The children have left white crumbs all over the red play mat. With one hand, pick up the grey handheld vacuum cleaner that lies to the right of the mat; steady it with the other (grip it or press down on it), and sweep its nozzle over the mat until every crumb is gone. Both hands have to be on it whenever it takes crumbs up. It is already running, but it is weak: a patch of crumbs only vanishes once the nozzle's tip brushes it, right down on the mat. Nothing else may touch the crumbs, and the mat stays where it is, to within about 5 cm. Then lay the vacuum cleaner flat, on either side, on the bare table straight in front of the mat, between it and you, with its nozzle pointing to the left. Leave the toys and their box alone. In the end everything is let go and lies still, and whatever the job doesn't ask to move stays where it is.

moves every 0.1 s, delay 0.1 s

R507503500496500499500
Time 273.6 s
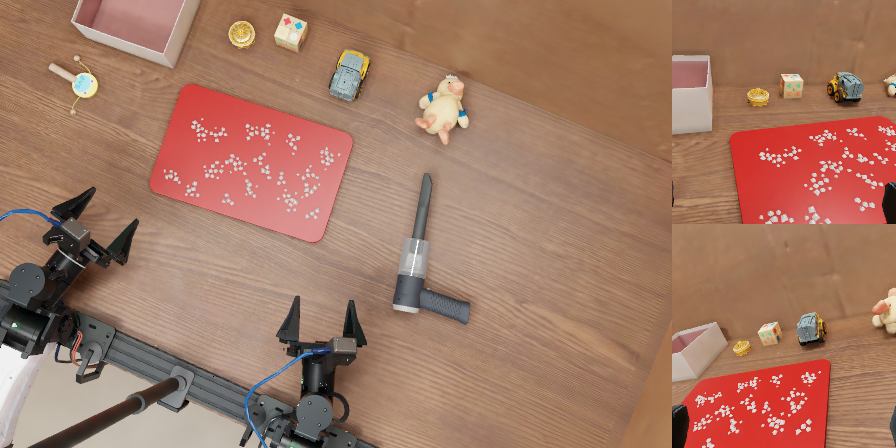C584 R492831252506503600594534493093 L400835291560509580580493441093

R513506501492499498500
R522508502485497497500
R524501503483494494500
R525497504482491491500
R524500506482488490500
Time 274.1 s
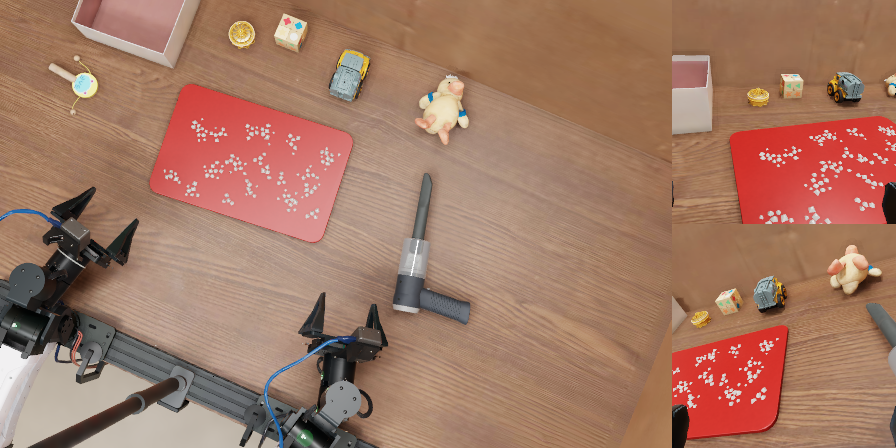C584 R503840252512527596592534479093 L400835291560509580580493441093

R526501507482488489500
R528501508482488487500
R531501508482489486500
R535503509482490486500
R539505510481492485500
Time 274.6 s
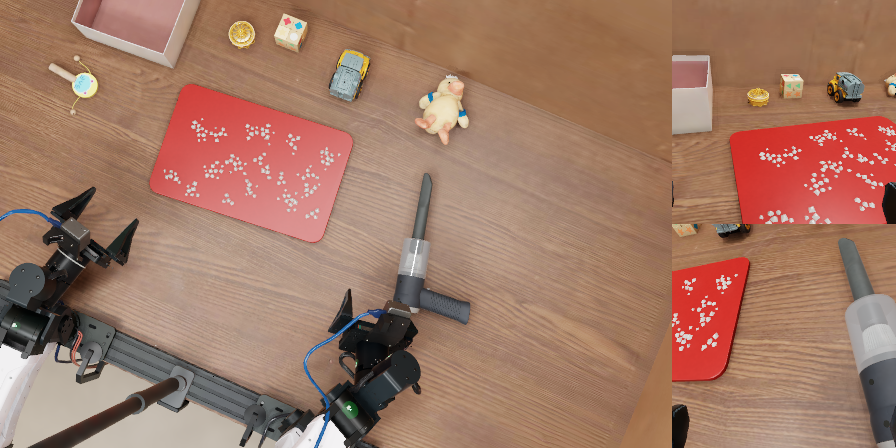C584 R514847253503558582594526478093 L400835291560509580580493441093

R538508509481494486500
R530505506486496487500
R525505506488497489500
R521505507489497491500
R519505509490497493500
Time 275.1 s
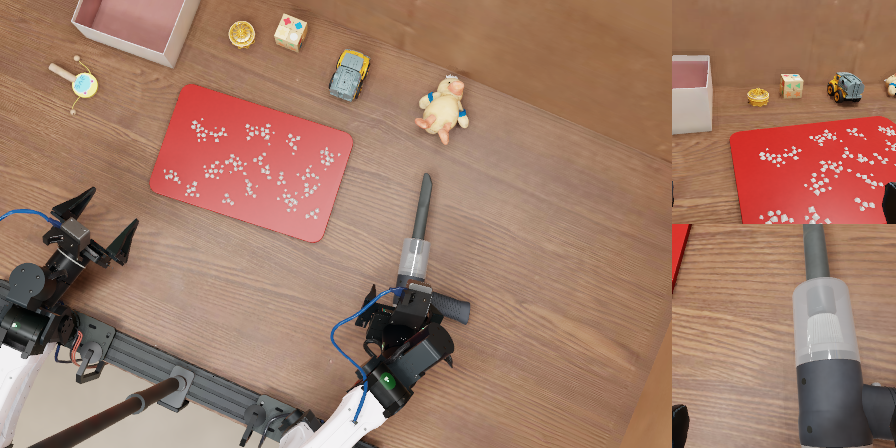C584 R526853254505575566597512479093 L400835291560509580580493441093

R516504508491497494500
R513501507493498494500
R511500508495498495500
R509500508495498495500
R508501508495498496500
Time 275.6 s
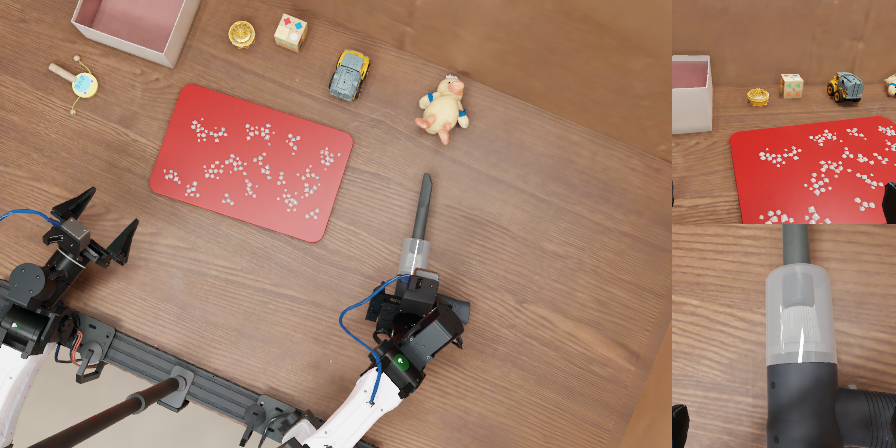C584 R530857256507582556598506480093 L400835291560509580580493441093

R507501508495498496500
R507500508496499496500
R506497507498499497500
R505495506
R504494506
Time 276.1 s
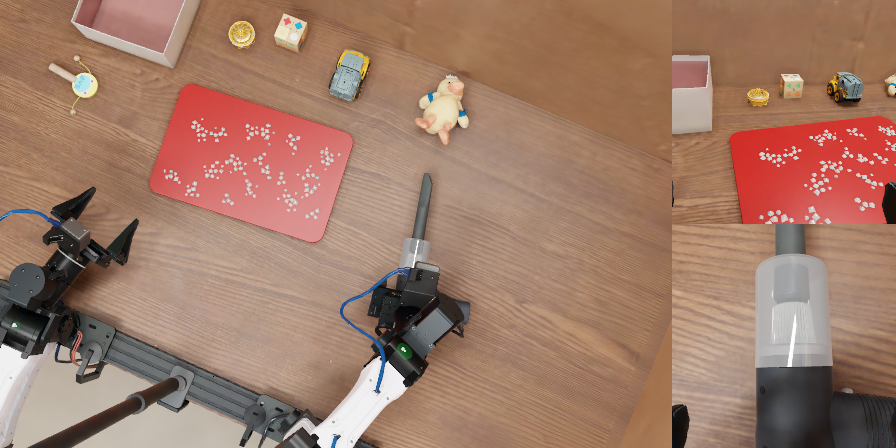C584 R531860257508586551598503480093 L400835291560509580580493441093

R503494506
R503494506
R503494506
R503493506
R502494505
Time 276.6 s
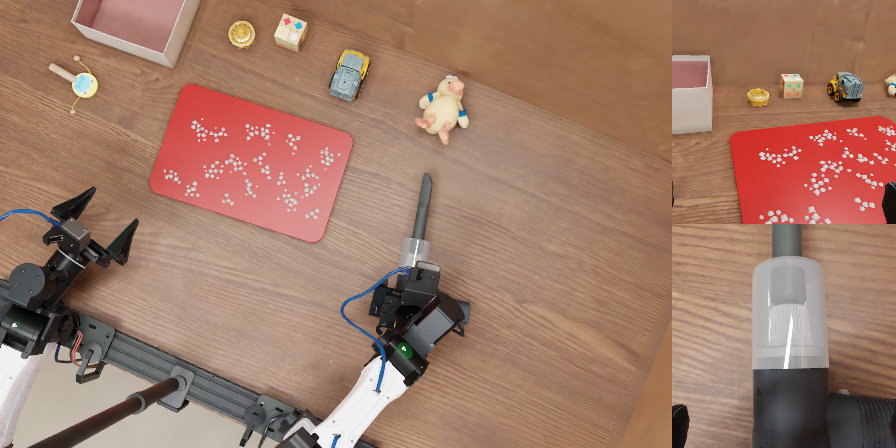C584 R532859257509586551598502480093 L400835291560509580580493441093

R501497503
R500498502
R500498502
R500498502
R500498502
R501498502
R501499502
hold
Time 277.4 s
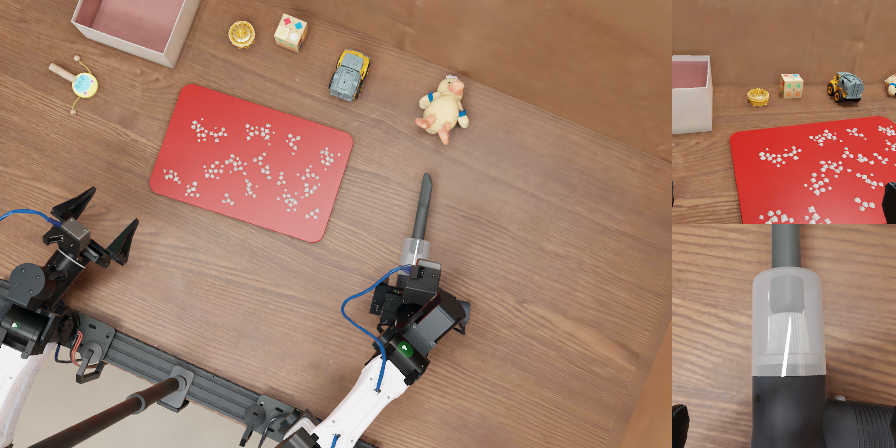C584 R532859258509585551598501481093 L400835291560509580580493441093

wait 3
R501507506
R502515512500498500500
R503526518
R503533520500499500500
R502532517
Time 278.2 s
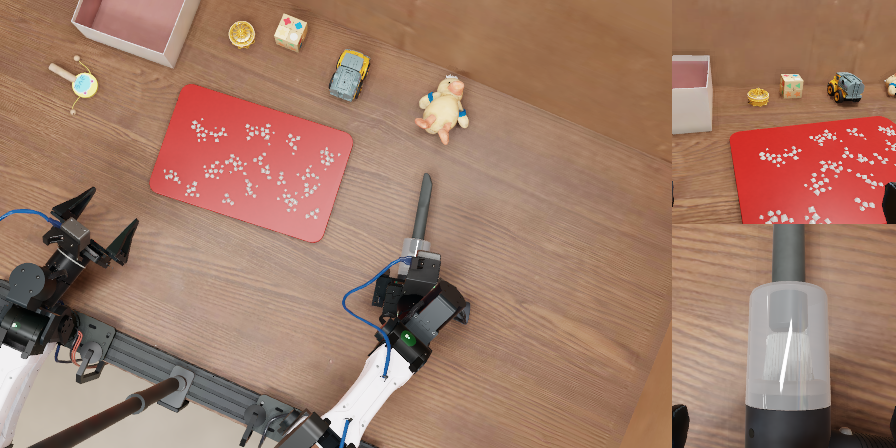C584 R533864263508585552599500484093 L400835291560509580580493441093

R499530511
R498525506498502503500 L504500499497500500479
R498522504498502503500 L507500499494500500479
R499518503499503502483 L515500498486501500490
R500513503500503501483 L519498498481500499500
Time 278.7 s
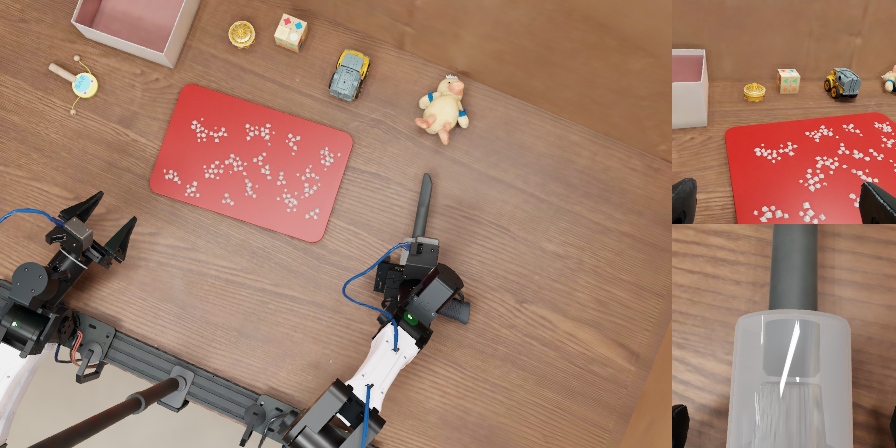C584 R534874269507585552599500486089 L402836291561513578579490440073

R499509500500503501460 L522497499478499498500
R498507498499502502460 L522497500477497498500
R498506496499502502460 L522497501476497498500
R498505496499502502460 L522496500476497497500
R498505496499502502460 L524495500477497496500
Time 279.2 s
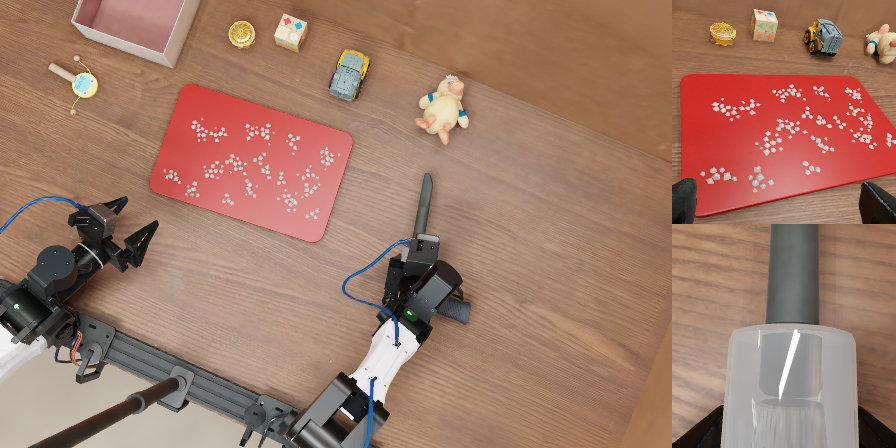C584 R534875271508585552599499485053 L412837289563538568578472443073

R498505496499502502460 L526495498477498496500
R497493496 L527496497476499496500
R495480496 L528495496476500496500
R491466497498504505490 L529495495477501496500
R489453499499506507490 L530494493478502495500
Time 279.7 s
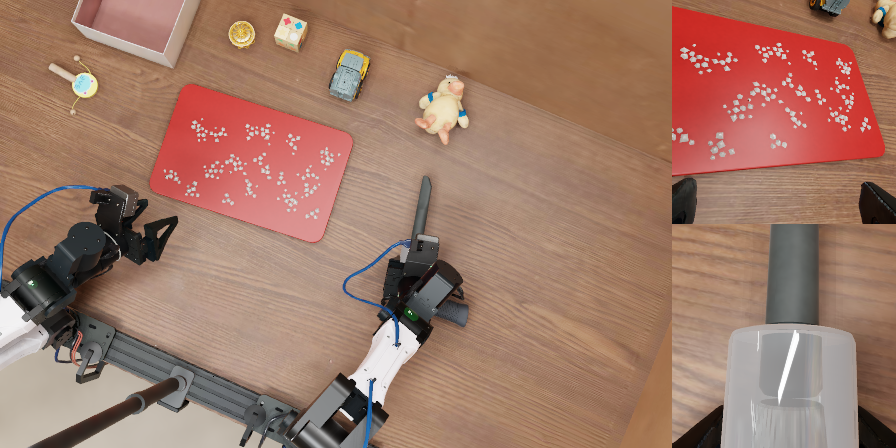C584 R532875268505588548599503484053 L421837289561558554579456458073

R496450507502507505490 L525495492482502495500
R497442513505509505490 L525495491482503495500
R490441511503511508490 L527497491480504496500
R489451509504510507490 L525494492484504496500
R485452510504511508490 L526494491483504495500
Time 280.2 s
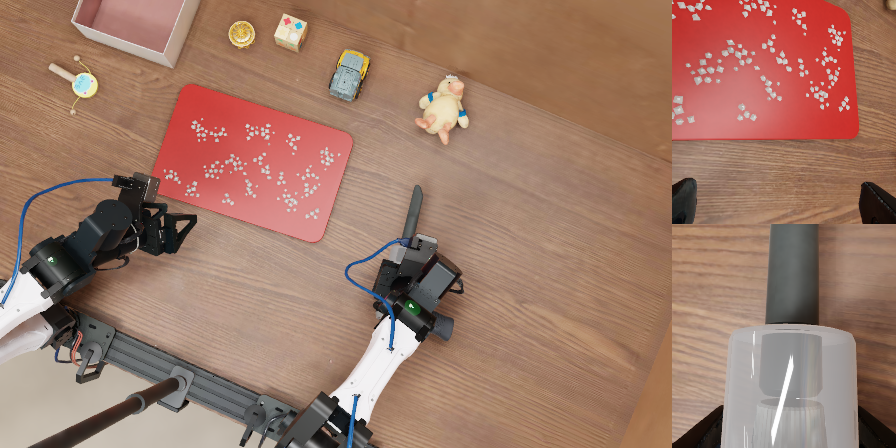C584 R526863265495593537595516474053 L429839288562569538579445471073

R479452506502512511490 L527495490480503496500
R481457506503510509490 L524495491483503496500
R479455509505511509490 L525495490482503496500
R474455506503512512490 L527495489480504496500
R476460505503510510490 L524495491483504496500
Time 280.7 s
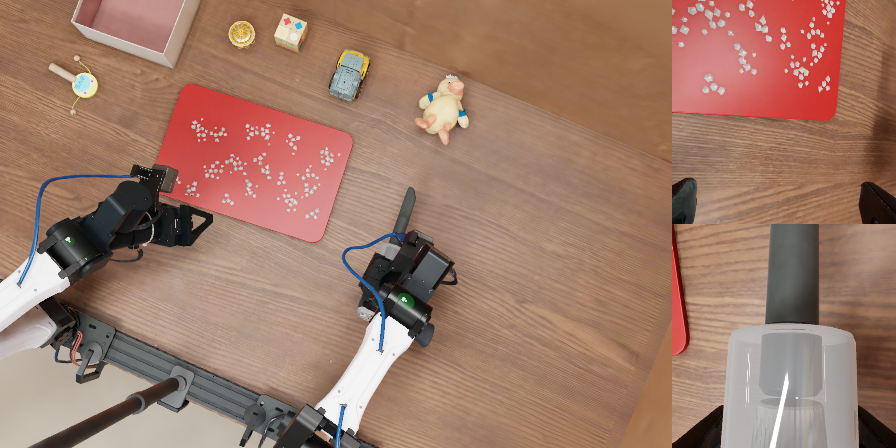C584 R517853265485594531588526462053 L436838287563574521577439484073

R473461506504511511490 L525496490482504496500
R468461504503512513490 L526495489480504496500
R471465503503511512490 L524495491483503496500
R469464504503512513490 L524496490482503496500
R465464502501513514490 L525496490480503496500
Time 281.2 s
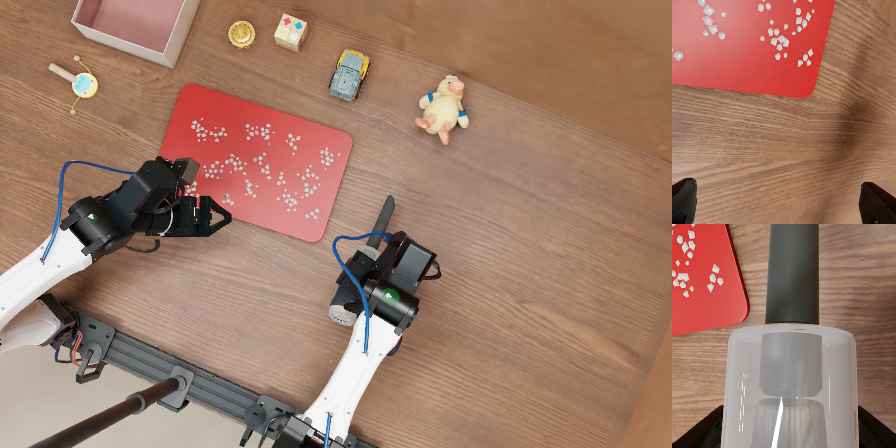C584 R506846264474593526578536449053 L444838286565576504576435497073

R469468502502511512490 L523496491482504497500
R466468502502512514490 L524497490481504497500
R462468500501513516490 L526495490479504496500
R466471500502511514490 L523495491482503496500
R463471500502512515490 L523496489481503496500
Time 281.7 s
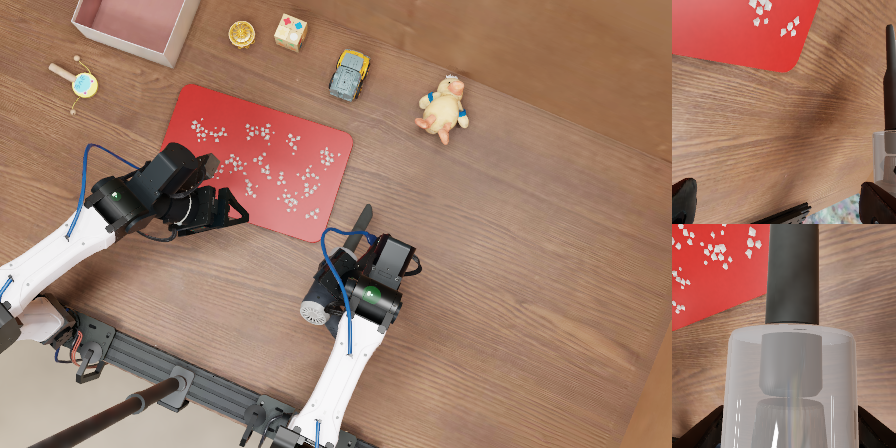C584 R493840263463590523565543438053 L452838285566574486575435511073

R461473498500513517490 L524495489480503496500
R463476496499511516490 L522496490482503497500
R464481494498511516490 L520497489482503497500
R467486493498510515490 L519496489483503497500
R468488492498509515490 L519495490485503497500
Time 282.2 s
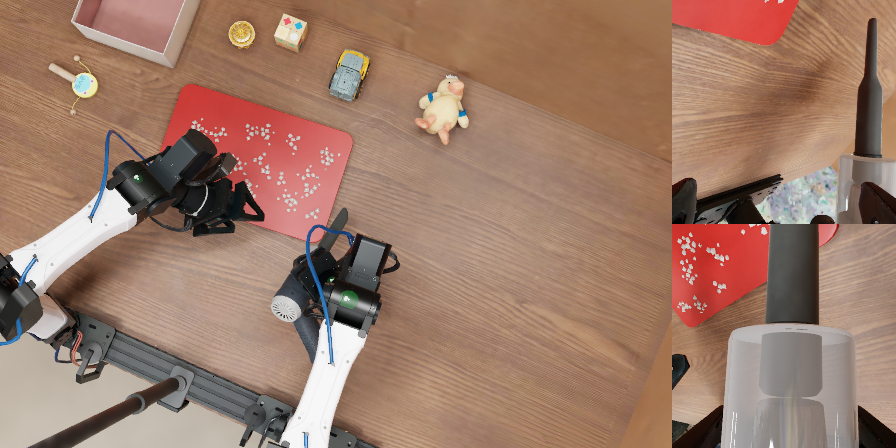C584 R482835262454585525552548429053 L459838284567568471574437524073

R472488494499509514490 L516496490486503497500
R476488496500508512490 L514497490488503498500
R482488496501506510490 L511497491491503498500
R484490496501504509490 L510498492493503498500
R485492496501504509490 L509498492493503498500
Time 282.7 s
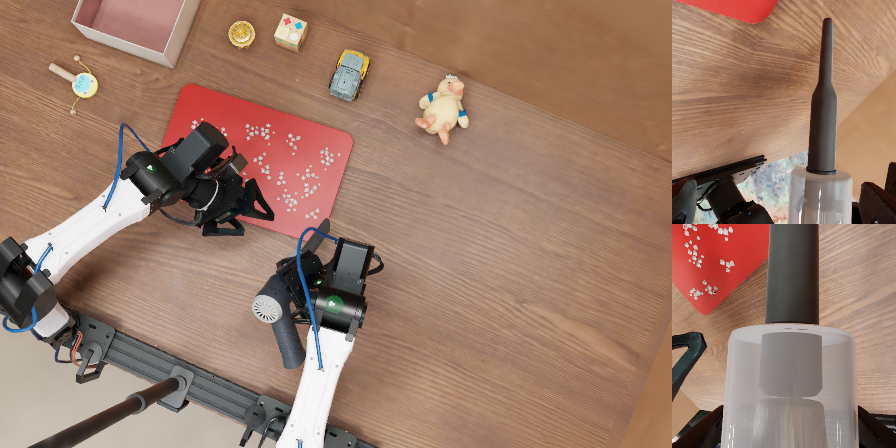C584 R475834261448582524541549423053 L463838283568563463573439531073

R484494496501504509490 L510499492492503498500
R484494495502504509490 L510499492492503499500
R483493495502504509490 L510499492492503499500
R485491495502503508490 L509499492494503498500
R488490496502502508490 L507499492495502498500
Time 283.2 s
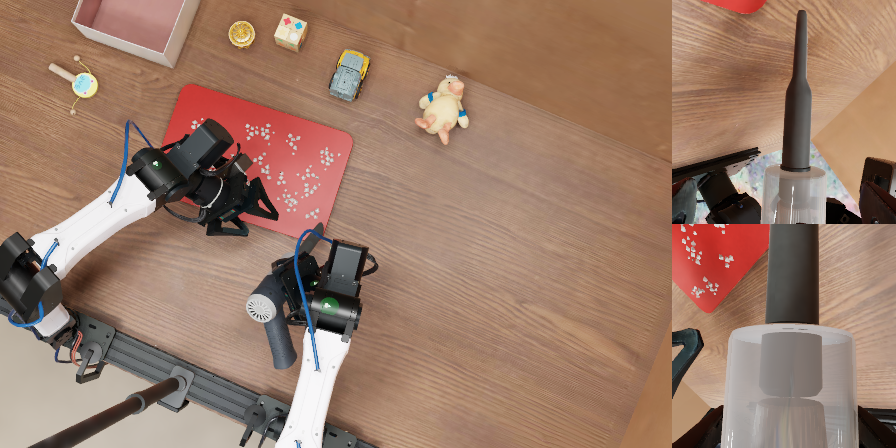C584 R472836261446580525536549420053 L464837283568561460573440533073

R491490497503501507490 L505500492496502499500
R492490497503501506490 L505500493496502499500
R492490497503501505490 L505500493497503499500
R492491497503501505490 L505500493497503499500
R492491498503501505490 L505500493497503499500
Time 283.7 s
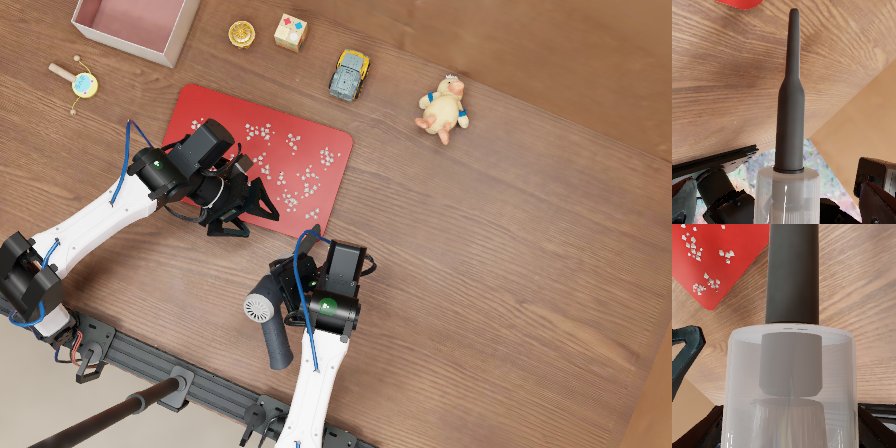C584 R471836261445580525534549420053 L465837283568560459573441534073

R493490497504500505490 L505500494497503498500
R493490497504500505490 L505500494497503498500
R493490497504500505490 L505500493497503499500
R492490497504500505490 L505501493497503499500
R493491497504500505490 L505501494497503499500
R492491497504500505490 L505500494497503499500
R493490497504500505490 L505500494497503498500
R493490497504500505490 L505500494498503498500
R492490497504500505490 L505501494497503499500
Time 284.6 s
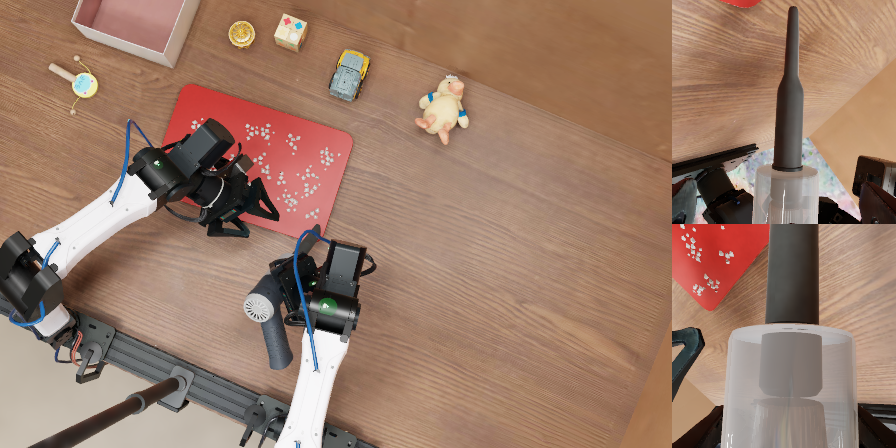C584 R471836261445580525534549419053 L465837283568560458573441535073

R493490497504500505490 L513508487497503497493
R493490497504500505490 L522514482496503496493
R493490497504500505490 L528523473494503497500
R493490497504500505490 L526530469491502500500
R493490497504500505490 L522530471490501501500
R494491498503500504490 L512524478490501503500
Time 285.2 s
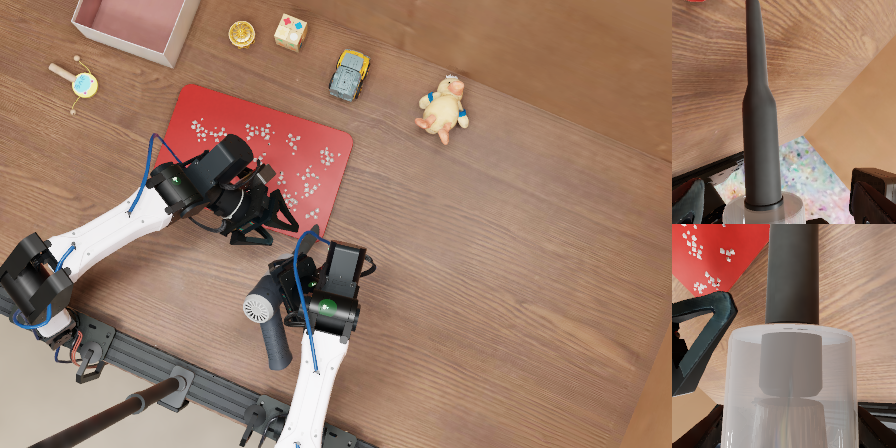C584 R470836260444579525534550420053 L475841278572555459568434531066

R495494499502500503490 L509521481491501504500
R497498500 L510519483494501503500
L511519482495502502500
L508520483495501503500
L505519487495501503500
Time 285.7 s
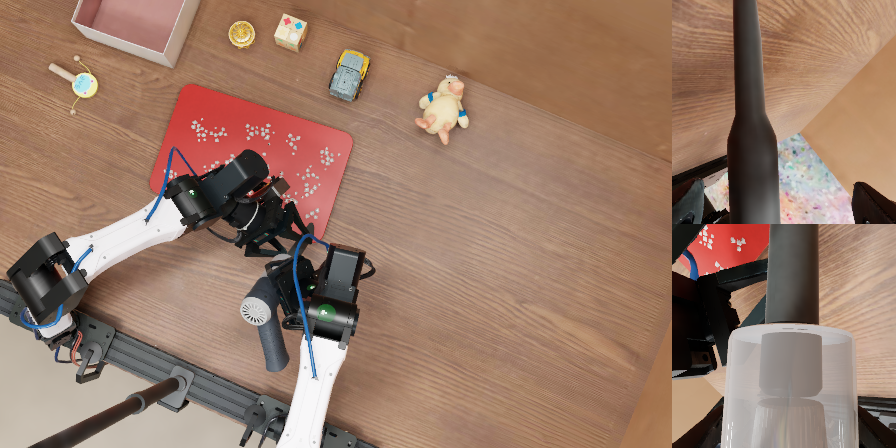C584 R469834260442577527533552421053 L480845273573553456568435534066

L504518489496501504486
L505518489497501503486
L506517489498501503493
L506517488498501503500
L504517490497501503500
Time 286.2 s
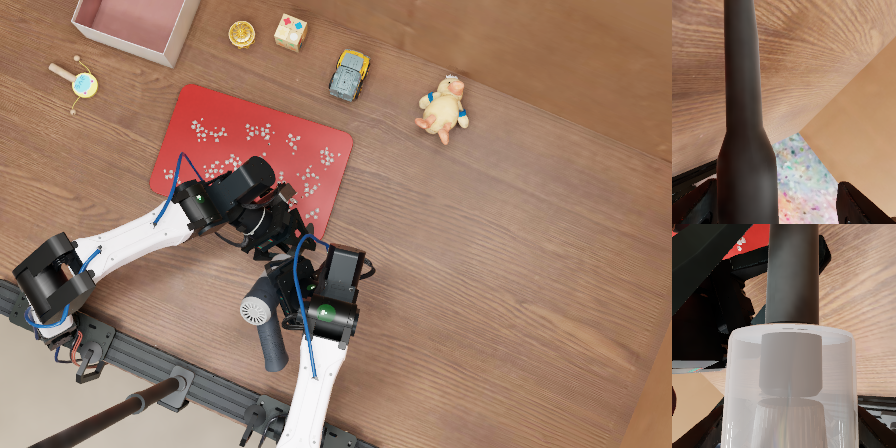C584 R469834260441576527532552421053 L483847271573553456568436535052

L502516491497501503460
L500515493497501503460
L501511493498502502470
R498500498 L501508493499502501478
R498500498 L501508493499502501478
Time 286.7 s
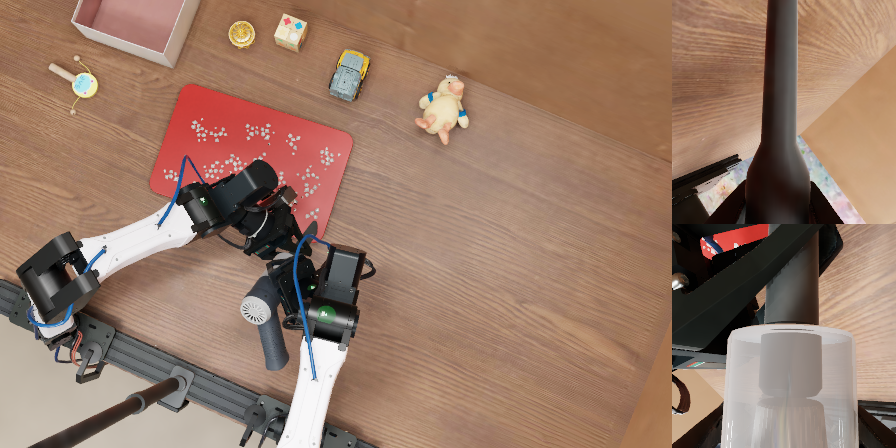C584 R470834260443577529532553422053 L483849271572553456569437536022

R498499499 L501509493499502501478
R498499499 L501509493
R498499499 L501509493
R498499500 L501509493
R498499500 L501509493
R498499500 L501508494
R498499500 L501508494
R498499500 L500507495
R498499501 L500507496
R498499501 L500507496
R497498501 L500507496
R497499501 L500507496
R497498501 L500507497
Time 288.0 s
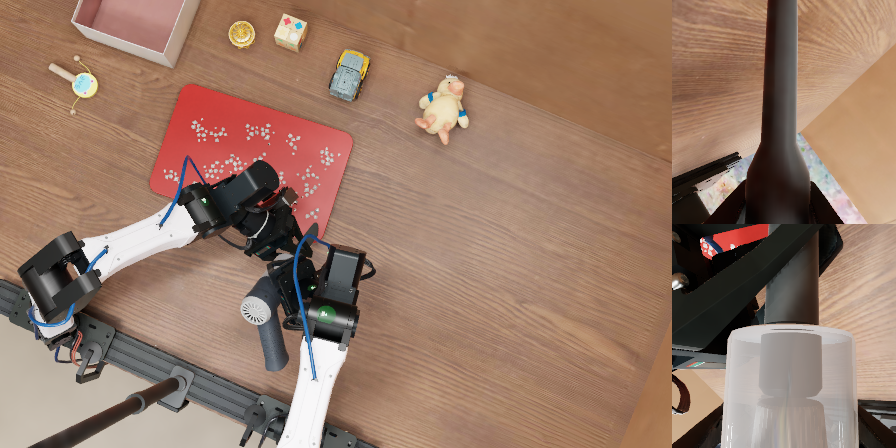C584 R470834260443577528532552421053 L483849270572553454569437536022

R497498501 L500506497
R497498501 L500505499
R497497501502498502490 L500505499
R497498501502498502490 L500505499
R497497501502498502490 L500505500
R497497502502498502490 L500504500
R497497502502498502490 L500504500
R497496502502498502490 L500504500
R497497502502498502490 L500504500
R497497502502498502490 L500504500
R497497502502498502490 L500504501
R497496502502498502490 L500503500
R497496502502498502490 L500503500
R497496502502498502490 L500503500
R497496502502498502490 L500503500
R497496502502498502490 L499503501
R497508501502498502490 L499512500501499501490
R498519500503497503490 L499522499
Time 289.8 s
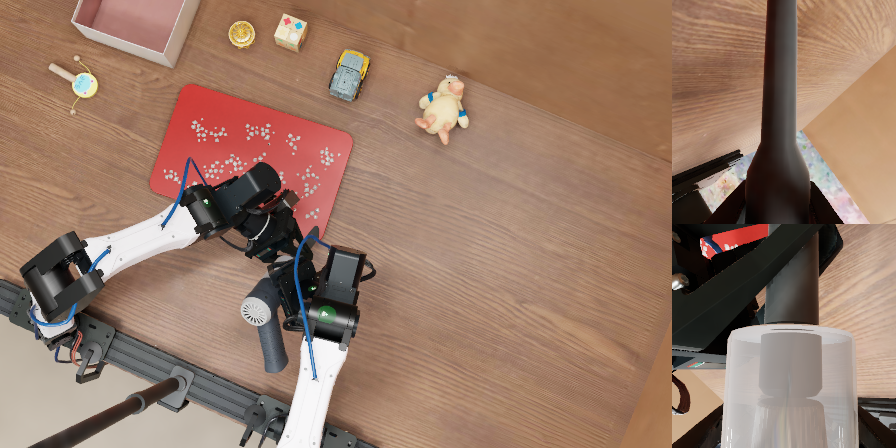C584 R470835259443578527531551419053 L484850269571552453569438536022

R497526500502497504490 L498530500501499503490
R497526501502497504490 L497531501500499504490
R496521504502497504490 L496525504501498503490
R495517506502497503490 L496521506501498502490
R496513512503496502490 L496516514502497501490
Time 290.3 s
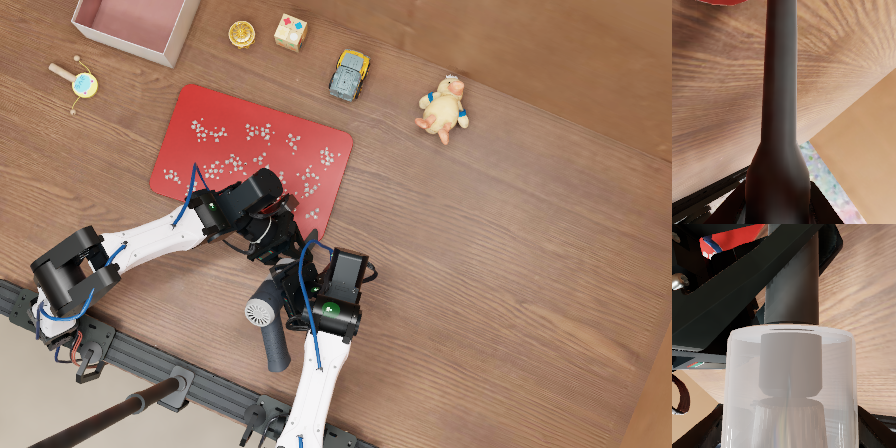C584 R470845259441576526531551420053 L483860268571554454570440537022

R496511518504496502490 L498513520502497500490
R496511525504495501490 L497512528503496500490
R497511530504495501490 L498514533502495501490
R498510539504495500490 L498513540501494501490
R499508543504495499490 L496512545499492502490
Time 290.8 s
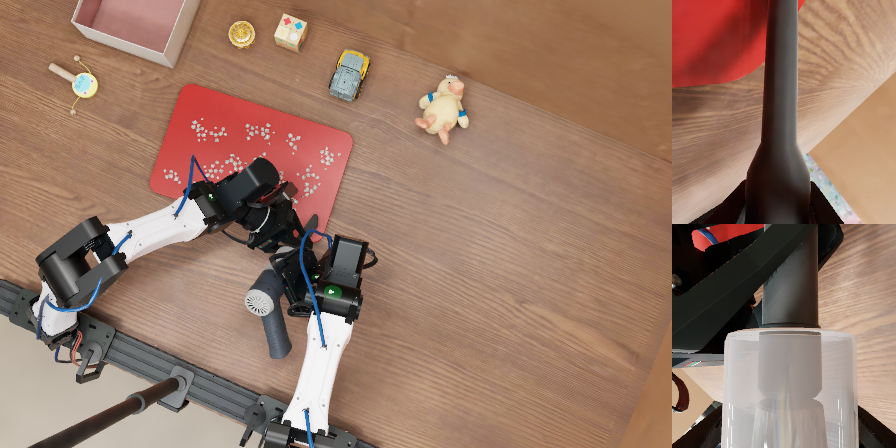C584 R470850265439575525535554423053 L483864276573554459567434534023

R495506542503495499490 L492511543498492504490
R493504538503495499490 L489510539497491505490
R493503533503496499490 L488509533497492505490
R493503530503497499490 L489509530496492506490
R500503527503498498490 L496509527496493505490
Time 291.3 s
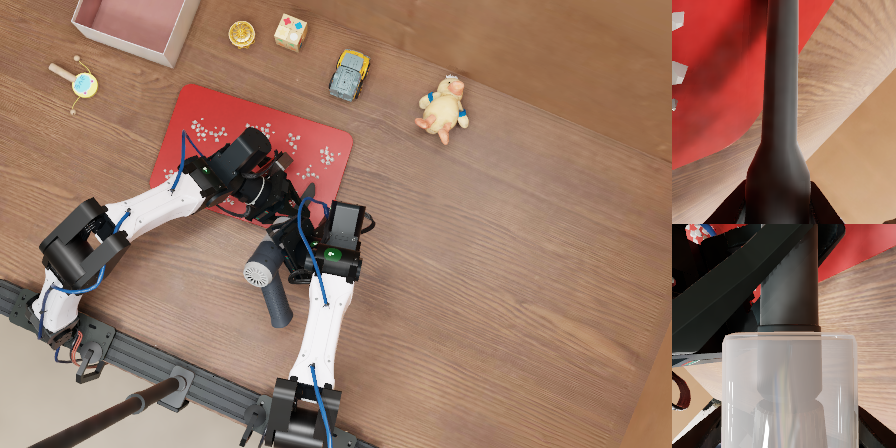C584 R468851278436573523539556427053 L482865290577553464564431534022

R505503526503499497490 L502508525496493505490
R514503523503500496490 L511508522496494504490
R521502521503501495490 L518508519495495504490
R524502519503501495490 L521508516494495504490
R524502517502501495490 L521508514494495504490
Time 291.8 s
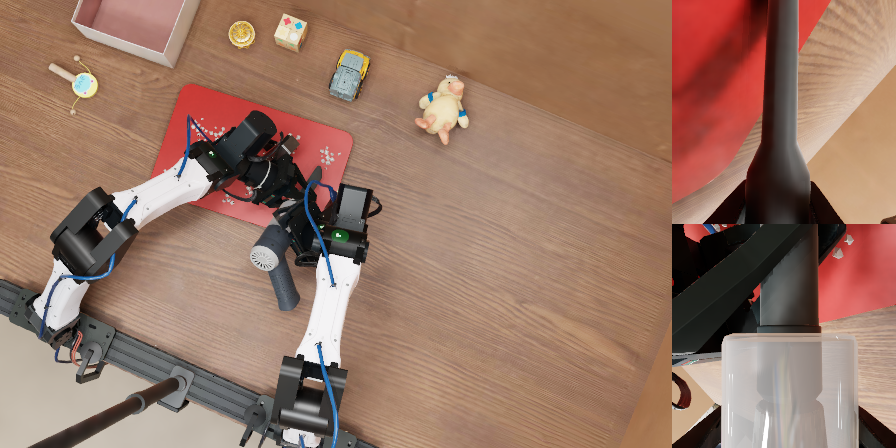C584 R472853285437574524540558429053 L486865298578552466562429532022

R520502517502501495490 L516509515494494504490
R517503518502500495490 L513510516494494505490
R509503519502499496490 L504511518494493506490
R503503520502499497490 L497511519494492506490
R492503519502498497490 L486512519494491507490
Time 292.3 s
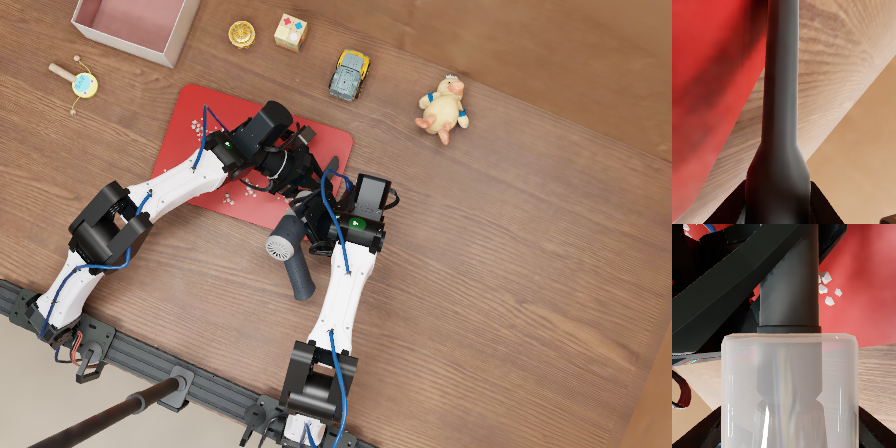C584 R478854290438575525541558429053 L493866303579551466560426531022

R484503519502497498490 L477512519494490508490
R475502517502497499490 L466512517493490509490
R466501515502496500490 L457512515493489510490
R461500516501496501490 L451511516493488511490
R460500516501495501490 L449511516492487512490
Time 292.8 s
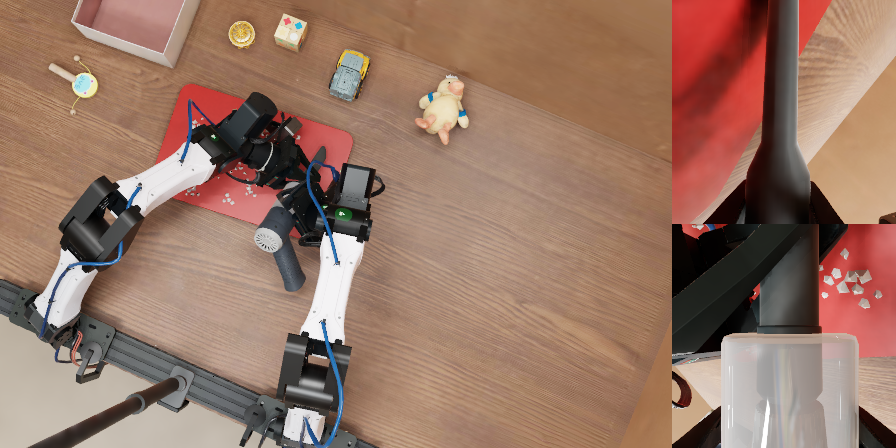C584 R471854294437574523543559432053 L485866307580551469559426531022

R461500520502495501490 L449511520492486512490
R461501524502495501490 L449511524493486512490
R461501524503495501490 L449511523493486512490
R460500522503495501490 L447511521493485512490
R459500516502495501490 L446510515492485512490
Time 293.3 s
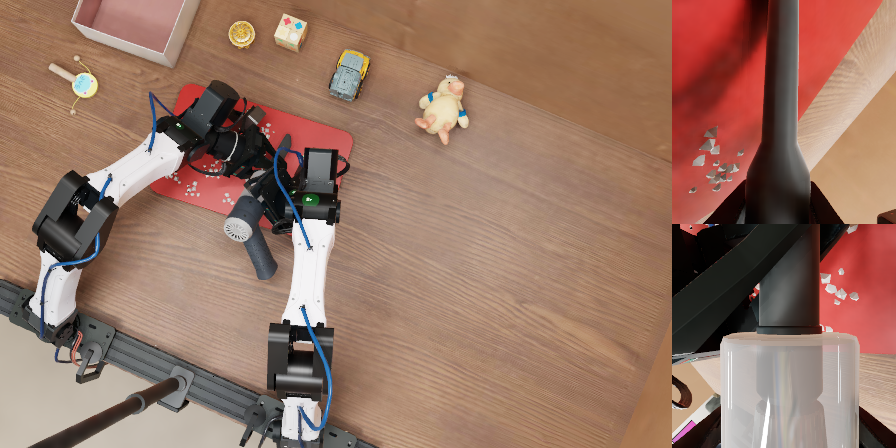C584 R456854299431570518545561435053 L469866313580554475560427534022

R458499512502495501490 L445509510491485512490
R458498509501496501490 L444509506490485512490
R458498506501496500490 L444508503490485512490
R460498505501496500490 L446508501490485512490
R462498503501497500490 L448508499490486512490
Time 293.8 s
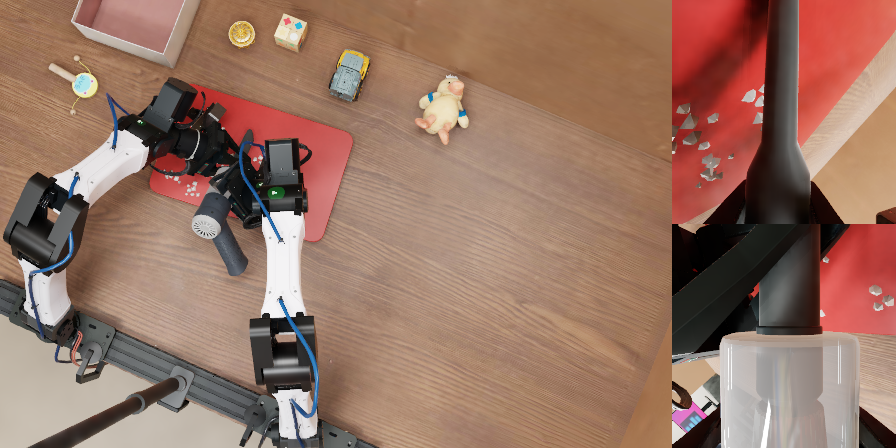C584 R440853299427567512547562438053 L452866315579557480560430539022

R467498502501498499490 L454507497490486512490
R471498500501498499490 L459507495490487511490
R476499503 L465507497490487510490
R479499505502499498490 L468507500490488510490
R484500513503500498490 L473507507491488510490
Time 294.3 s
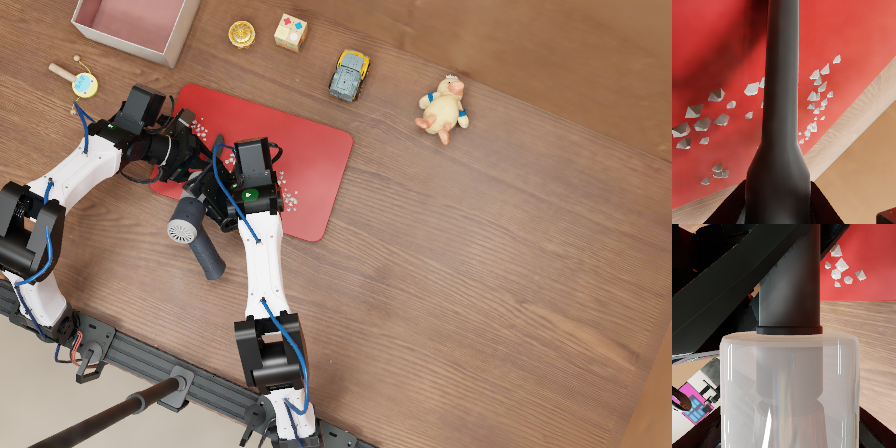C584 R430852297424565507548563439053 L440866313578560483560433543022

R486501519503500498490 L476507513492489509490
R490502525504500497490 L481508519492489509490
R495503529505501497490 L486508523493490508490
R496503527505501496490 L487508522493490507490
R494503524504501496490 L485509519492490507490
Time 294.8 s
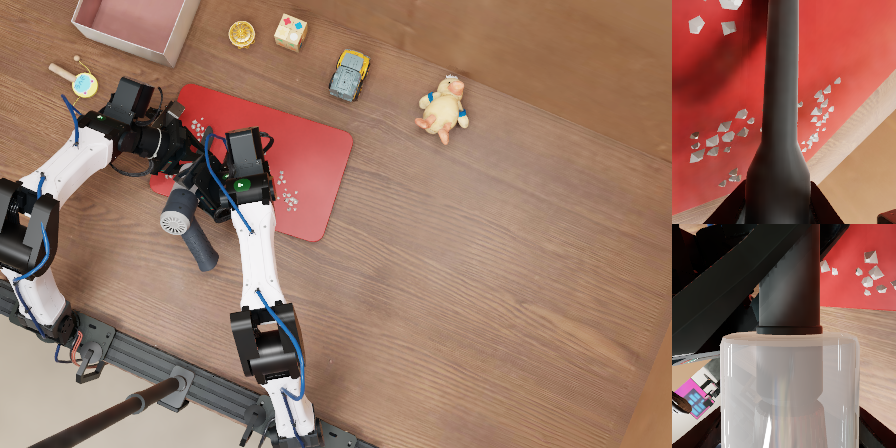C584 R426852301423563506548564440053 L435866317577562486561434545022

R489502516503501497490 L480508510491490507490
R485502509503500497490 L476508503491490507490
R481500499502500497490 L472507492490489507490
R477499492501499498490 L468506483489489508490
R476497480500499498490 L466504472488489508490
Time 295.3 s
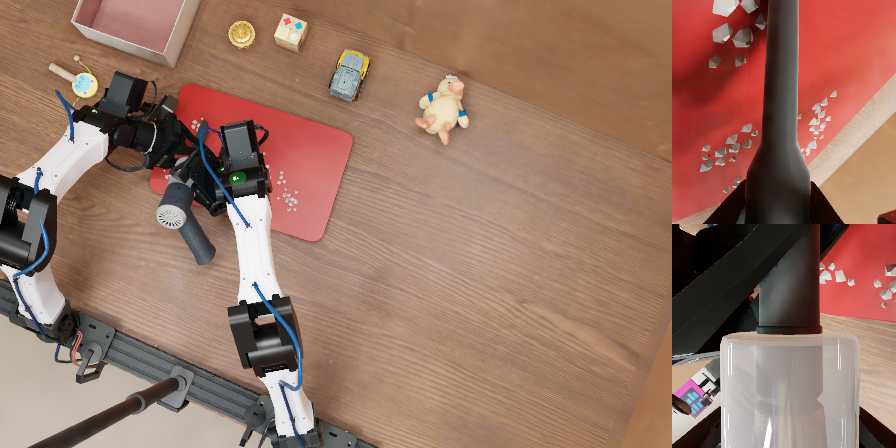C584 R423852303422563505549565442053 L432866319577562488560434545022

R479495472499500498490 L469503463486490508490
R483493464497501496490 L474501455485490507490
R486493462498502495490 L477501452485490506490
R491495476500502495490 L483501466486491506490
R494495478500503495490 L487501468487491505490
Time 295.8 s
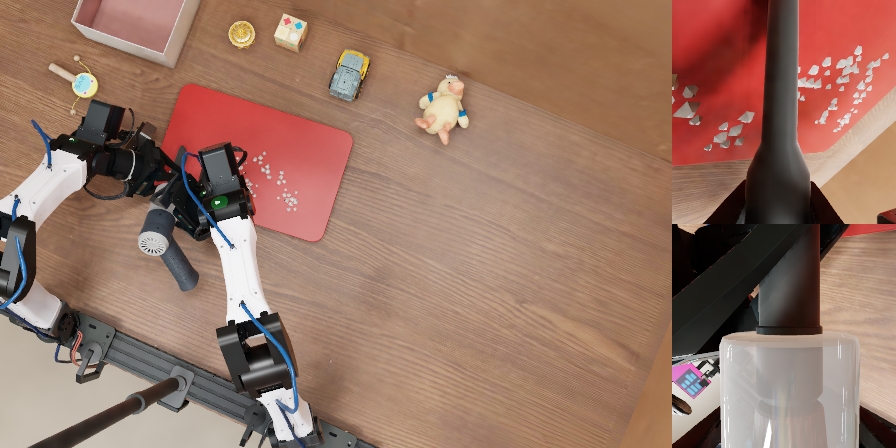C584 R415851290420560498549564441053 L423865306575564488561438550022

R497495476501503495490 L490500467487491505490
R501494471500504494490 L495499462487492504490
R506493474500505494490 L501499463487493504490
R514495479502506493490 L510499468488495504490
R519495481503507493490 L516499471489496503490
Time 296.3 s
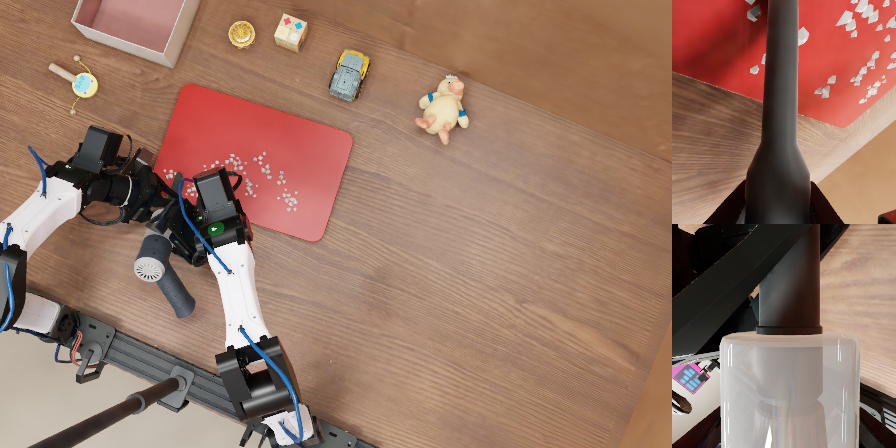C584 R415849278420560496549561438053 L423865293575564485561441553022

R523497488504508492490 L520500478490496503490
R523498494505508493490 L520501485490496503490
R522499504505507493490 L517501496491495503490
R521500511505507493490 L516502504491495503490
R516499513505506494490 L510502506491494504490
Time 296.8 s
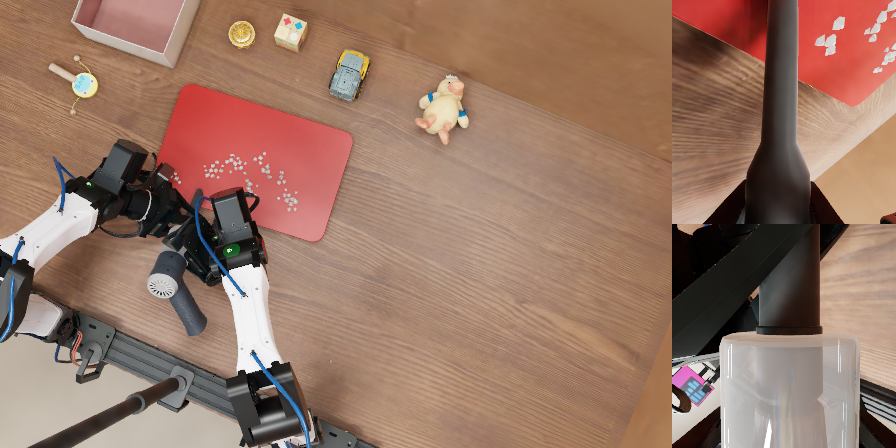C584 R423849272422563499548559435053 L432864287575563480563440549022

R514500516506506493490 L508502509492493504490
R512501517505505494490 L505503511492493504490
R512501519505505493490 L506503513492493504490
R511501520505504493490 L504503514492492504490
R509501520505503494490 L501503514492491504490
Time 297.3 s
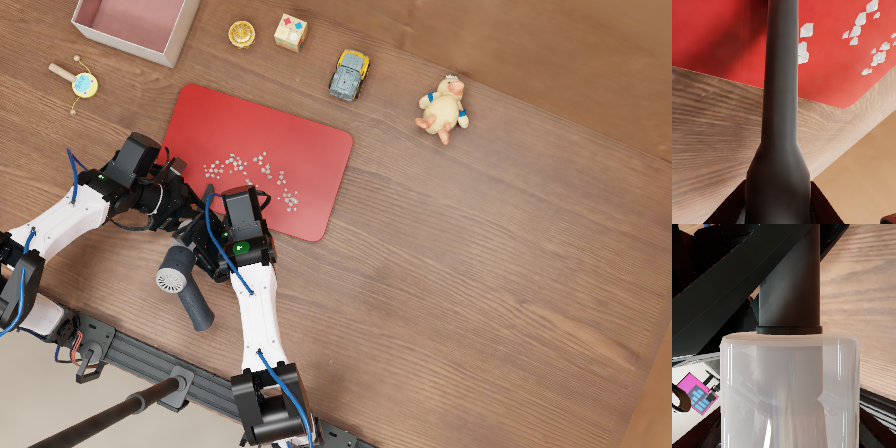C584 R427849275423564503546559434053 L437865289575562478564439547022

R508502520506503494490 L500504515493491505490
R507499517505503495490 L498501512493491505490
R505496514504503495490 L496498509493491505490
R504496513504503495490 L495498508493491505490
R504497513505503495490 L496498509493491505490
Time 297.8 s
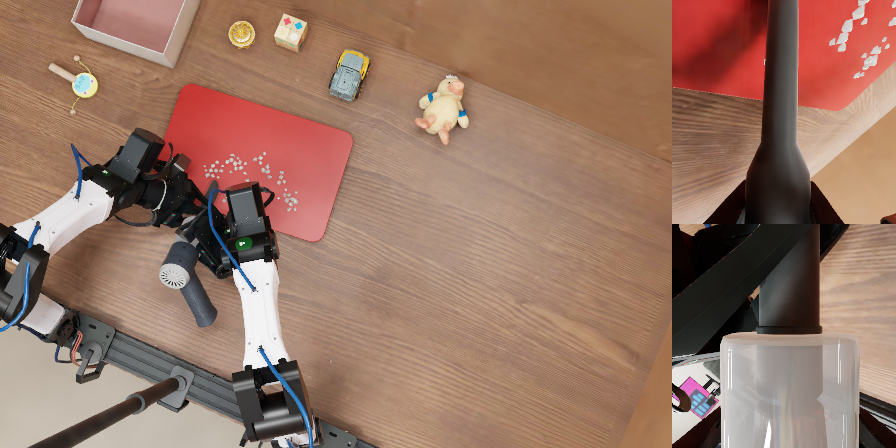C584 R428849276424564504546558433053 L438864290576561477564439547022

R504497513505503495490 L496498510494491505490
R504497513505503495490 L496498510494491505490
R504497513505503495490 L496498510494491505490
R504497513505503495490 L496498510494491505490
R504497513505503495490 L496498510494491505490
R504497512504502495490 L496498509494491505490
R504498510504502495490 L496499507494492504490
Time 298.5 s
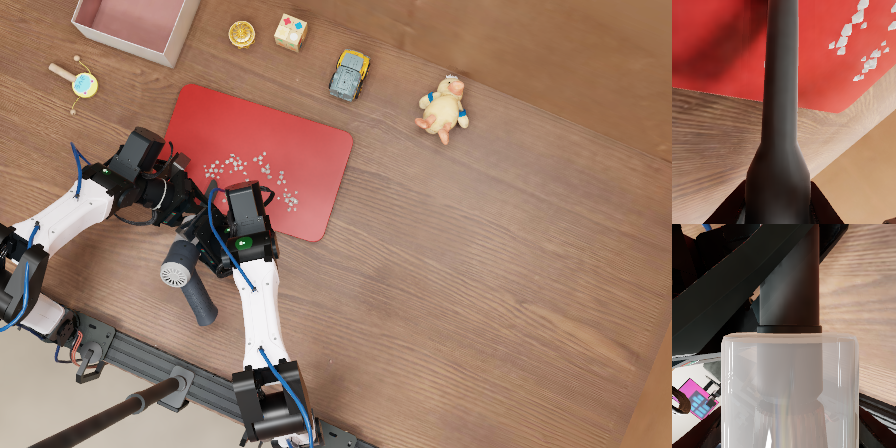C584 R428849277424565505546559433053 L438864291575563478564440548022

R502499507503502496490 L497499504495493502490
R502500506502501497490 L497500502495494502490
R502500505502501498490 L497500501495495502490
R501500505502501498490 L498499501496495501490
R501500505502501498490 L498499502496496501490
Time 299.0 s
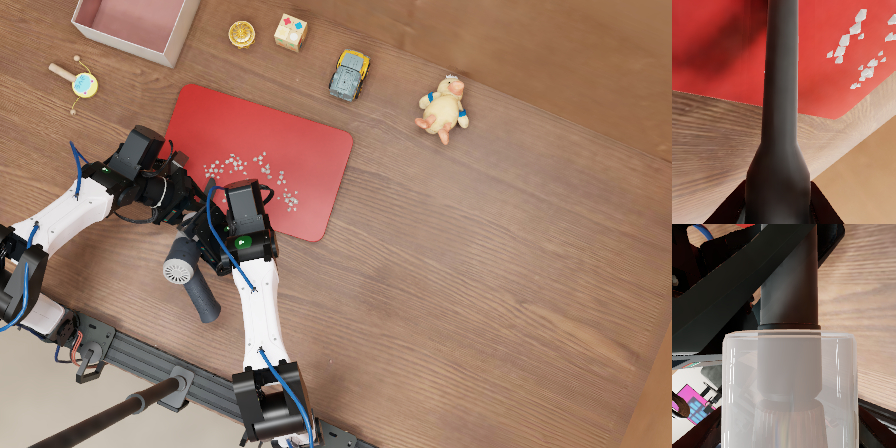C584 R429849278426567506547558434053 L438864292574564479564442550022

R501500505502501498490 L498499501496496501490
R501500505502501498490 L498499501496496501490
R501500505 L498499501496496501490
R501500505 L498499502496496501490
R501500505 L498499502496496501490
R501500504 L498499501496496501490
R501500503 L498500500496496501490
R501501503 L497500500496496501490
R500500503 L497500500496496501490
R500500502 L498499500496496500490
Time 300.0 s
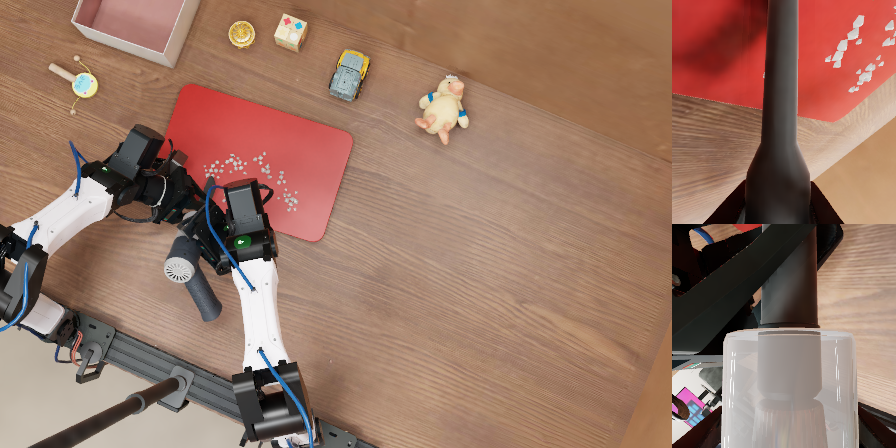C584 R429849279427568507548558434053 L438864293574564480564442551022

L498499499496497500490
L498499499496497500490
L498499499496497500490
L498499499496497500490
L498499499496497500490
R503504507 L501503505497497500490
R506507513502501500490 L505506511497498499490
R512508520 L511507517498499499490
R516508522502502500490 L515507519
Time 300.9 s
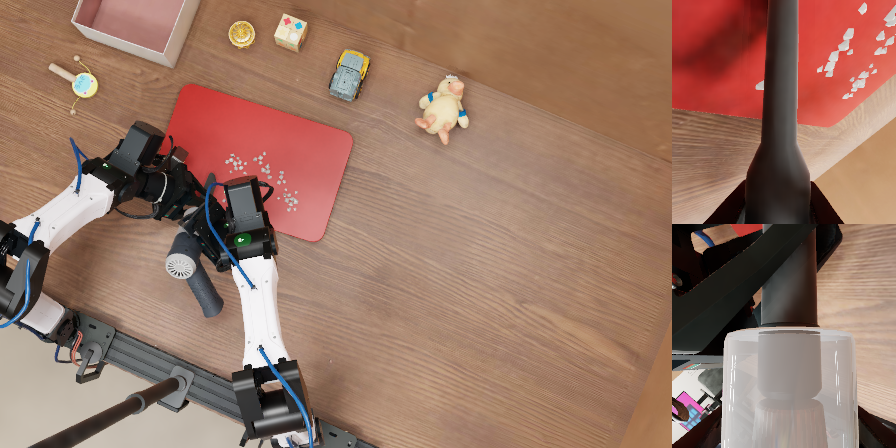C584 R430849281428568509548559435053 L438864296574564481563442551022

R518507521 L517507517497499499490
R519507518500501499490 L518506514497500499490
R518506512500501500490 L519506508496501499490
R517506507499502500490 L519507503496501499490
R516505498 L517506494495501500490
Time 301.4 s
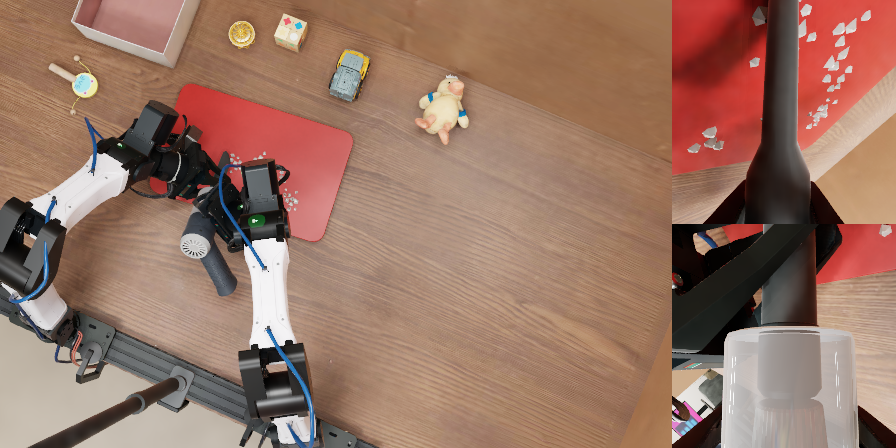C584 R436850290429569514548561437053 L445865305576563482563439548022

R514504493497502500490 L515506488494501500490
R509503484496501501490 L511506479494501501490
R506502477496502501490 L508505472493502501490
R506502472495502501490 L507505467492502501490
R506501470494503501490 L506504464492503501490
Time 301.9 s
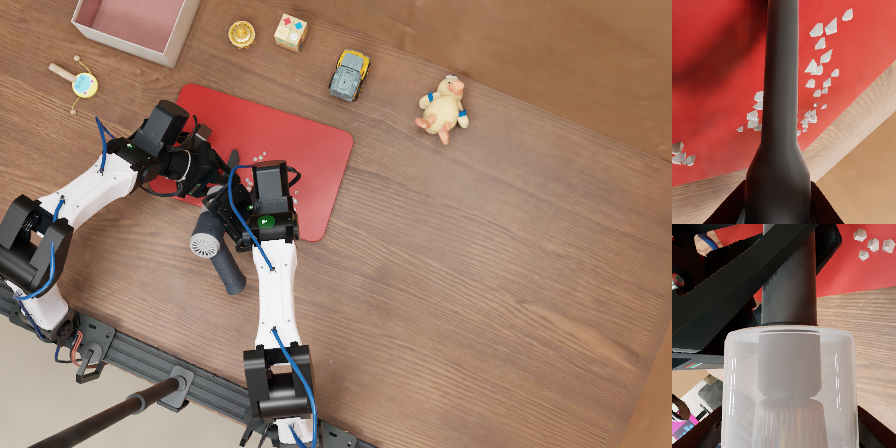C584 R440851290430570516548562438053 L449865305576563483562437547022

R509501476494503501490 L509504470492503501490
R512501481494503501490 L513504476493503500490
R515503491496503501490 L516505486494503500490
R517504498496503500490 L519506493495503500490
R518505503497502500490 L522507500496503499490
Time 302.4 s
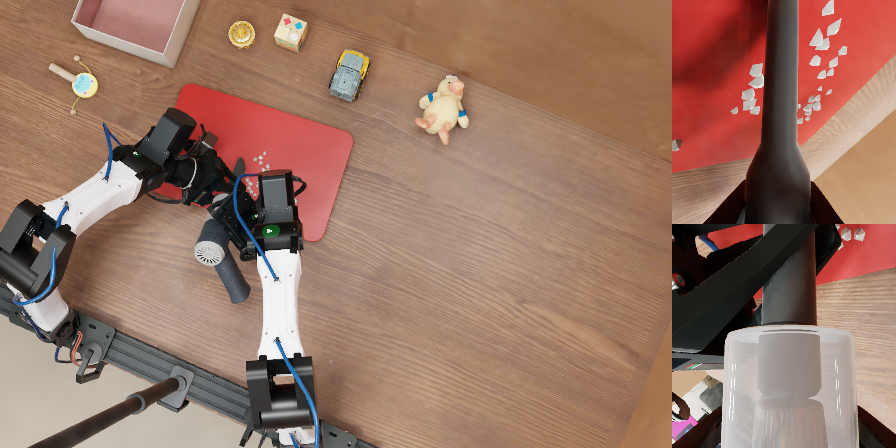C584 R443851287431570517547561436053 L452865302576562480563438547022

R517505508497502500490 L520507505496503499490
R516506508 L517507504496502499490
R515506505498501501490 L516507502497502499490
R512505496497501502490 L514507492496502500490
R510505488496501502490 L513507485495503500490
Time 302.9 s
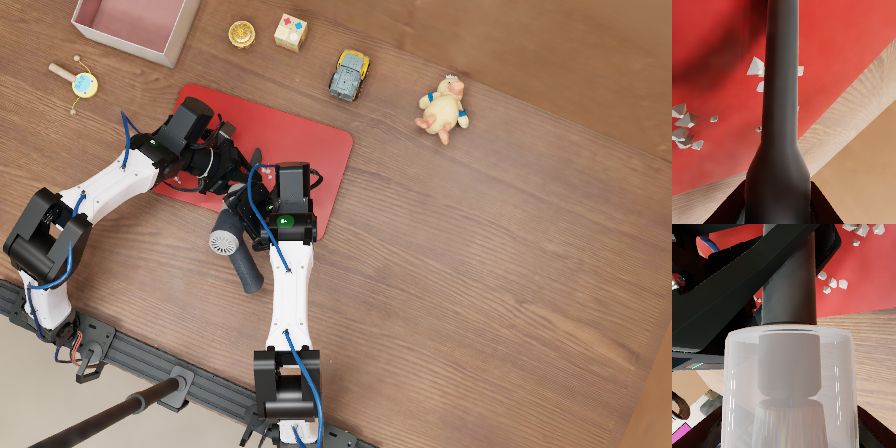C584 R449851292434572520547561436053 L459865306577560479562436545022

R505504480495501502490 L507507476494503501490
R502503473495501503490 L504507469494503501490
R501503468494502503490 L503507463493504502490
R501501465493503503490 L501506459492504502490
R504501469493503503490 L506505464493504501490
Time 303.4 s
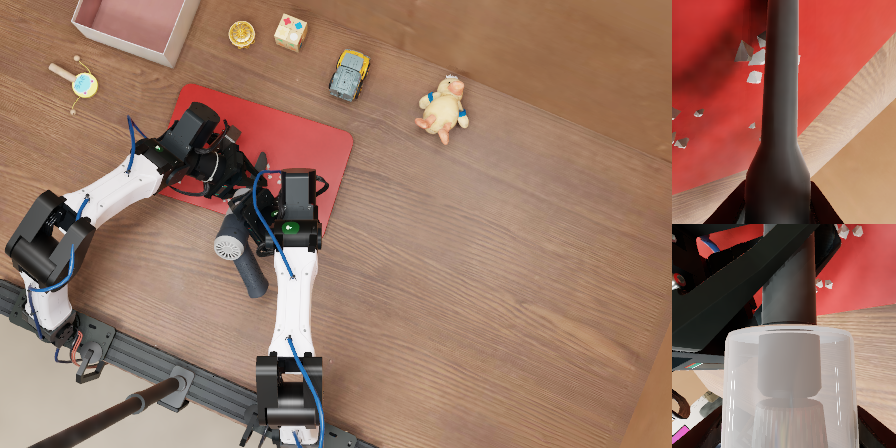C584 R451851289434572521546561435053 L462865303577560478562435544022

R508501473494503502490 L510505468494505501490
R514502479494504502490 L516506473494505501490
R519503482495504501490 L521506477494505500490
R520503481495504501490 L524506476494506500490
R520504477495505501490 L525506472494507500490
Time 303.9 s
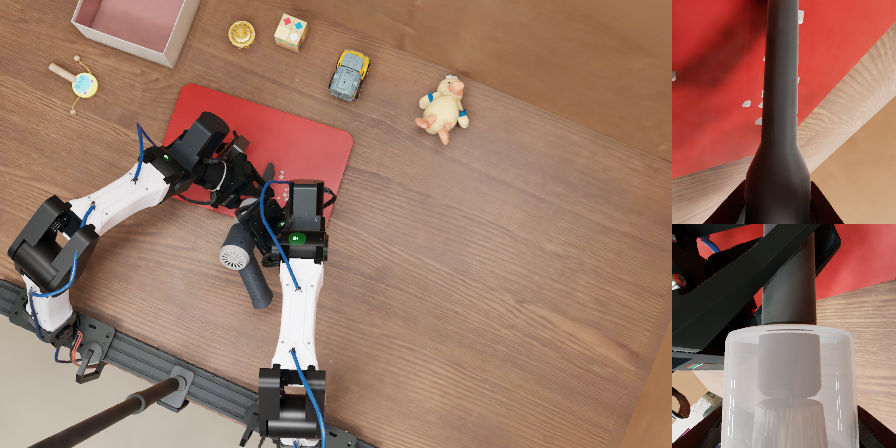C584 R455851285435573522545560433053 L466865299577559475563436543022

R518503470494505501490 L523506464494507500490
R517503465494506501490 L522506459494508500490
R512502463494506502490 L517507456493508501490
R507503462494505502490 L511507456493507501490
R500503465494504503490 L503507460493506501490
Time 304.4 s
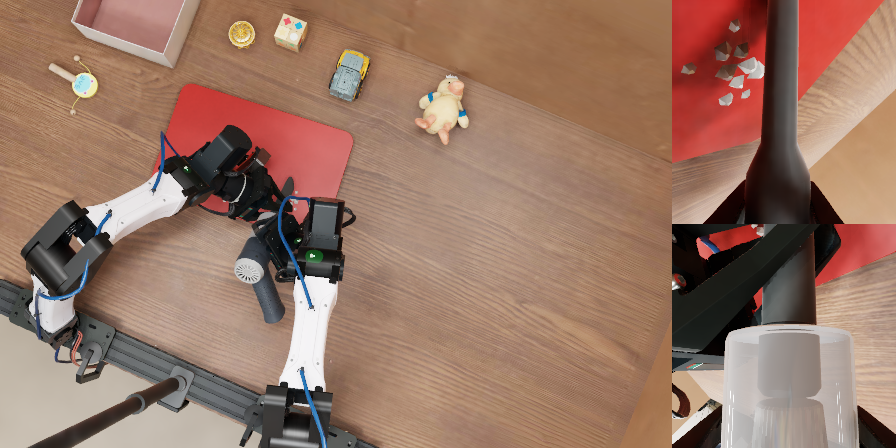C584 R463850278438574525541558430053 L474865291576558470565436540022

R494503468494503504490 L495508462493505502490
R487502473494501505490 L486508468493503504490
R481502477494500506490 L481508474494502504490
R477503485494498506490 L475508483495500504490
R473504491495497507490 L471509490495499504490
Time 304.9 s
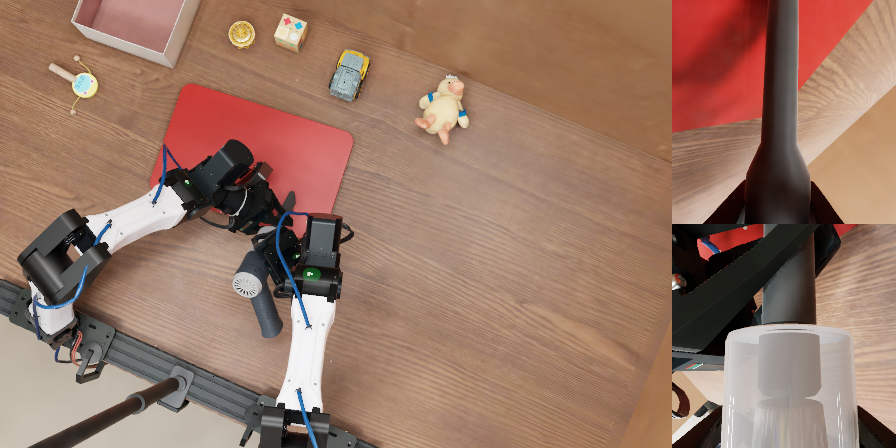C584 R461850273439575525540557428053 L473864285576557468565436540022

R470504500496495507490 L467509499496497504490
R467505506496494507490 L464509506496496504490
R467505508496493507490 L463509508496495505490
R468505508496493507490 L464509507496495505490
R471504501496494507490 L467508500496495505490
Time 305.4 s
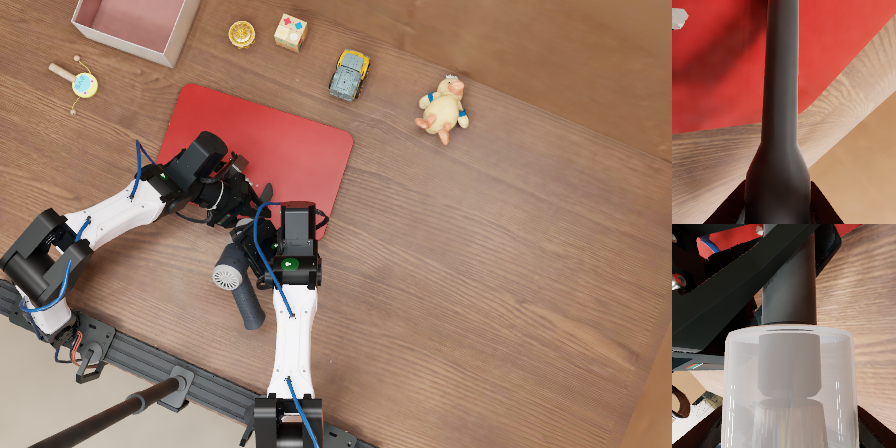C584 R451850277436574521543558431053 L462864290576558472564437543022

R472504495496494507490 L468508494496496505490
R471503486495495507490 L467507484495496505490
R470501480494495507490 L466506478494496505490
R472501475494496507490 L468505472493497505490
R476501472494497506490 L472505469493498505490
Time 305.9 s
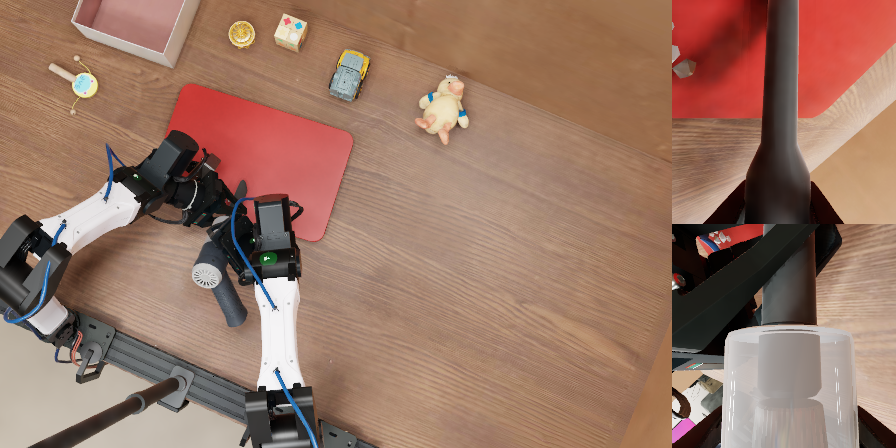C584 R441850276432572516546559434053 L451864290576561477563439548022

R480501472493498505490 L477505468493499504490
R482500473493498505490 L480504470492499504490
R485492475493496504490 L482496472492497503490
R487484475494493504490 L483487474492494502490
R497472468494488503490 L490475467492489501490
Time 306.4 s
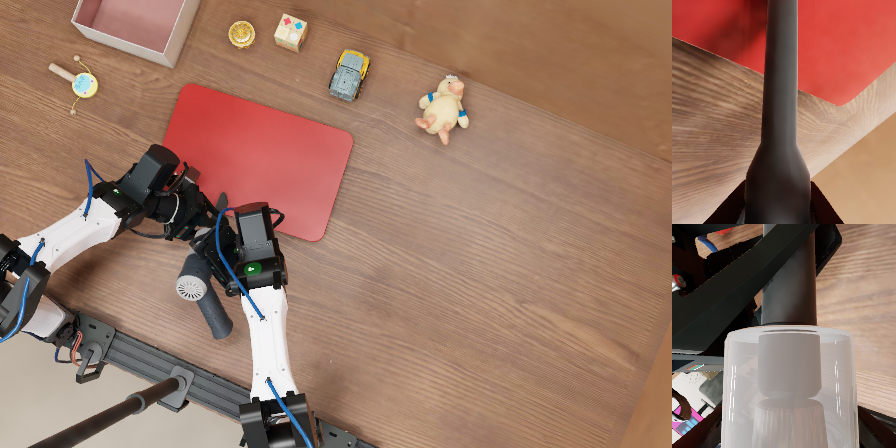C584 R434848270429570510547558433053 L443864284575563479563443552022

R507463463496484502490 L500464465494484500490
R512470470500486502490 L505470472497486500490
R510483481503489503490 L506481484499490499490
R508493487502492504490 L505492490498493499490
R506495487500494504490 L504495489497495499490
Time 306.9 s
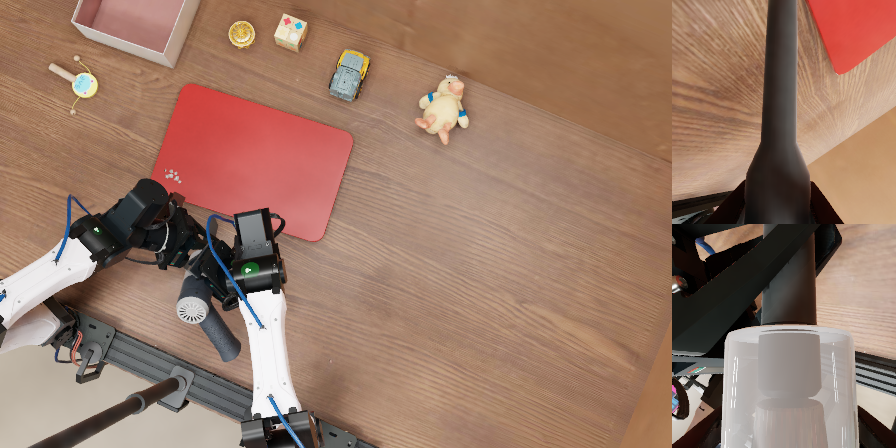C584 R436838260429570496557553438053 L442855274576564488555447564022

R506495487500494504490 L503495489497496499490
R505494487500495504490 L503494489497496499490
R505494488500495503490 L503494489497496498490
R503495490500496503490 L502495491497497498490
R502496492500497503490 L501496493497499498490
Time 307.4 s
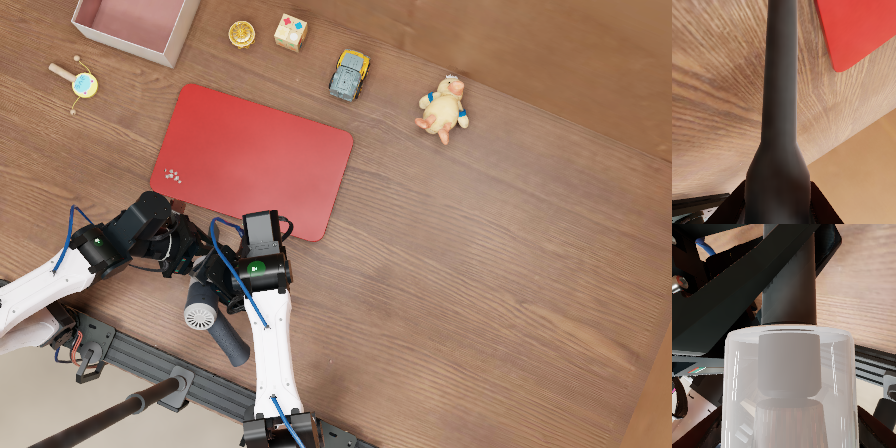C584 R438837257429570492560554440053 L444854271576565492552447567022

R501496494499498503490 L501496494497500498490
R501497494499499503490 L501496494497500498490
R501497494499499503490 L501497494497500498490
R501497494499499504490 L500497494497500498490
R501497494499499504490 L500497494497500498490
R501497494499499504490 L500497494497500498490
R500497493499498504490 L500497494497500498490
R500497493499498504490 L500497494497500498490
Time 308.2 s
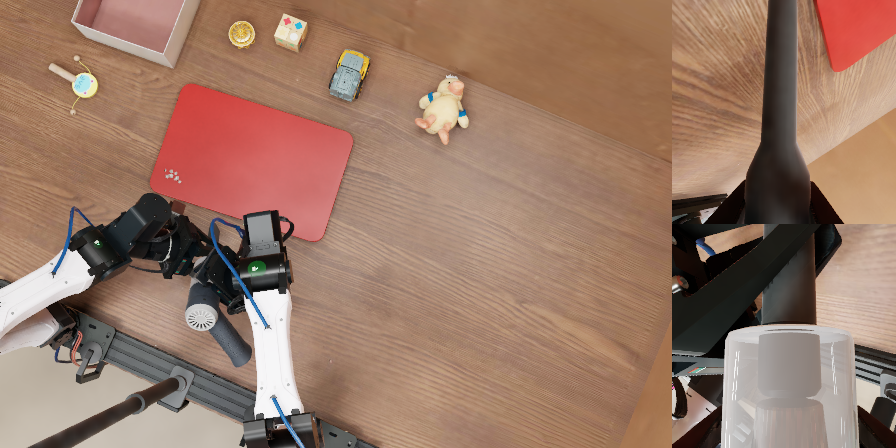C584 R438837257429570492560554441053 L444854271576565492552447567022

R500497493499498504490 L500497495497500498490
R500497494499499504490 L500497495497501498490
R500497494499499504490 L501497495497501498490
R500497494499499504490 L501497495497501498490
R500497494499499504490 L501497495497501498490
R500497494499499504490 L500497496498501498490
R499497494499499504490 L501497496498501498490
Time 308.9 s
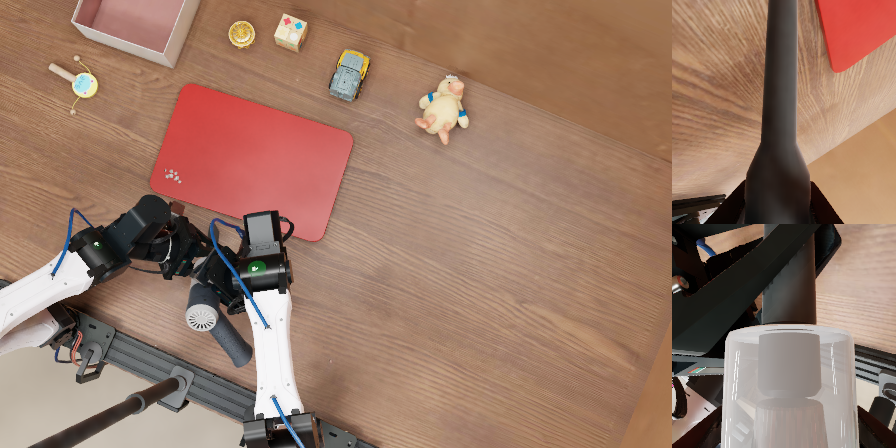C584 R438837257429570491561554441053 L444854271576565493551447568022

R499497494499499504490 L500497496
R499497495499499503490 L500497496
R499497495499499503490 L501497497
R500497496499499503490 L501497497
R499497496500499503490 L501497497
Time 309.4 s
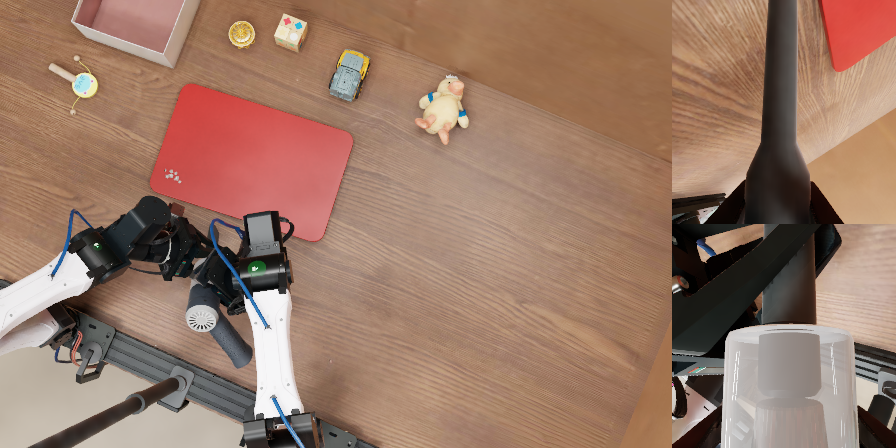C584 R438837256429570491561553441053 L444854270576565493551448568022

R499497496500499503490 L501497498
R499497496500499503490 L501497498
R499497496500499503490 L501497498
R499497496500499503490 L501497498
R499497496500499503490 L501497498
R499497496500499503490 L500497498
R499498496500499503490 L500498498
R499498496 L500498497
R498499496 L500499497
R498499496 L500499497
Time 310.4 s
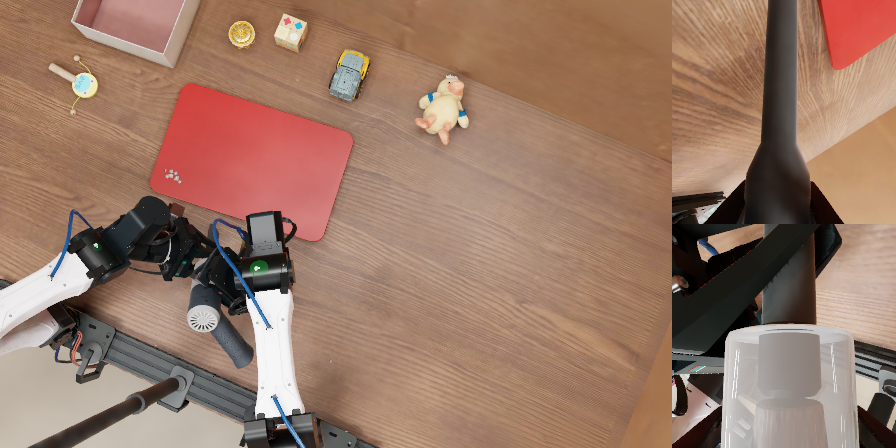C584 R439836256428569491560554441053 L444853270576564493550448569022

R498499496 L500499497
R488501506500501502490 L491501507500504499490
R479503516500503502490 L482503517500505500490
R471506526500505503490 L475505525501507500490
R468510529499505502490 L472509528501508501490
R470510528498505501490 L475508526501508500490
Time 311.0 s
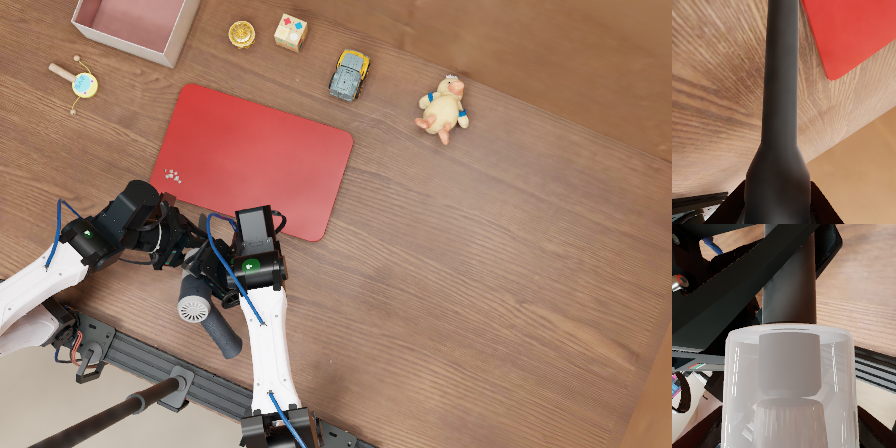C584 R433837262426567495556558440053 L438854276576564491552448567022

R472510528499505500490 L477508526502509499490
R472512528500505499490 L478509527504509499490
R476515525501504499490 L482511525504508498490
R480516522501503498490 L485513521504508498490
R485516516501503498490 L490512515504507498490
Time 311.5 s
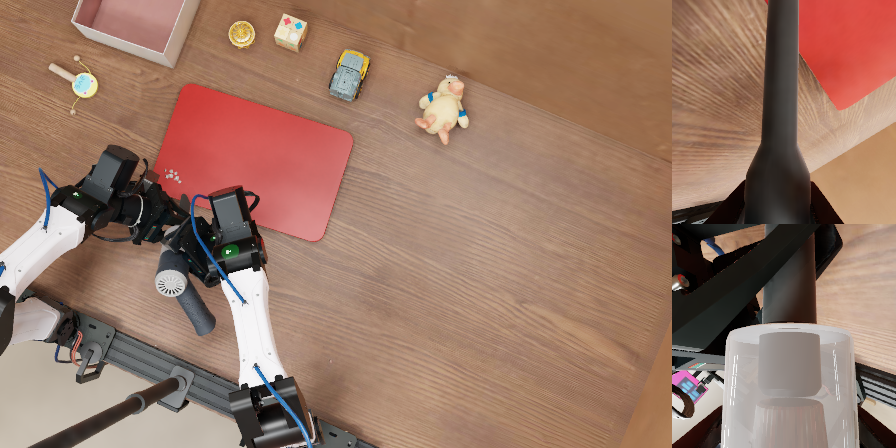C584 R423842272423564499550559436053 L429859285574566485558451565022

R488516513501502497490 L493512513505507498490
R490516514502501498490 L494511514505505499490
R491516517 L495512516504504499490
R491517520 L494512520505504500490
R492516523502499498490 L494511523505503499490
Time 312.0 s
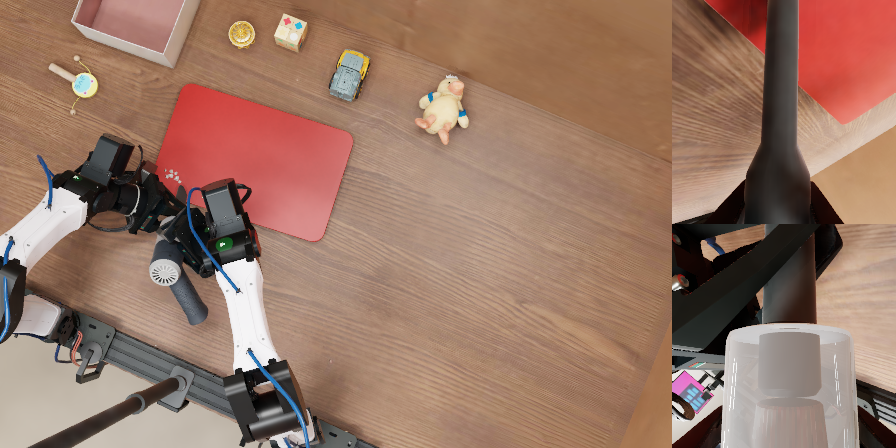C584 R420847277423564502548559436053 L426863290574565484559450563022

R490516522502498498490 L492512522505502501490
R488516518 L489513518504502502490
R486515512500498499490 L487512510503502503490
R483513507 L484512505502502504490
R481512499498498499490 L482511497501501504490
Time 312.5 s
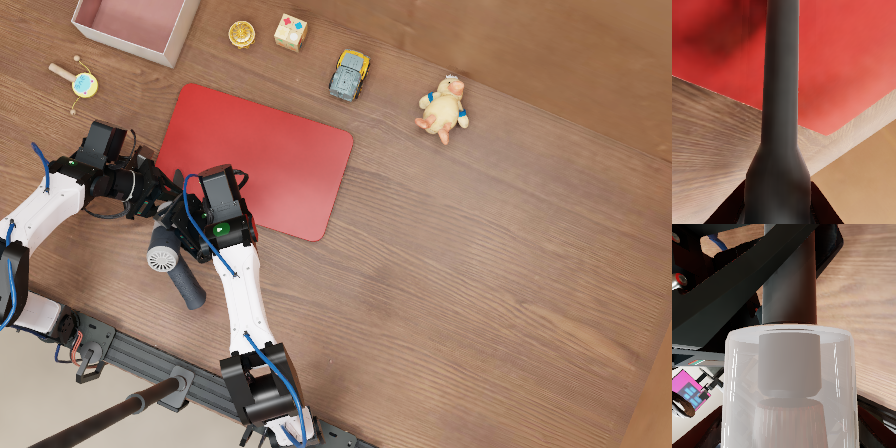C584 R418848283423564502549562439053 L424864297576564487557446562022

R480511494497498499490 L480510491500501504490
R481510491496497499490 L480509487499500505490
R481509488496497499490 L480509485499500505490
R485503489497496497490 L484502486499498503490
R488497489497494495490 L488495486500497501490
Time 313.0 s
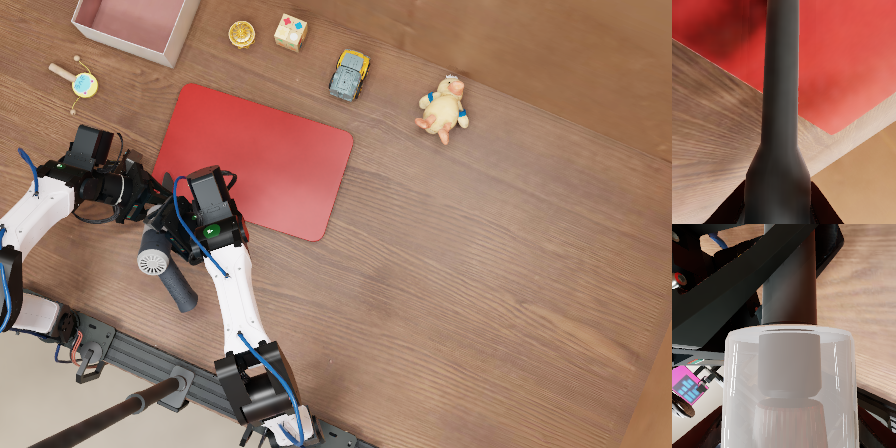C584 R414848280422563499550562440053 L419864295576564488555447564022

R497487485499491492490 L497484484500494499490
R505481485502489490490 L505477486503491497490
R513484486504488490490 L512479487504490497490
R517490488504489491490 L517485488503491497490
R517494490504491492490 L517491490502492498490
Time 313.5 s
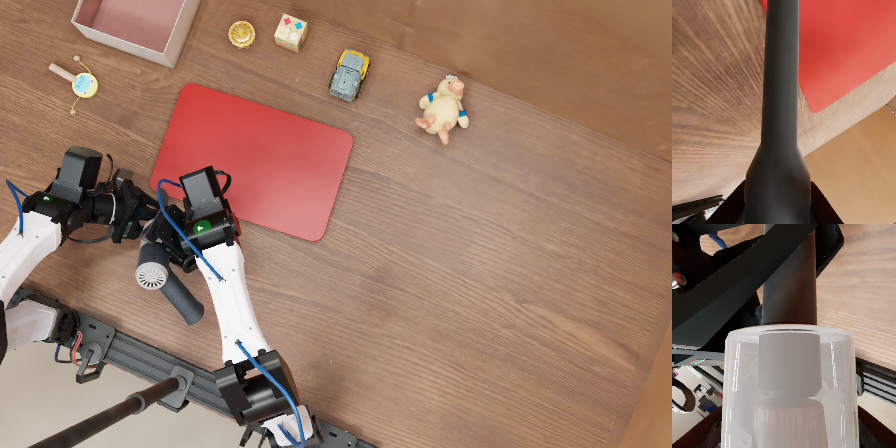C584 R416840273427567487562556445053 L421856287581559497543446572022

R514496492503492492490 L515493492502494499490
R511497494503494493490 L512494494503495500490
R509499496504495494490 L510496496503496500490
R507502496503495494490 L508498498503497501490
R507501496503496494490 L508498498503498501490
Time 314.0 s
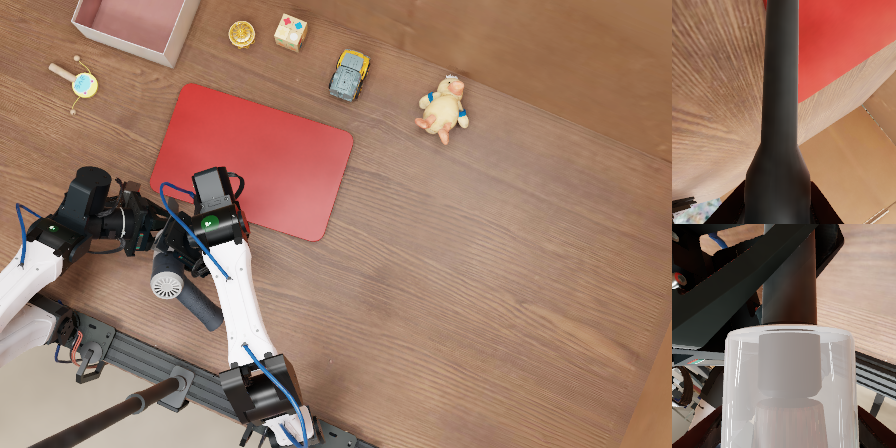C584 R422837269432570481569553451053 L426854284583555504534444576022

R507500496503496493490 L508497498503498500490
R507501496503496493490 L508498498503497500490
R507500496503496493490 L508497498503497500490
R504501497503497494490 L505498500503498501490
R502501499503498494490 L503498502503499501490
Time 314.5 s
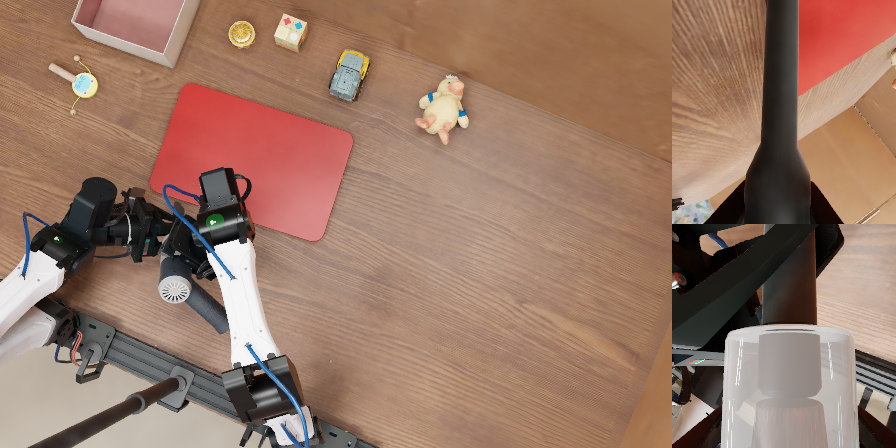C584 R425837267434572478572552454053 L429853282584554507530444577022

R500502500503498494490 L502499503504500501490
R500502500503499494490 L502499502503500501490
R500502500502499495490 L502499502503500501490
R500502500502499495490 L501499502503500502490
R500502500502499495490 L501500502503500502490
R500502500502499495490 L501499502503500501490
R499502500502499494490 L501499502503501501490
R499502500502499494490 L501500501503501501490
R500502500502499495490 L502500501503501501490
R500502500502499495490 L501500501503501501490
R499502500502499495490 L501500501503501501490
R499502500502499495490 L501500501503501501490
R499502500502499495490 L501500501503501501540
R499502500502499495490 L501500501503501501540
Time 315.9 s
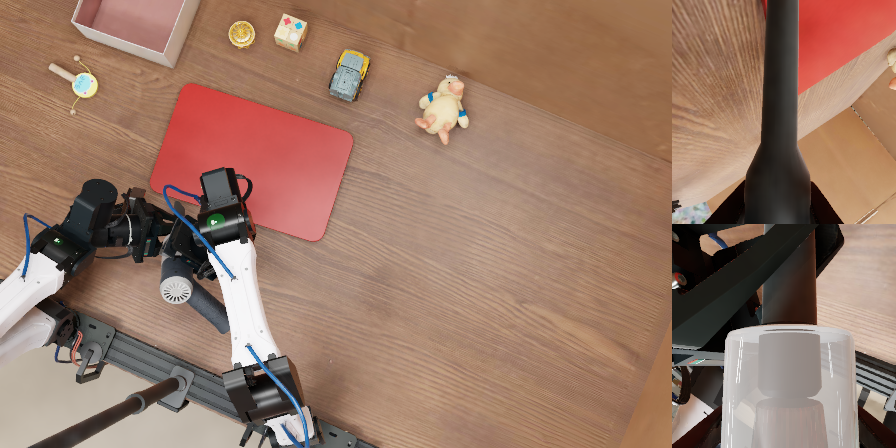C584 R426836267434572478572553455053 L429853282584554508529443577027

R500502500501500494490 L501500501504501502537
R503503501500501494490 L501500502505502502510
R504504501499502495490 L500499503506502501500
R504504501499503496490 L500499503505502501500
R504504500498503496490 L500499503505502501500
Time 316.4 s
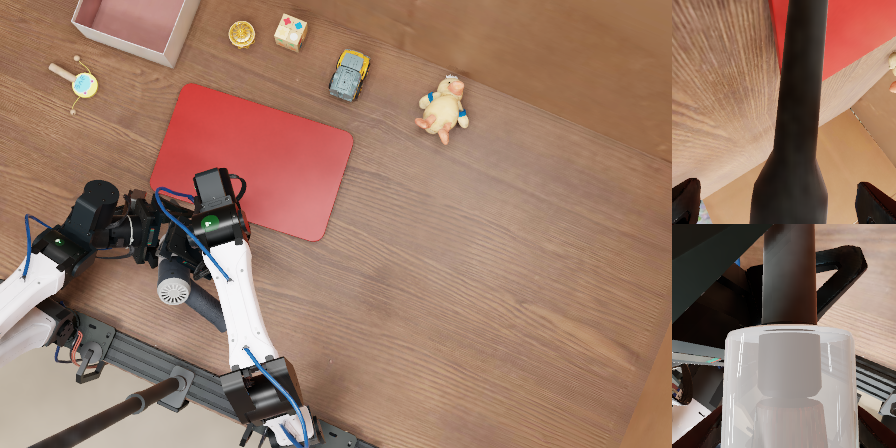C584 R425836267436573478574553459053 L430853282584554508528445579069

R504504500498503496490 L500499503505502501500
R504504499498503496490 L488491503505502501500
R504504499498503496490 L475483502505502501500
R505505496501500496490 L469470506515503501500
R506506494503497496490 L471461510525507501500
R508509488508492495490 L473462511532509503500
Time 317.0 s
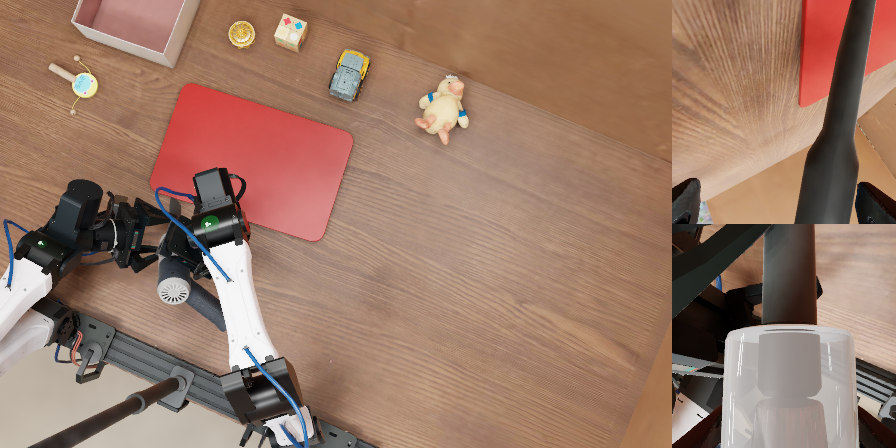C584 R425836268436574480575554461053 L421851280580560508530449581069

R510514483511488494490 L473466513534510506500
R512518480513485493490 L473468515535510508500
R513519481514484493490 L472470518536509509500
R513521482515484492490 L473472523536509511500
R513522483515484492490 L474474526535509512500
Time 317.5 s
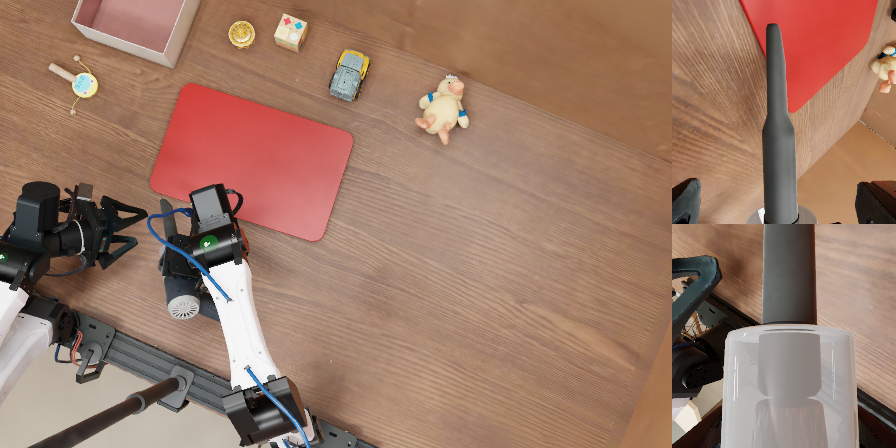C584 R426838263440578484580558486053 L409840283576561522539430559069

R514523483515484492490 L481477526531508511500
R514524483515484492490 L486484524526507510500
R514525484515484492490 L491489516518506508500
R514526485515483491490 L494491512513504506500
R514527486515483491490 L496492510510503504500
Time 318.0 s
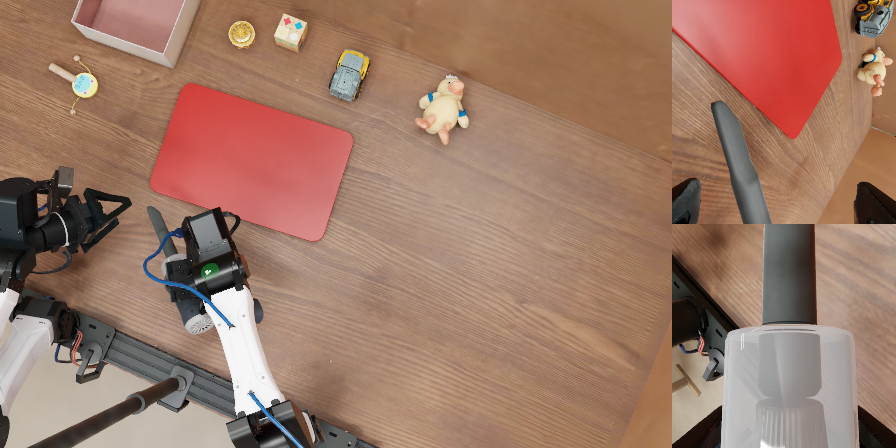C584 R428842257445583491581556519053 L404835289572561534549421537069

R514528487515484491490 L496492508508502503500
R514528488515484491490 L496492508507501502500
R514529489515484491490 L496492508507501502500
R514529490516484491490 L496492508507501502500
R514530490516484491490 L497492508507501502500
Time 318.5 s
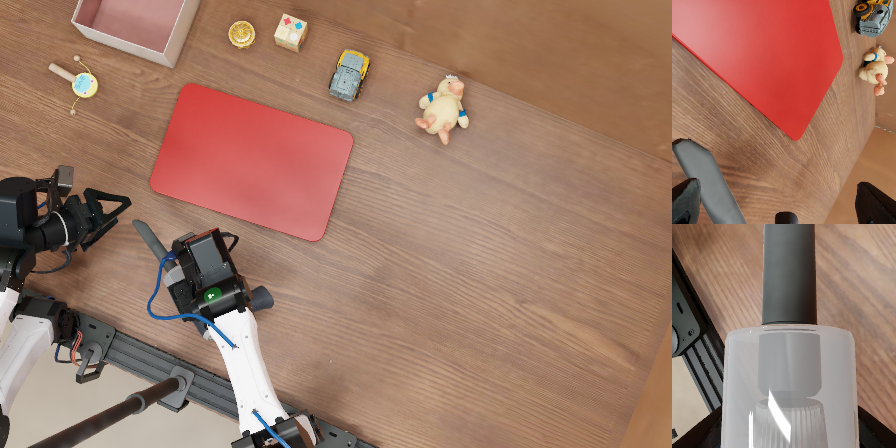C584 R430849253449586499574545550053 L403835289572561534551421535069

R513530490516485491490 L497492508506501502500
R513530491516485490490 L497492508506501502500
R513530492515485490490 L497492508507501502500
R514531493515485490490 L497491508507501502500
R514531494516485490490 L497491507507501502500
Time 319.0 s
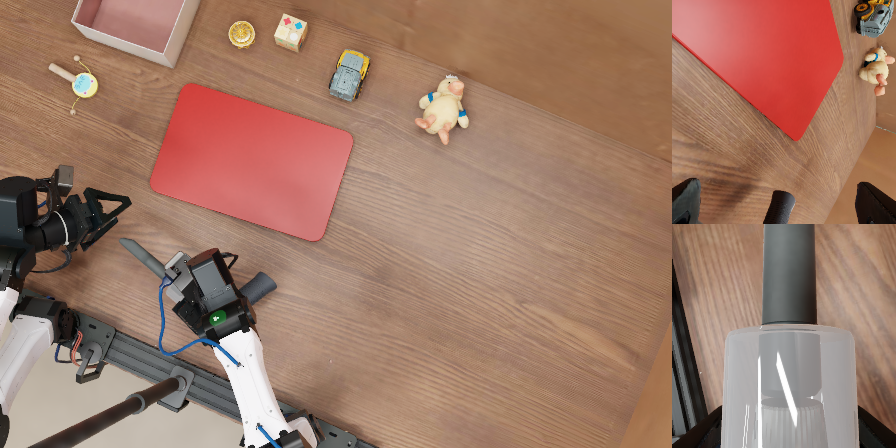C584 R430856251450586509560527575053 L403835289572561534551421535069

R514532494516485490490 L497491507507501502500
R513533494515486490490 L497491507507501502500
R513534494514487490490 L497491507507501502500
R514536494509492491490 L497491507507501502500
R514537495504497492490 L497493506506501501500
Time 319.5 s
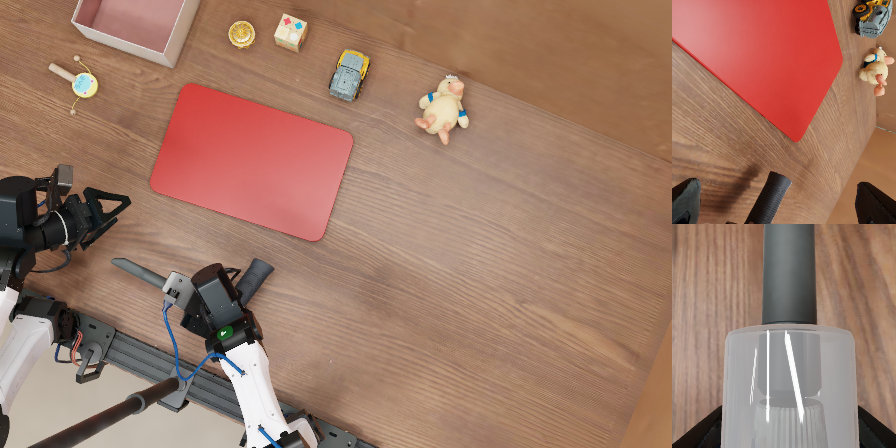C584 R431864250449584518542506590053 L403834290571561535551421533069

R513535496501501492490 L498496504504500501500
R513535495498502492490 L499497503
R514535494496503492490 L499498502
R514533494495504492490 L500498501
R513527494496504493490 L500498501
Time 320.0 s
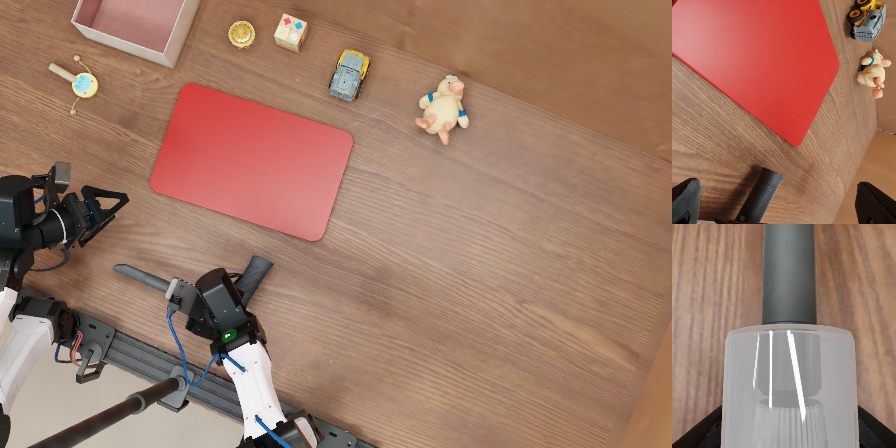C584 R431870250449583521538500593053 L403834291571561536552421531069

R513524495496504493490 L500498501
R513521495496504493529 L500498501
R513521495496505493529 L500498501
R513520495496505493524 L500498501
R513521495496505493500 L500498501
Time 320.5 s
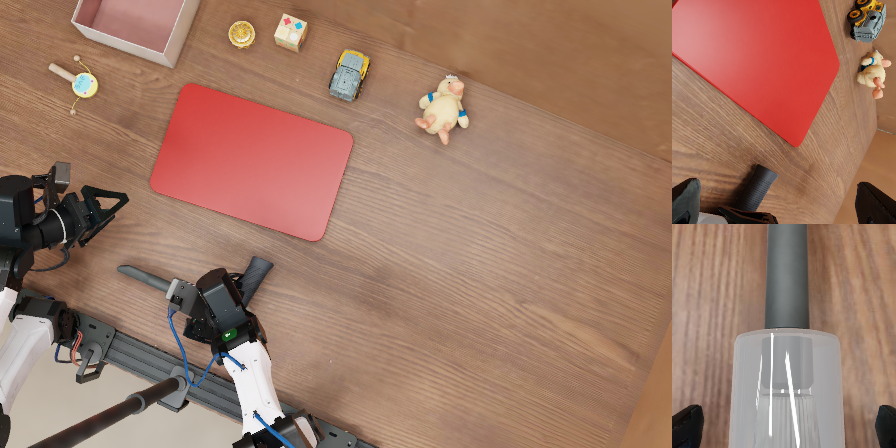C584 R431871250449583521538500593080 L403834291571561536552421531069

R513521494495505493500
R513521494495505493500
R514522493495505493500
R517515492495505493500
R520508490495505493500
R524494489495505493500
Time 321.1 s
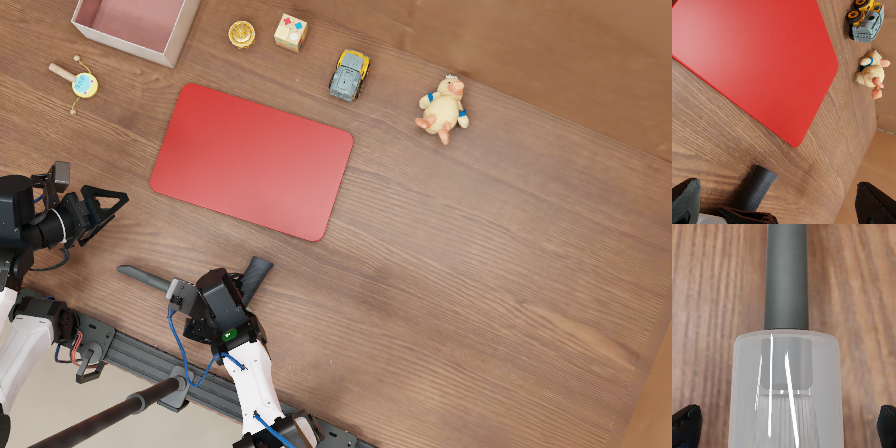C584 R431871249449584520537500593081 L403833291571561537553420530069

R525481492497505494500
R520481499499505495500
R514480503500504497500
R514484500498504496500
R514486499497504496500
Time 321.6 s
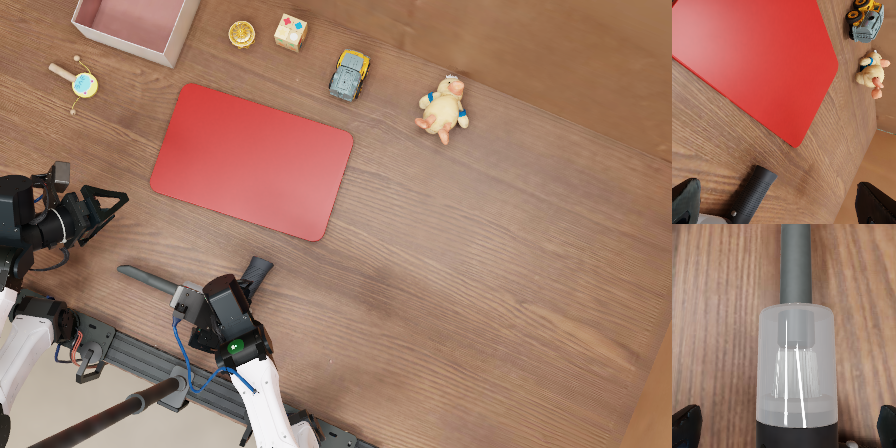C584 R436860246451585519538501593081 L403833291571561537553420530069

R512490501498504496500
R511494502498504496500
R511498501497505495500
R510499502497505495500
R510501502497505495500
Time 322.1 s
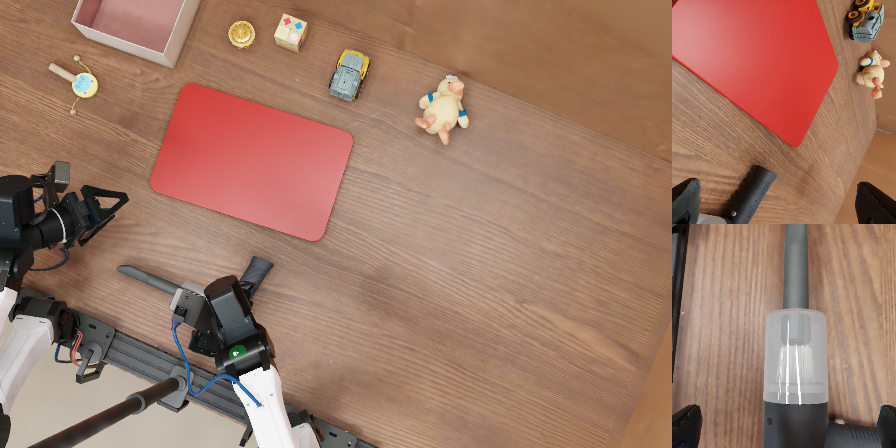C584 R437852245450584520537500593081 L403833291571561537552420530069

R510502502497505495500
R510503501496505495500
R510502502497505495500
R510503503497505495500
R510507503497505495500
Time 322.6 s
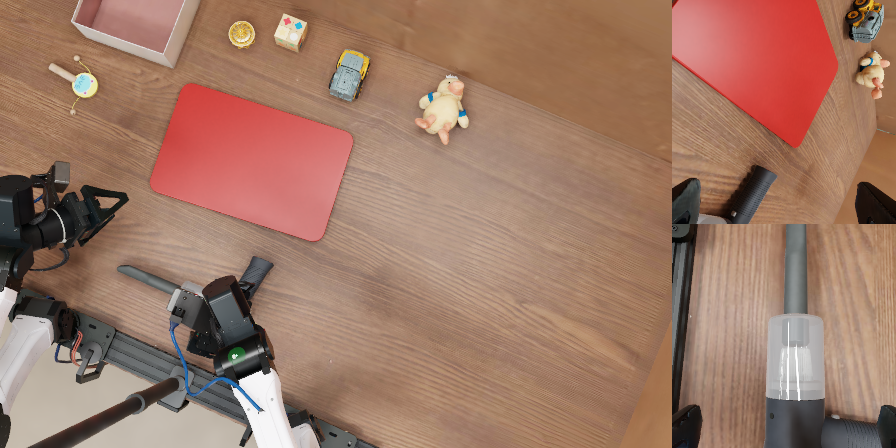C584 R437848245450584520537500593081 L403833291571561537552420530069

R510510503496505495500
R510512502496505495500
R510512502496505495500
R510512502496505495500
R510512502496506495500
R510512502496506495500
R510512502496506495500
R510512502496506495500
R510512501496506495500
R509512501496505496500
R508511501496504496500
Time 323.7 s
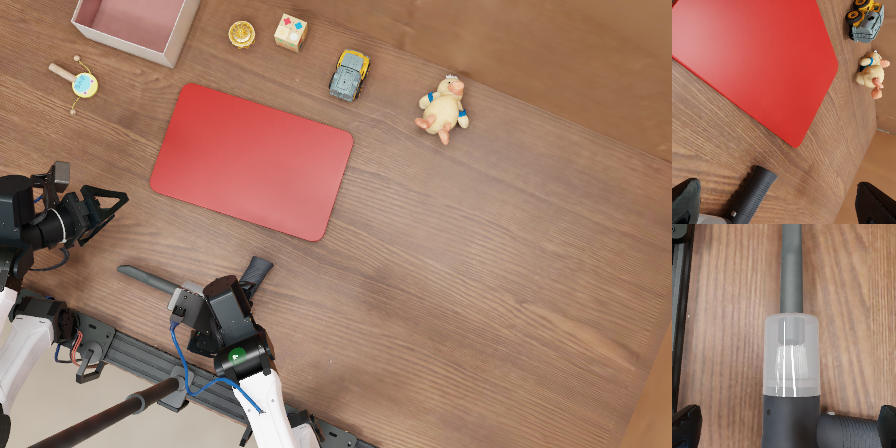C584 R438847246451585521538499593081 L403833291571561537552420530069

R507511500496504496500
R506511500496503496500
R505510500497503497500
R505510500497503497500
R505510500497503497500
R505510500497503497500
R505510500497503497500
R505510500497503497500
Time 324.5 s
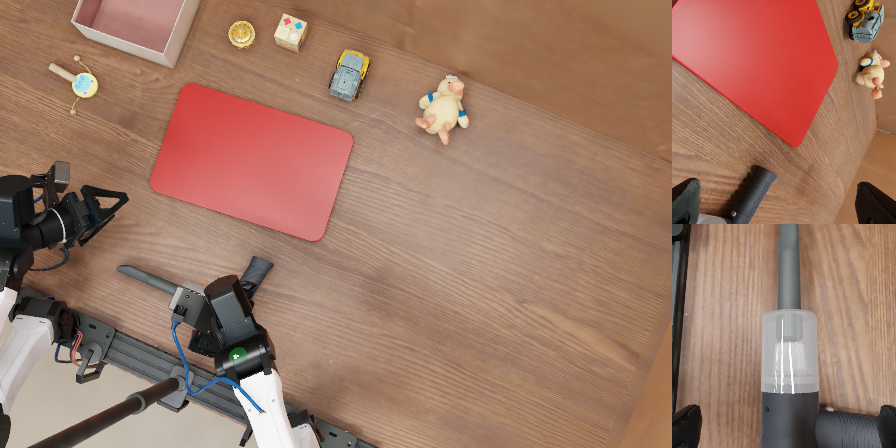C584 R439847246452585521539500592081 L403833291571561537552420530069

R504509500497502497500
R503507499498501498500
R502505499
R502504498
R502504498
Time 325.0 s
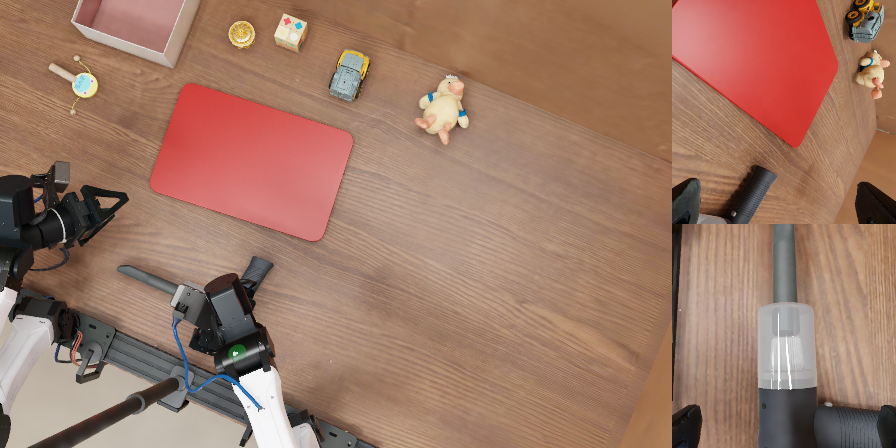C584 R440848246454586520540500591081 L403833291571561537552420530069

R502504498
R502504498
R502504498
R501504498
R501504498
R501504498
R501504498
R501504498
R501504498
R501503498
R500502499
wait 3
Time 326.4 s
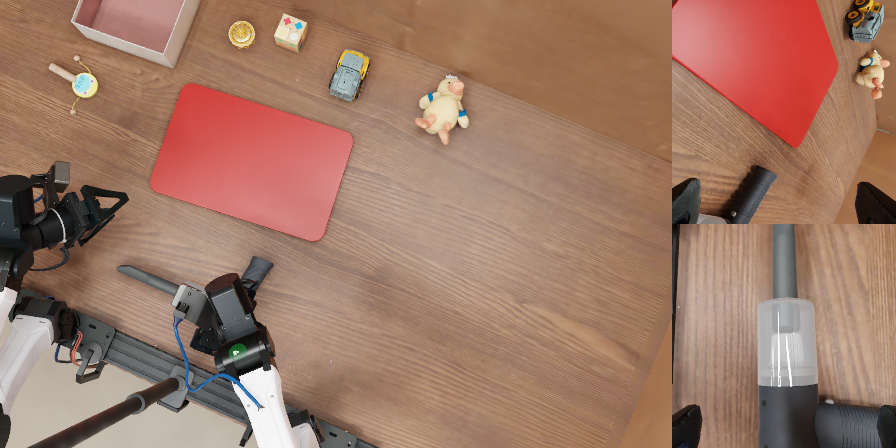C584 R440849246454587520541501591081 L403833291571561537552420530069

hold
hold
hold
hold
hold
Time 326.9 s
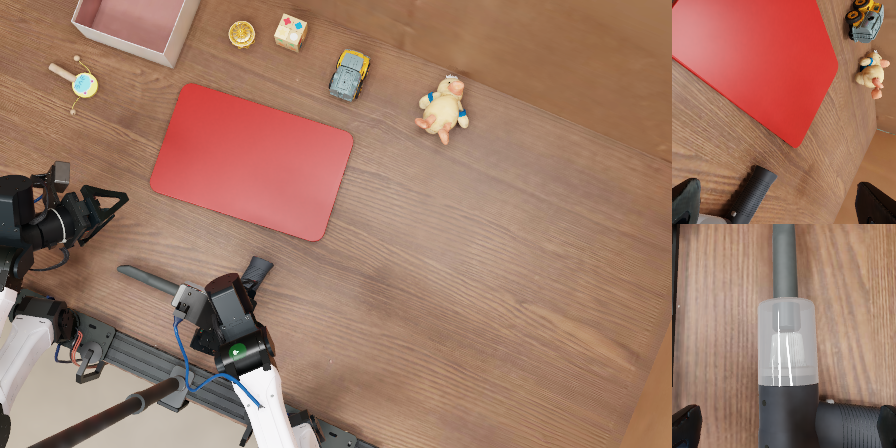C584 R440849246454587520541501591081 L403833291571561537552420530069

done
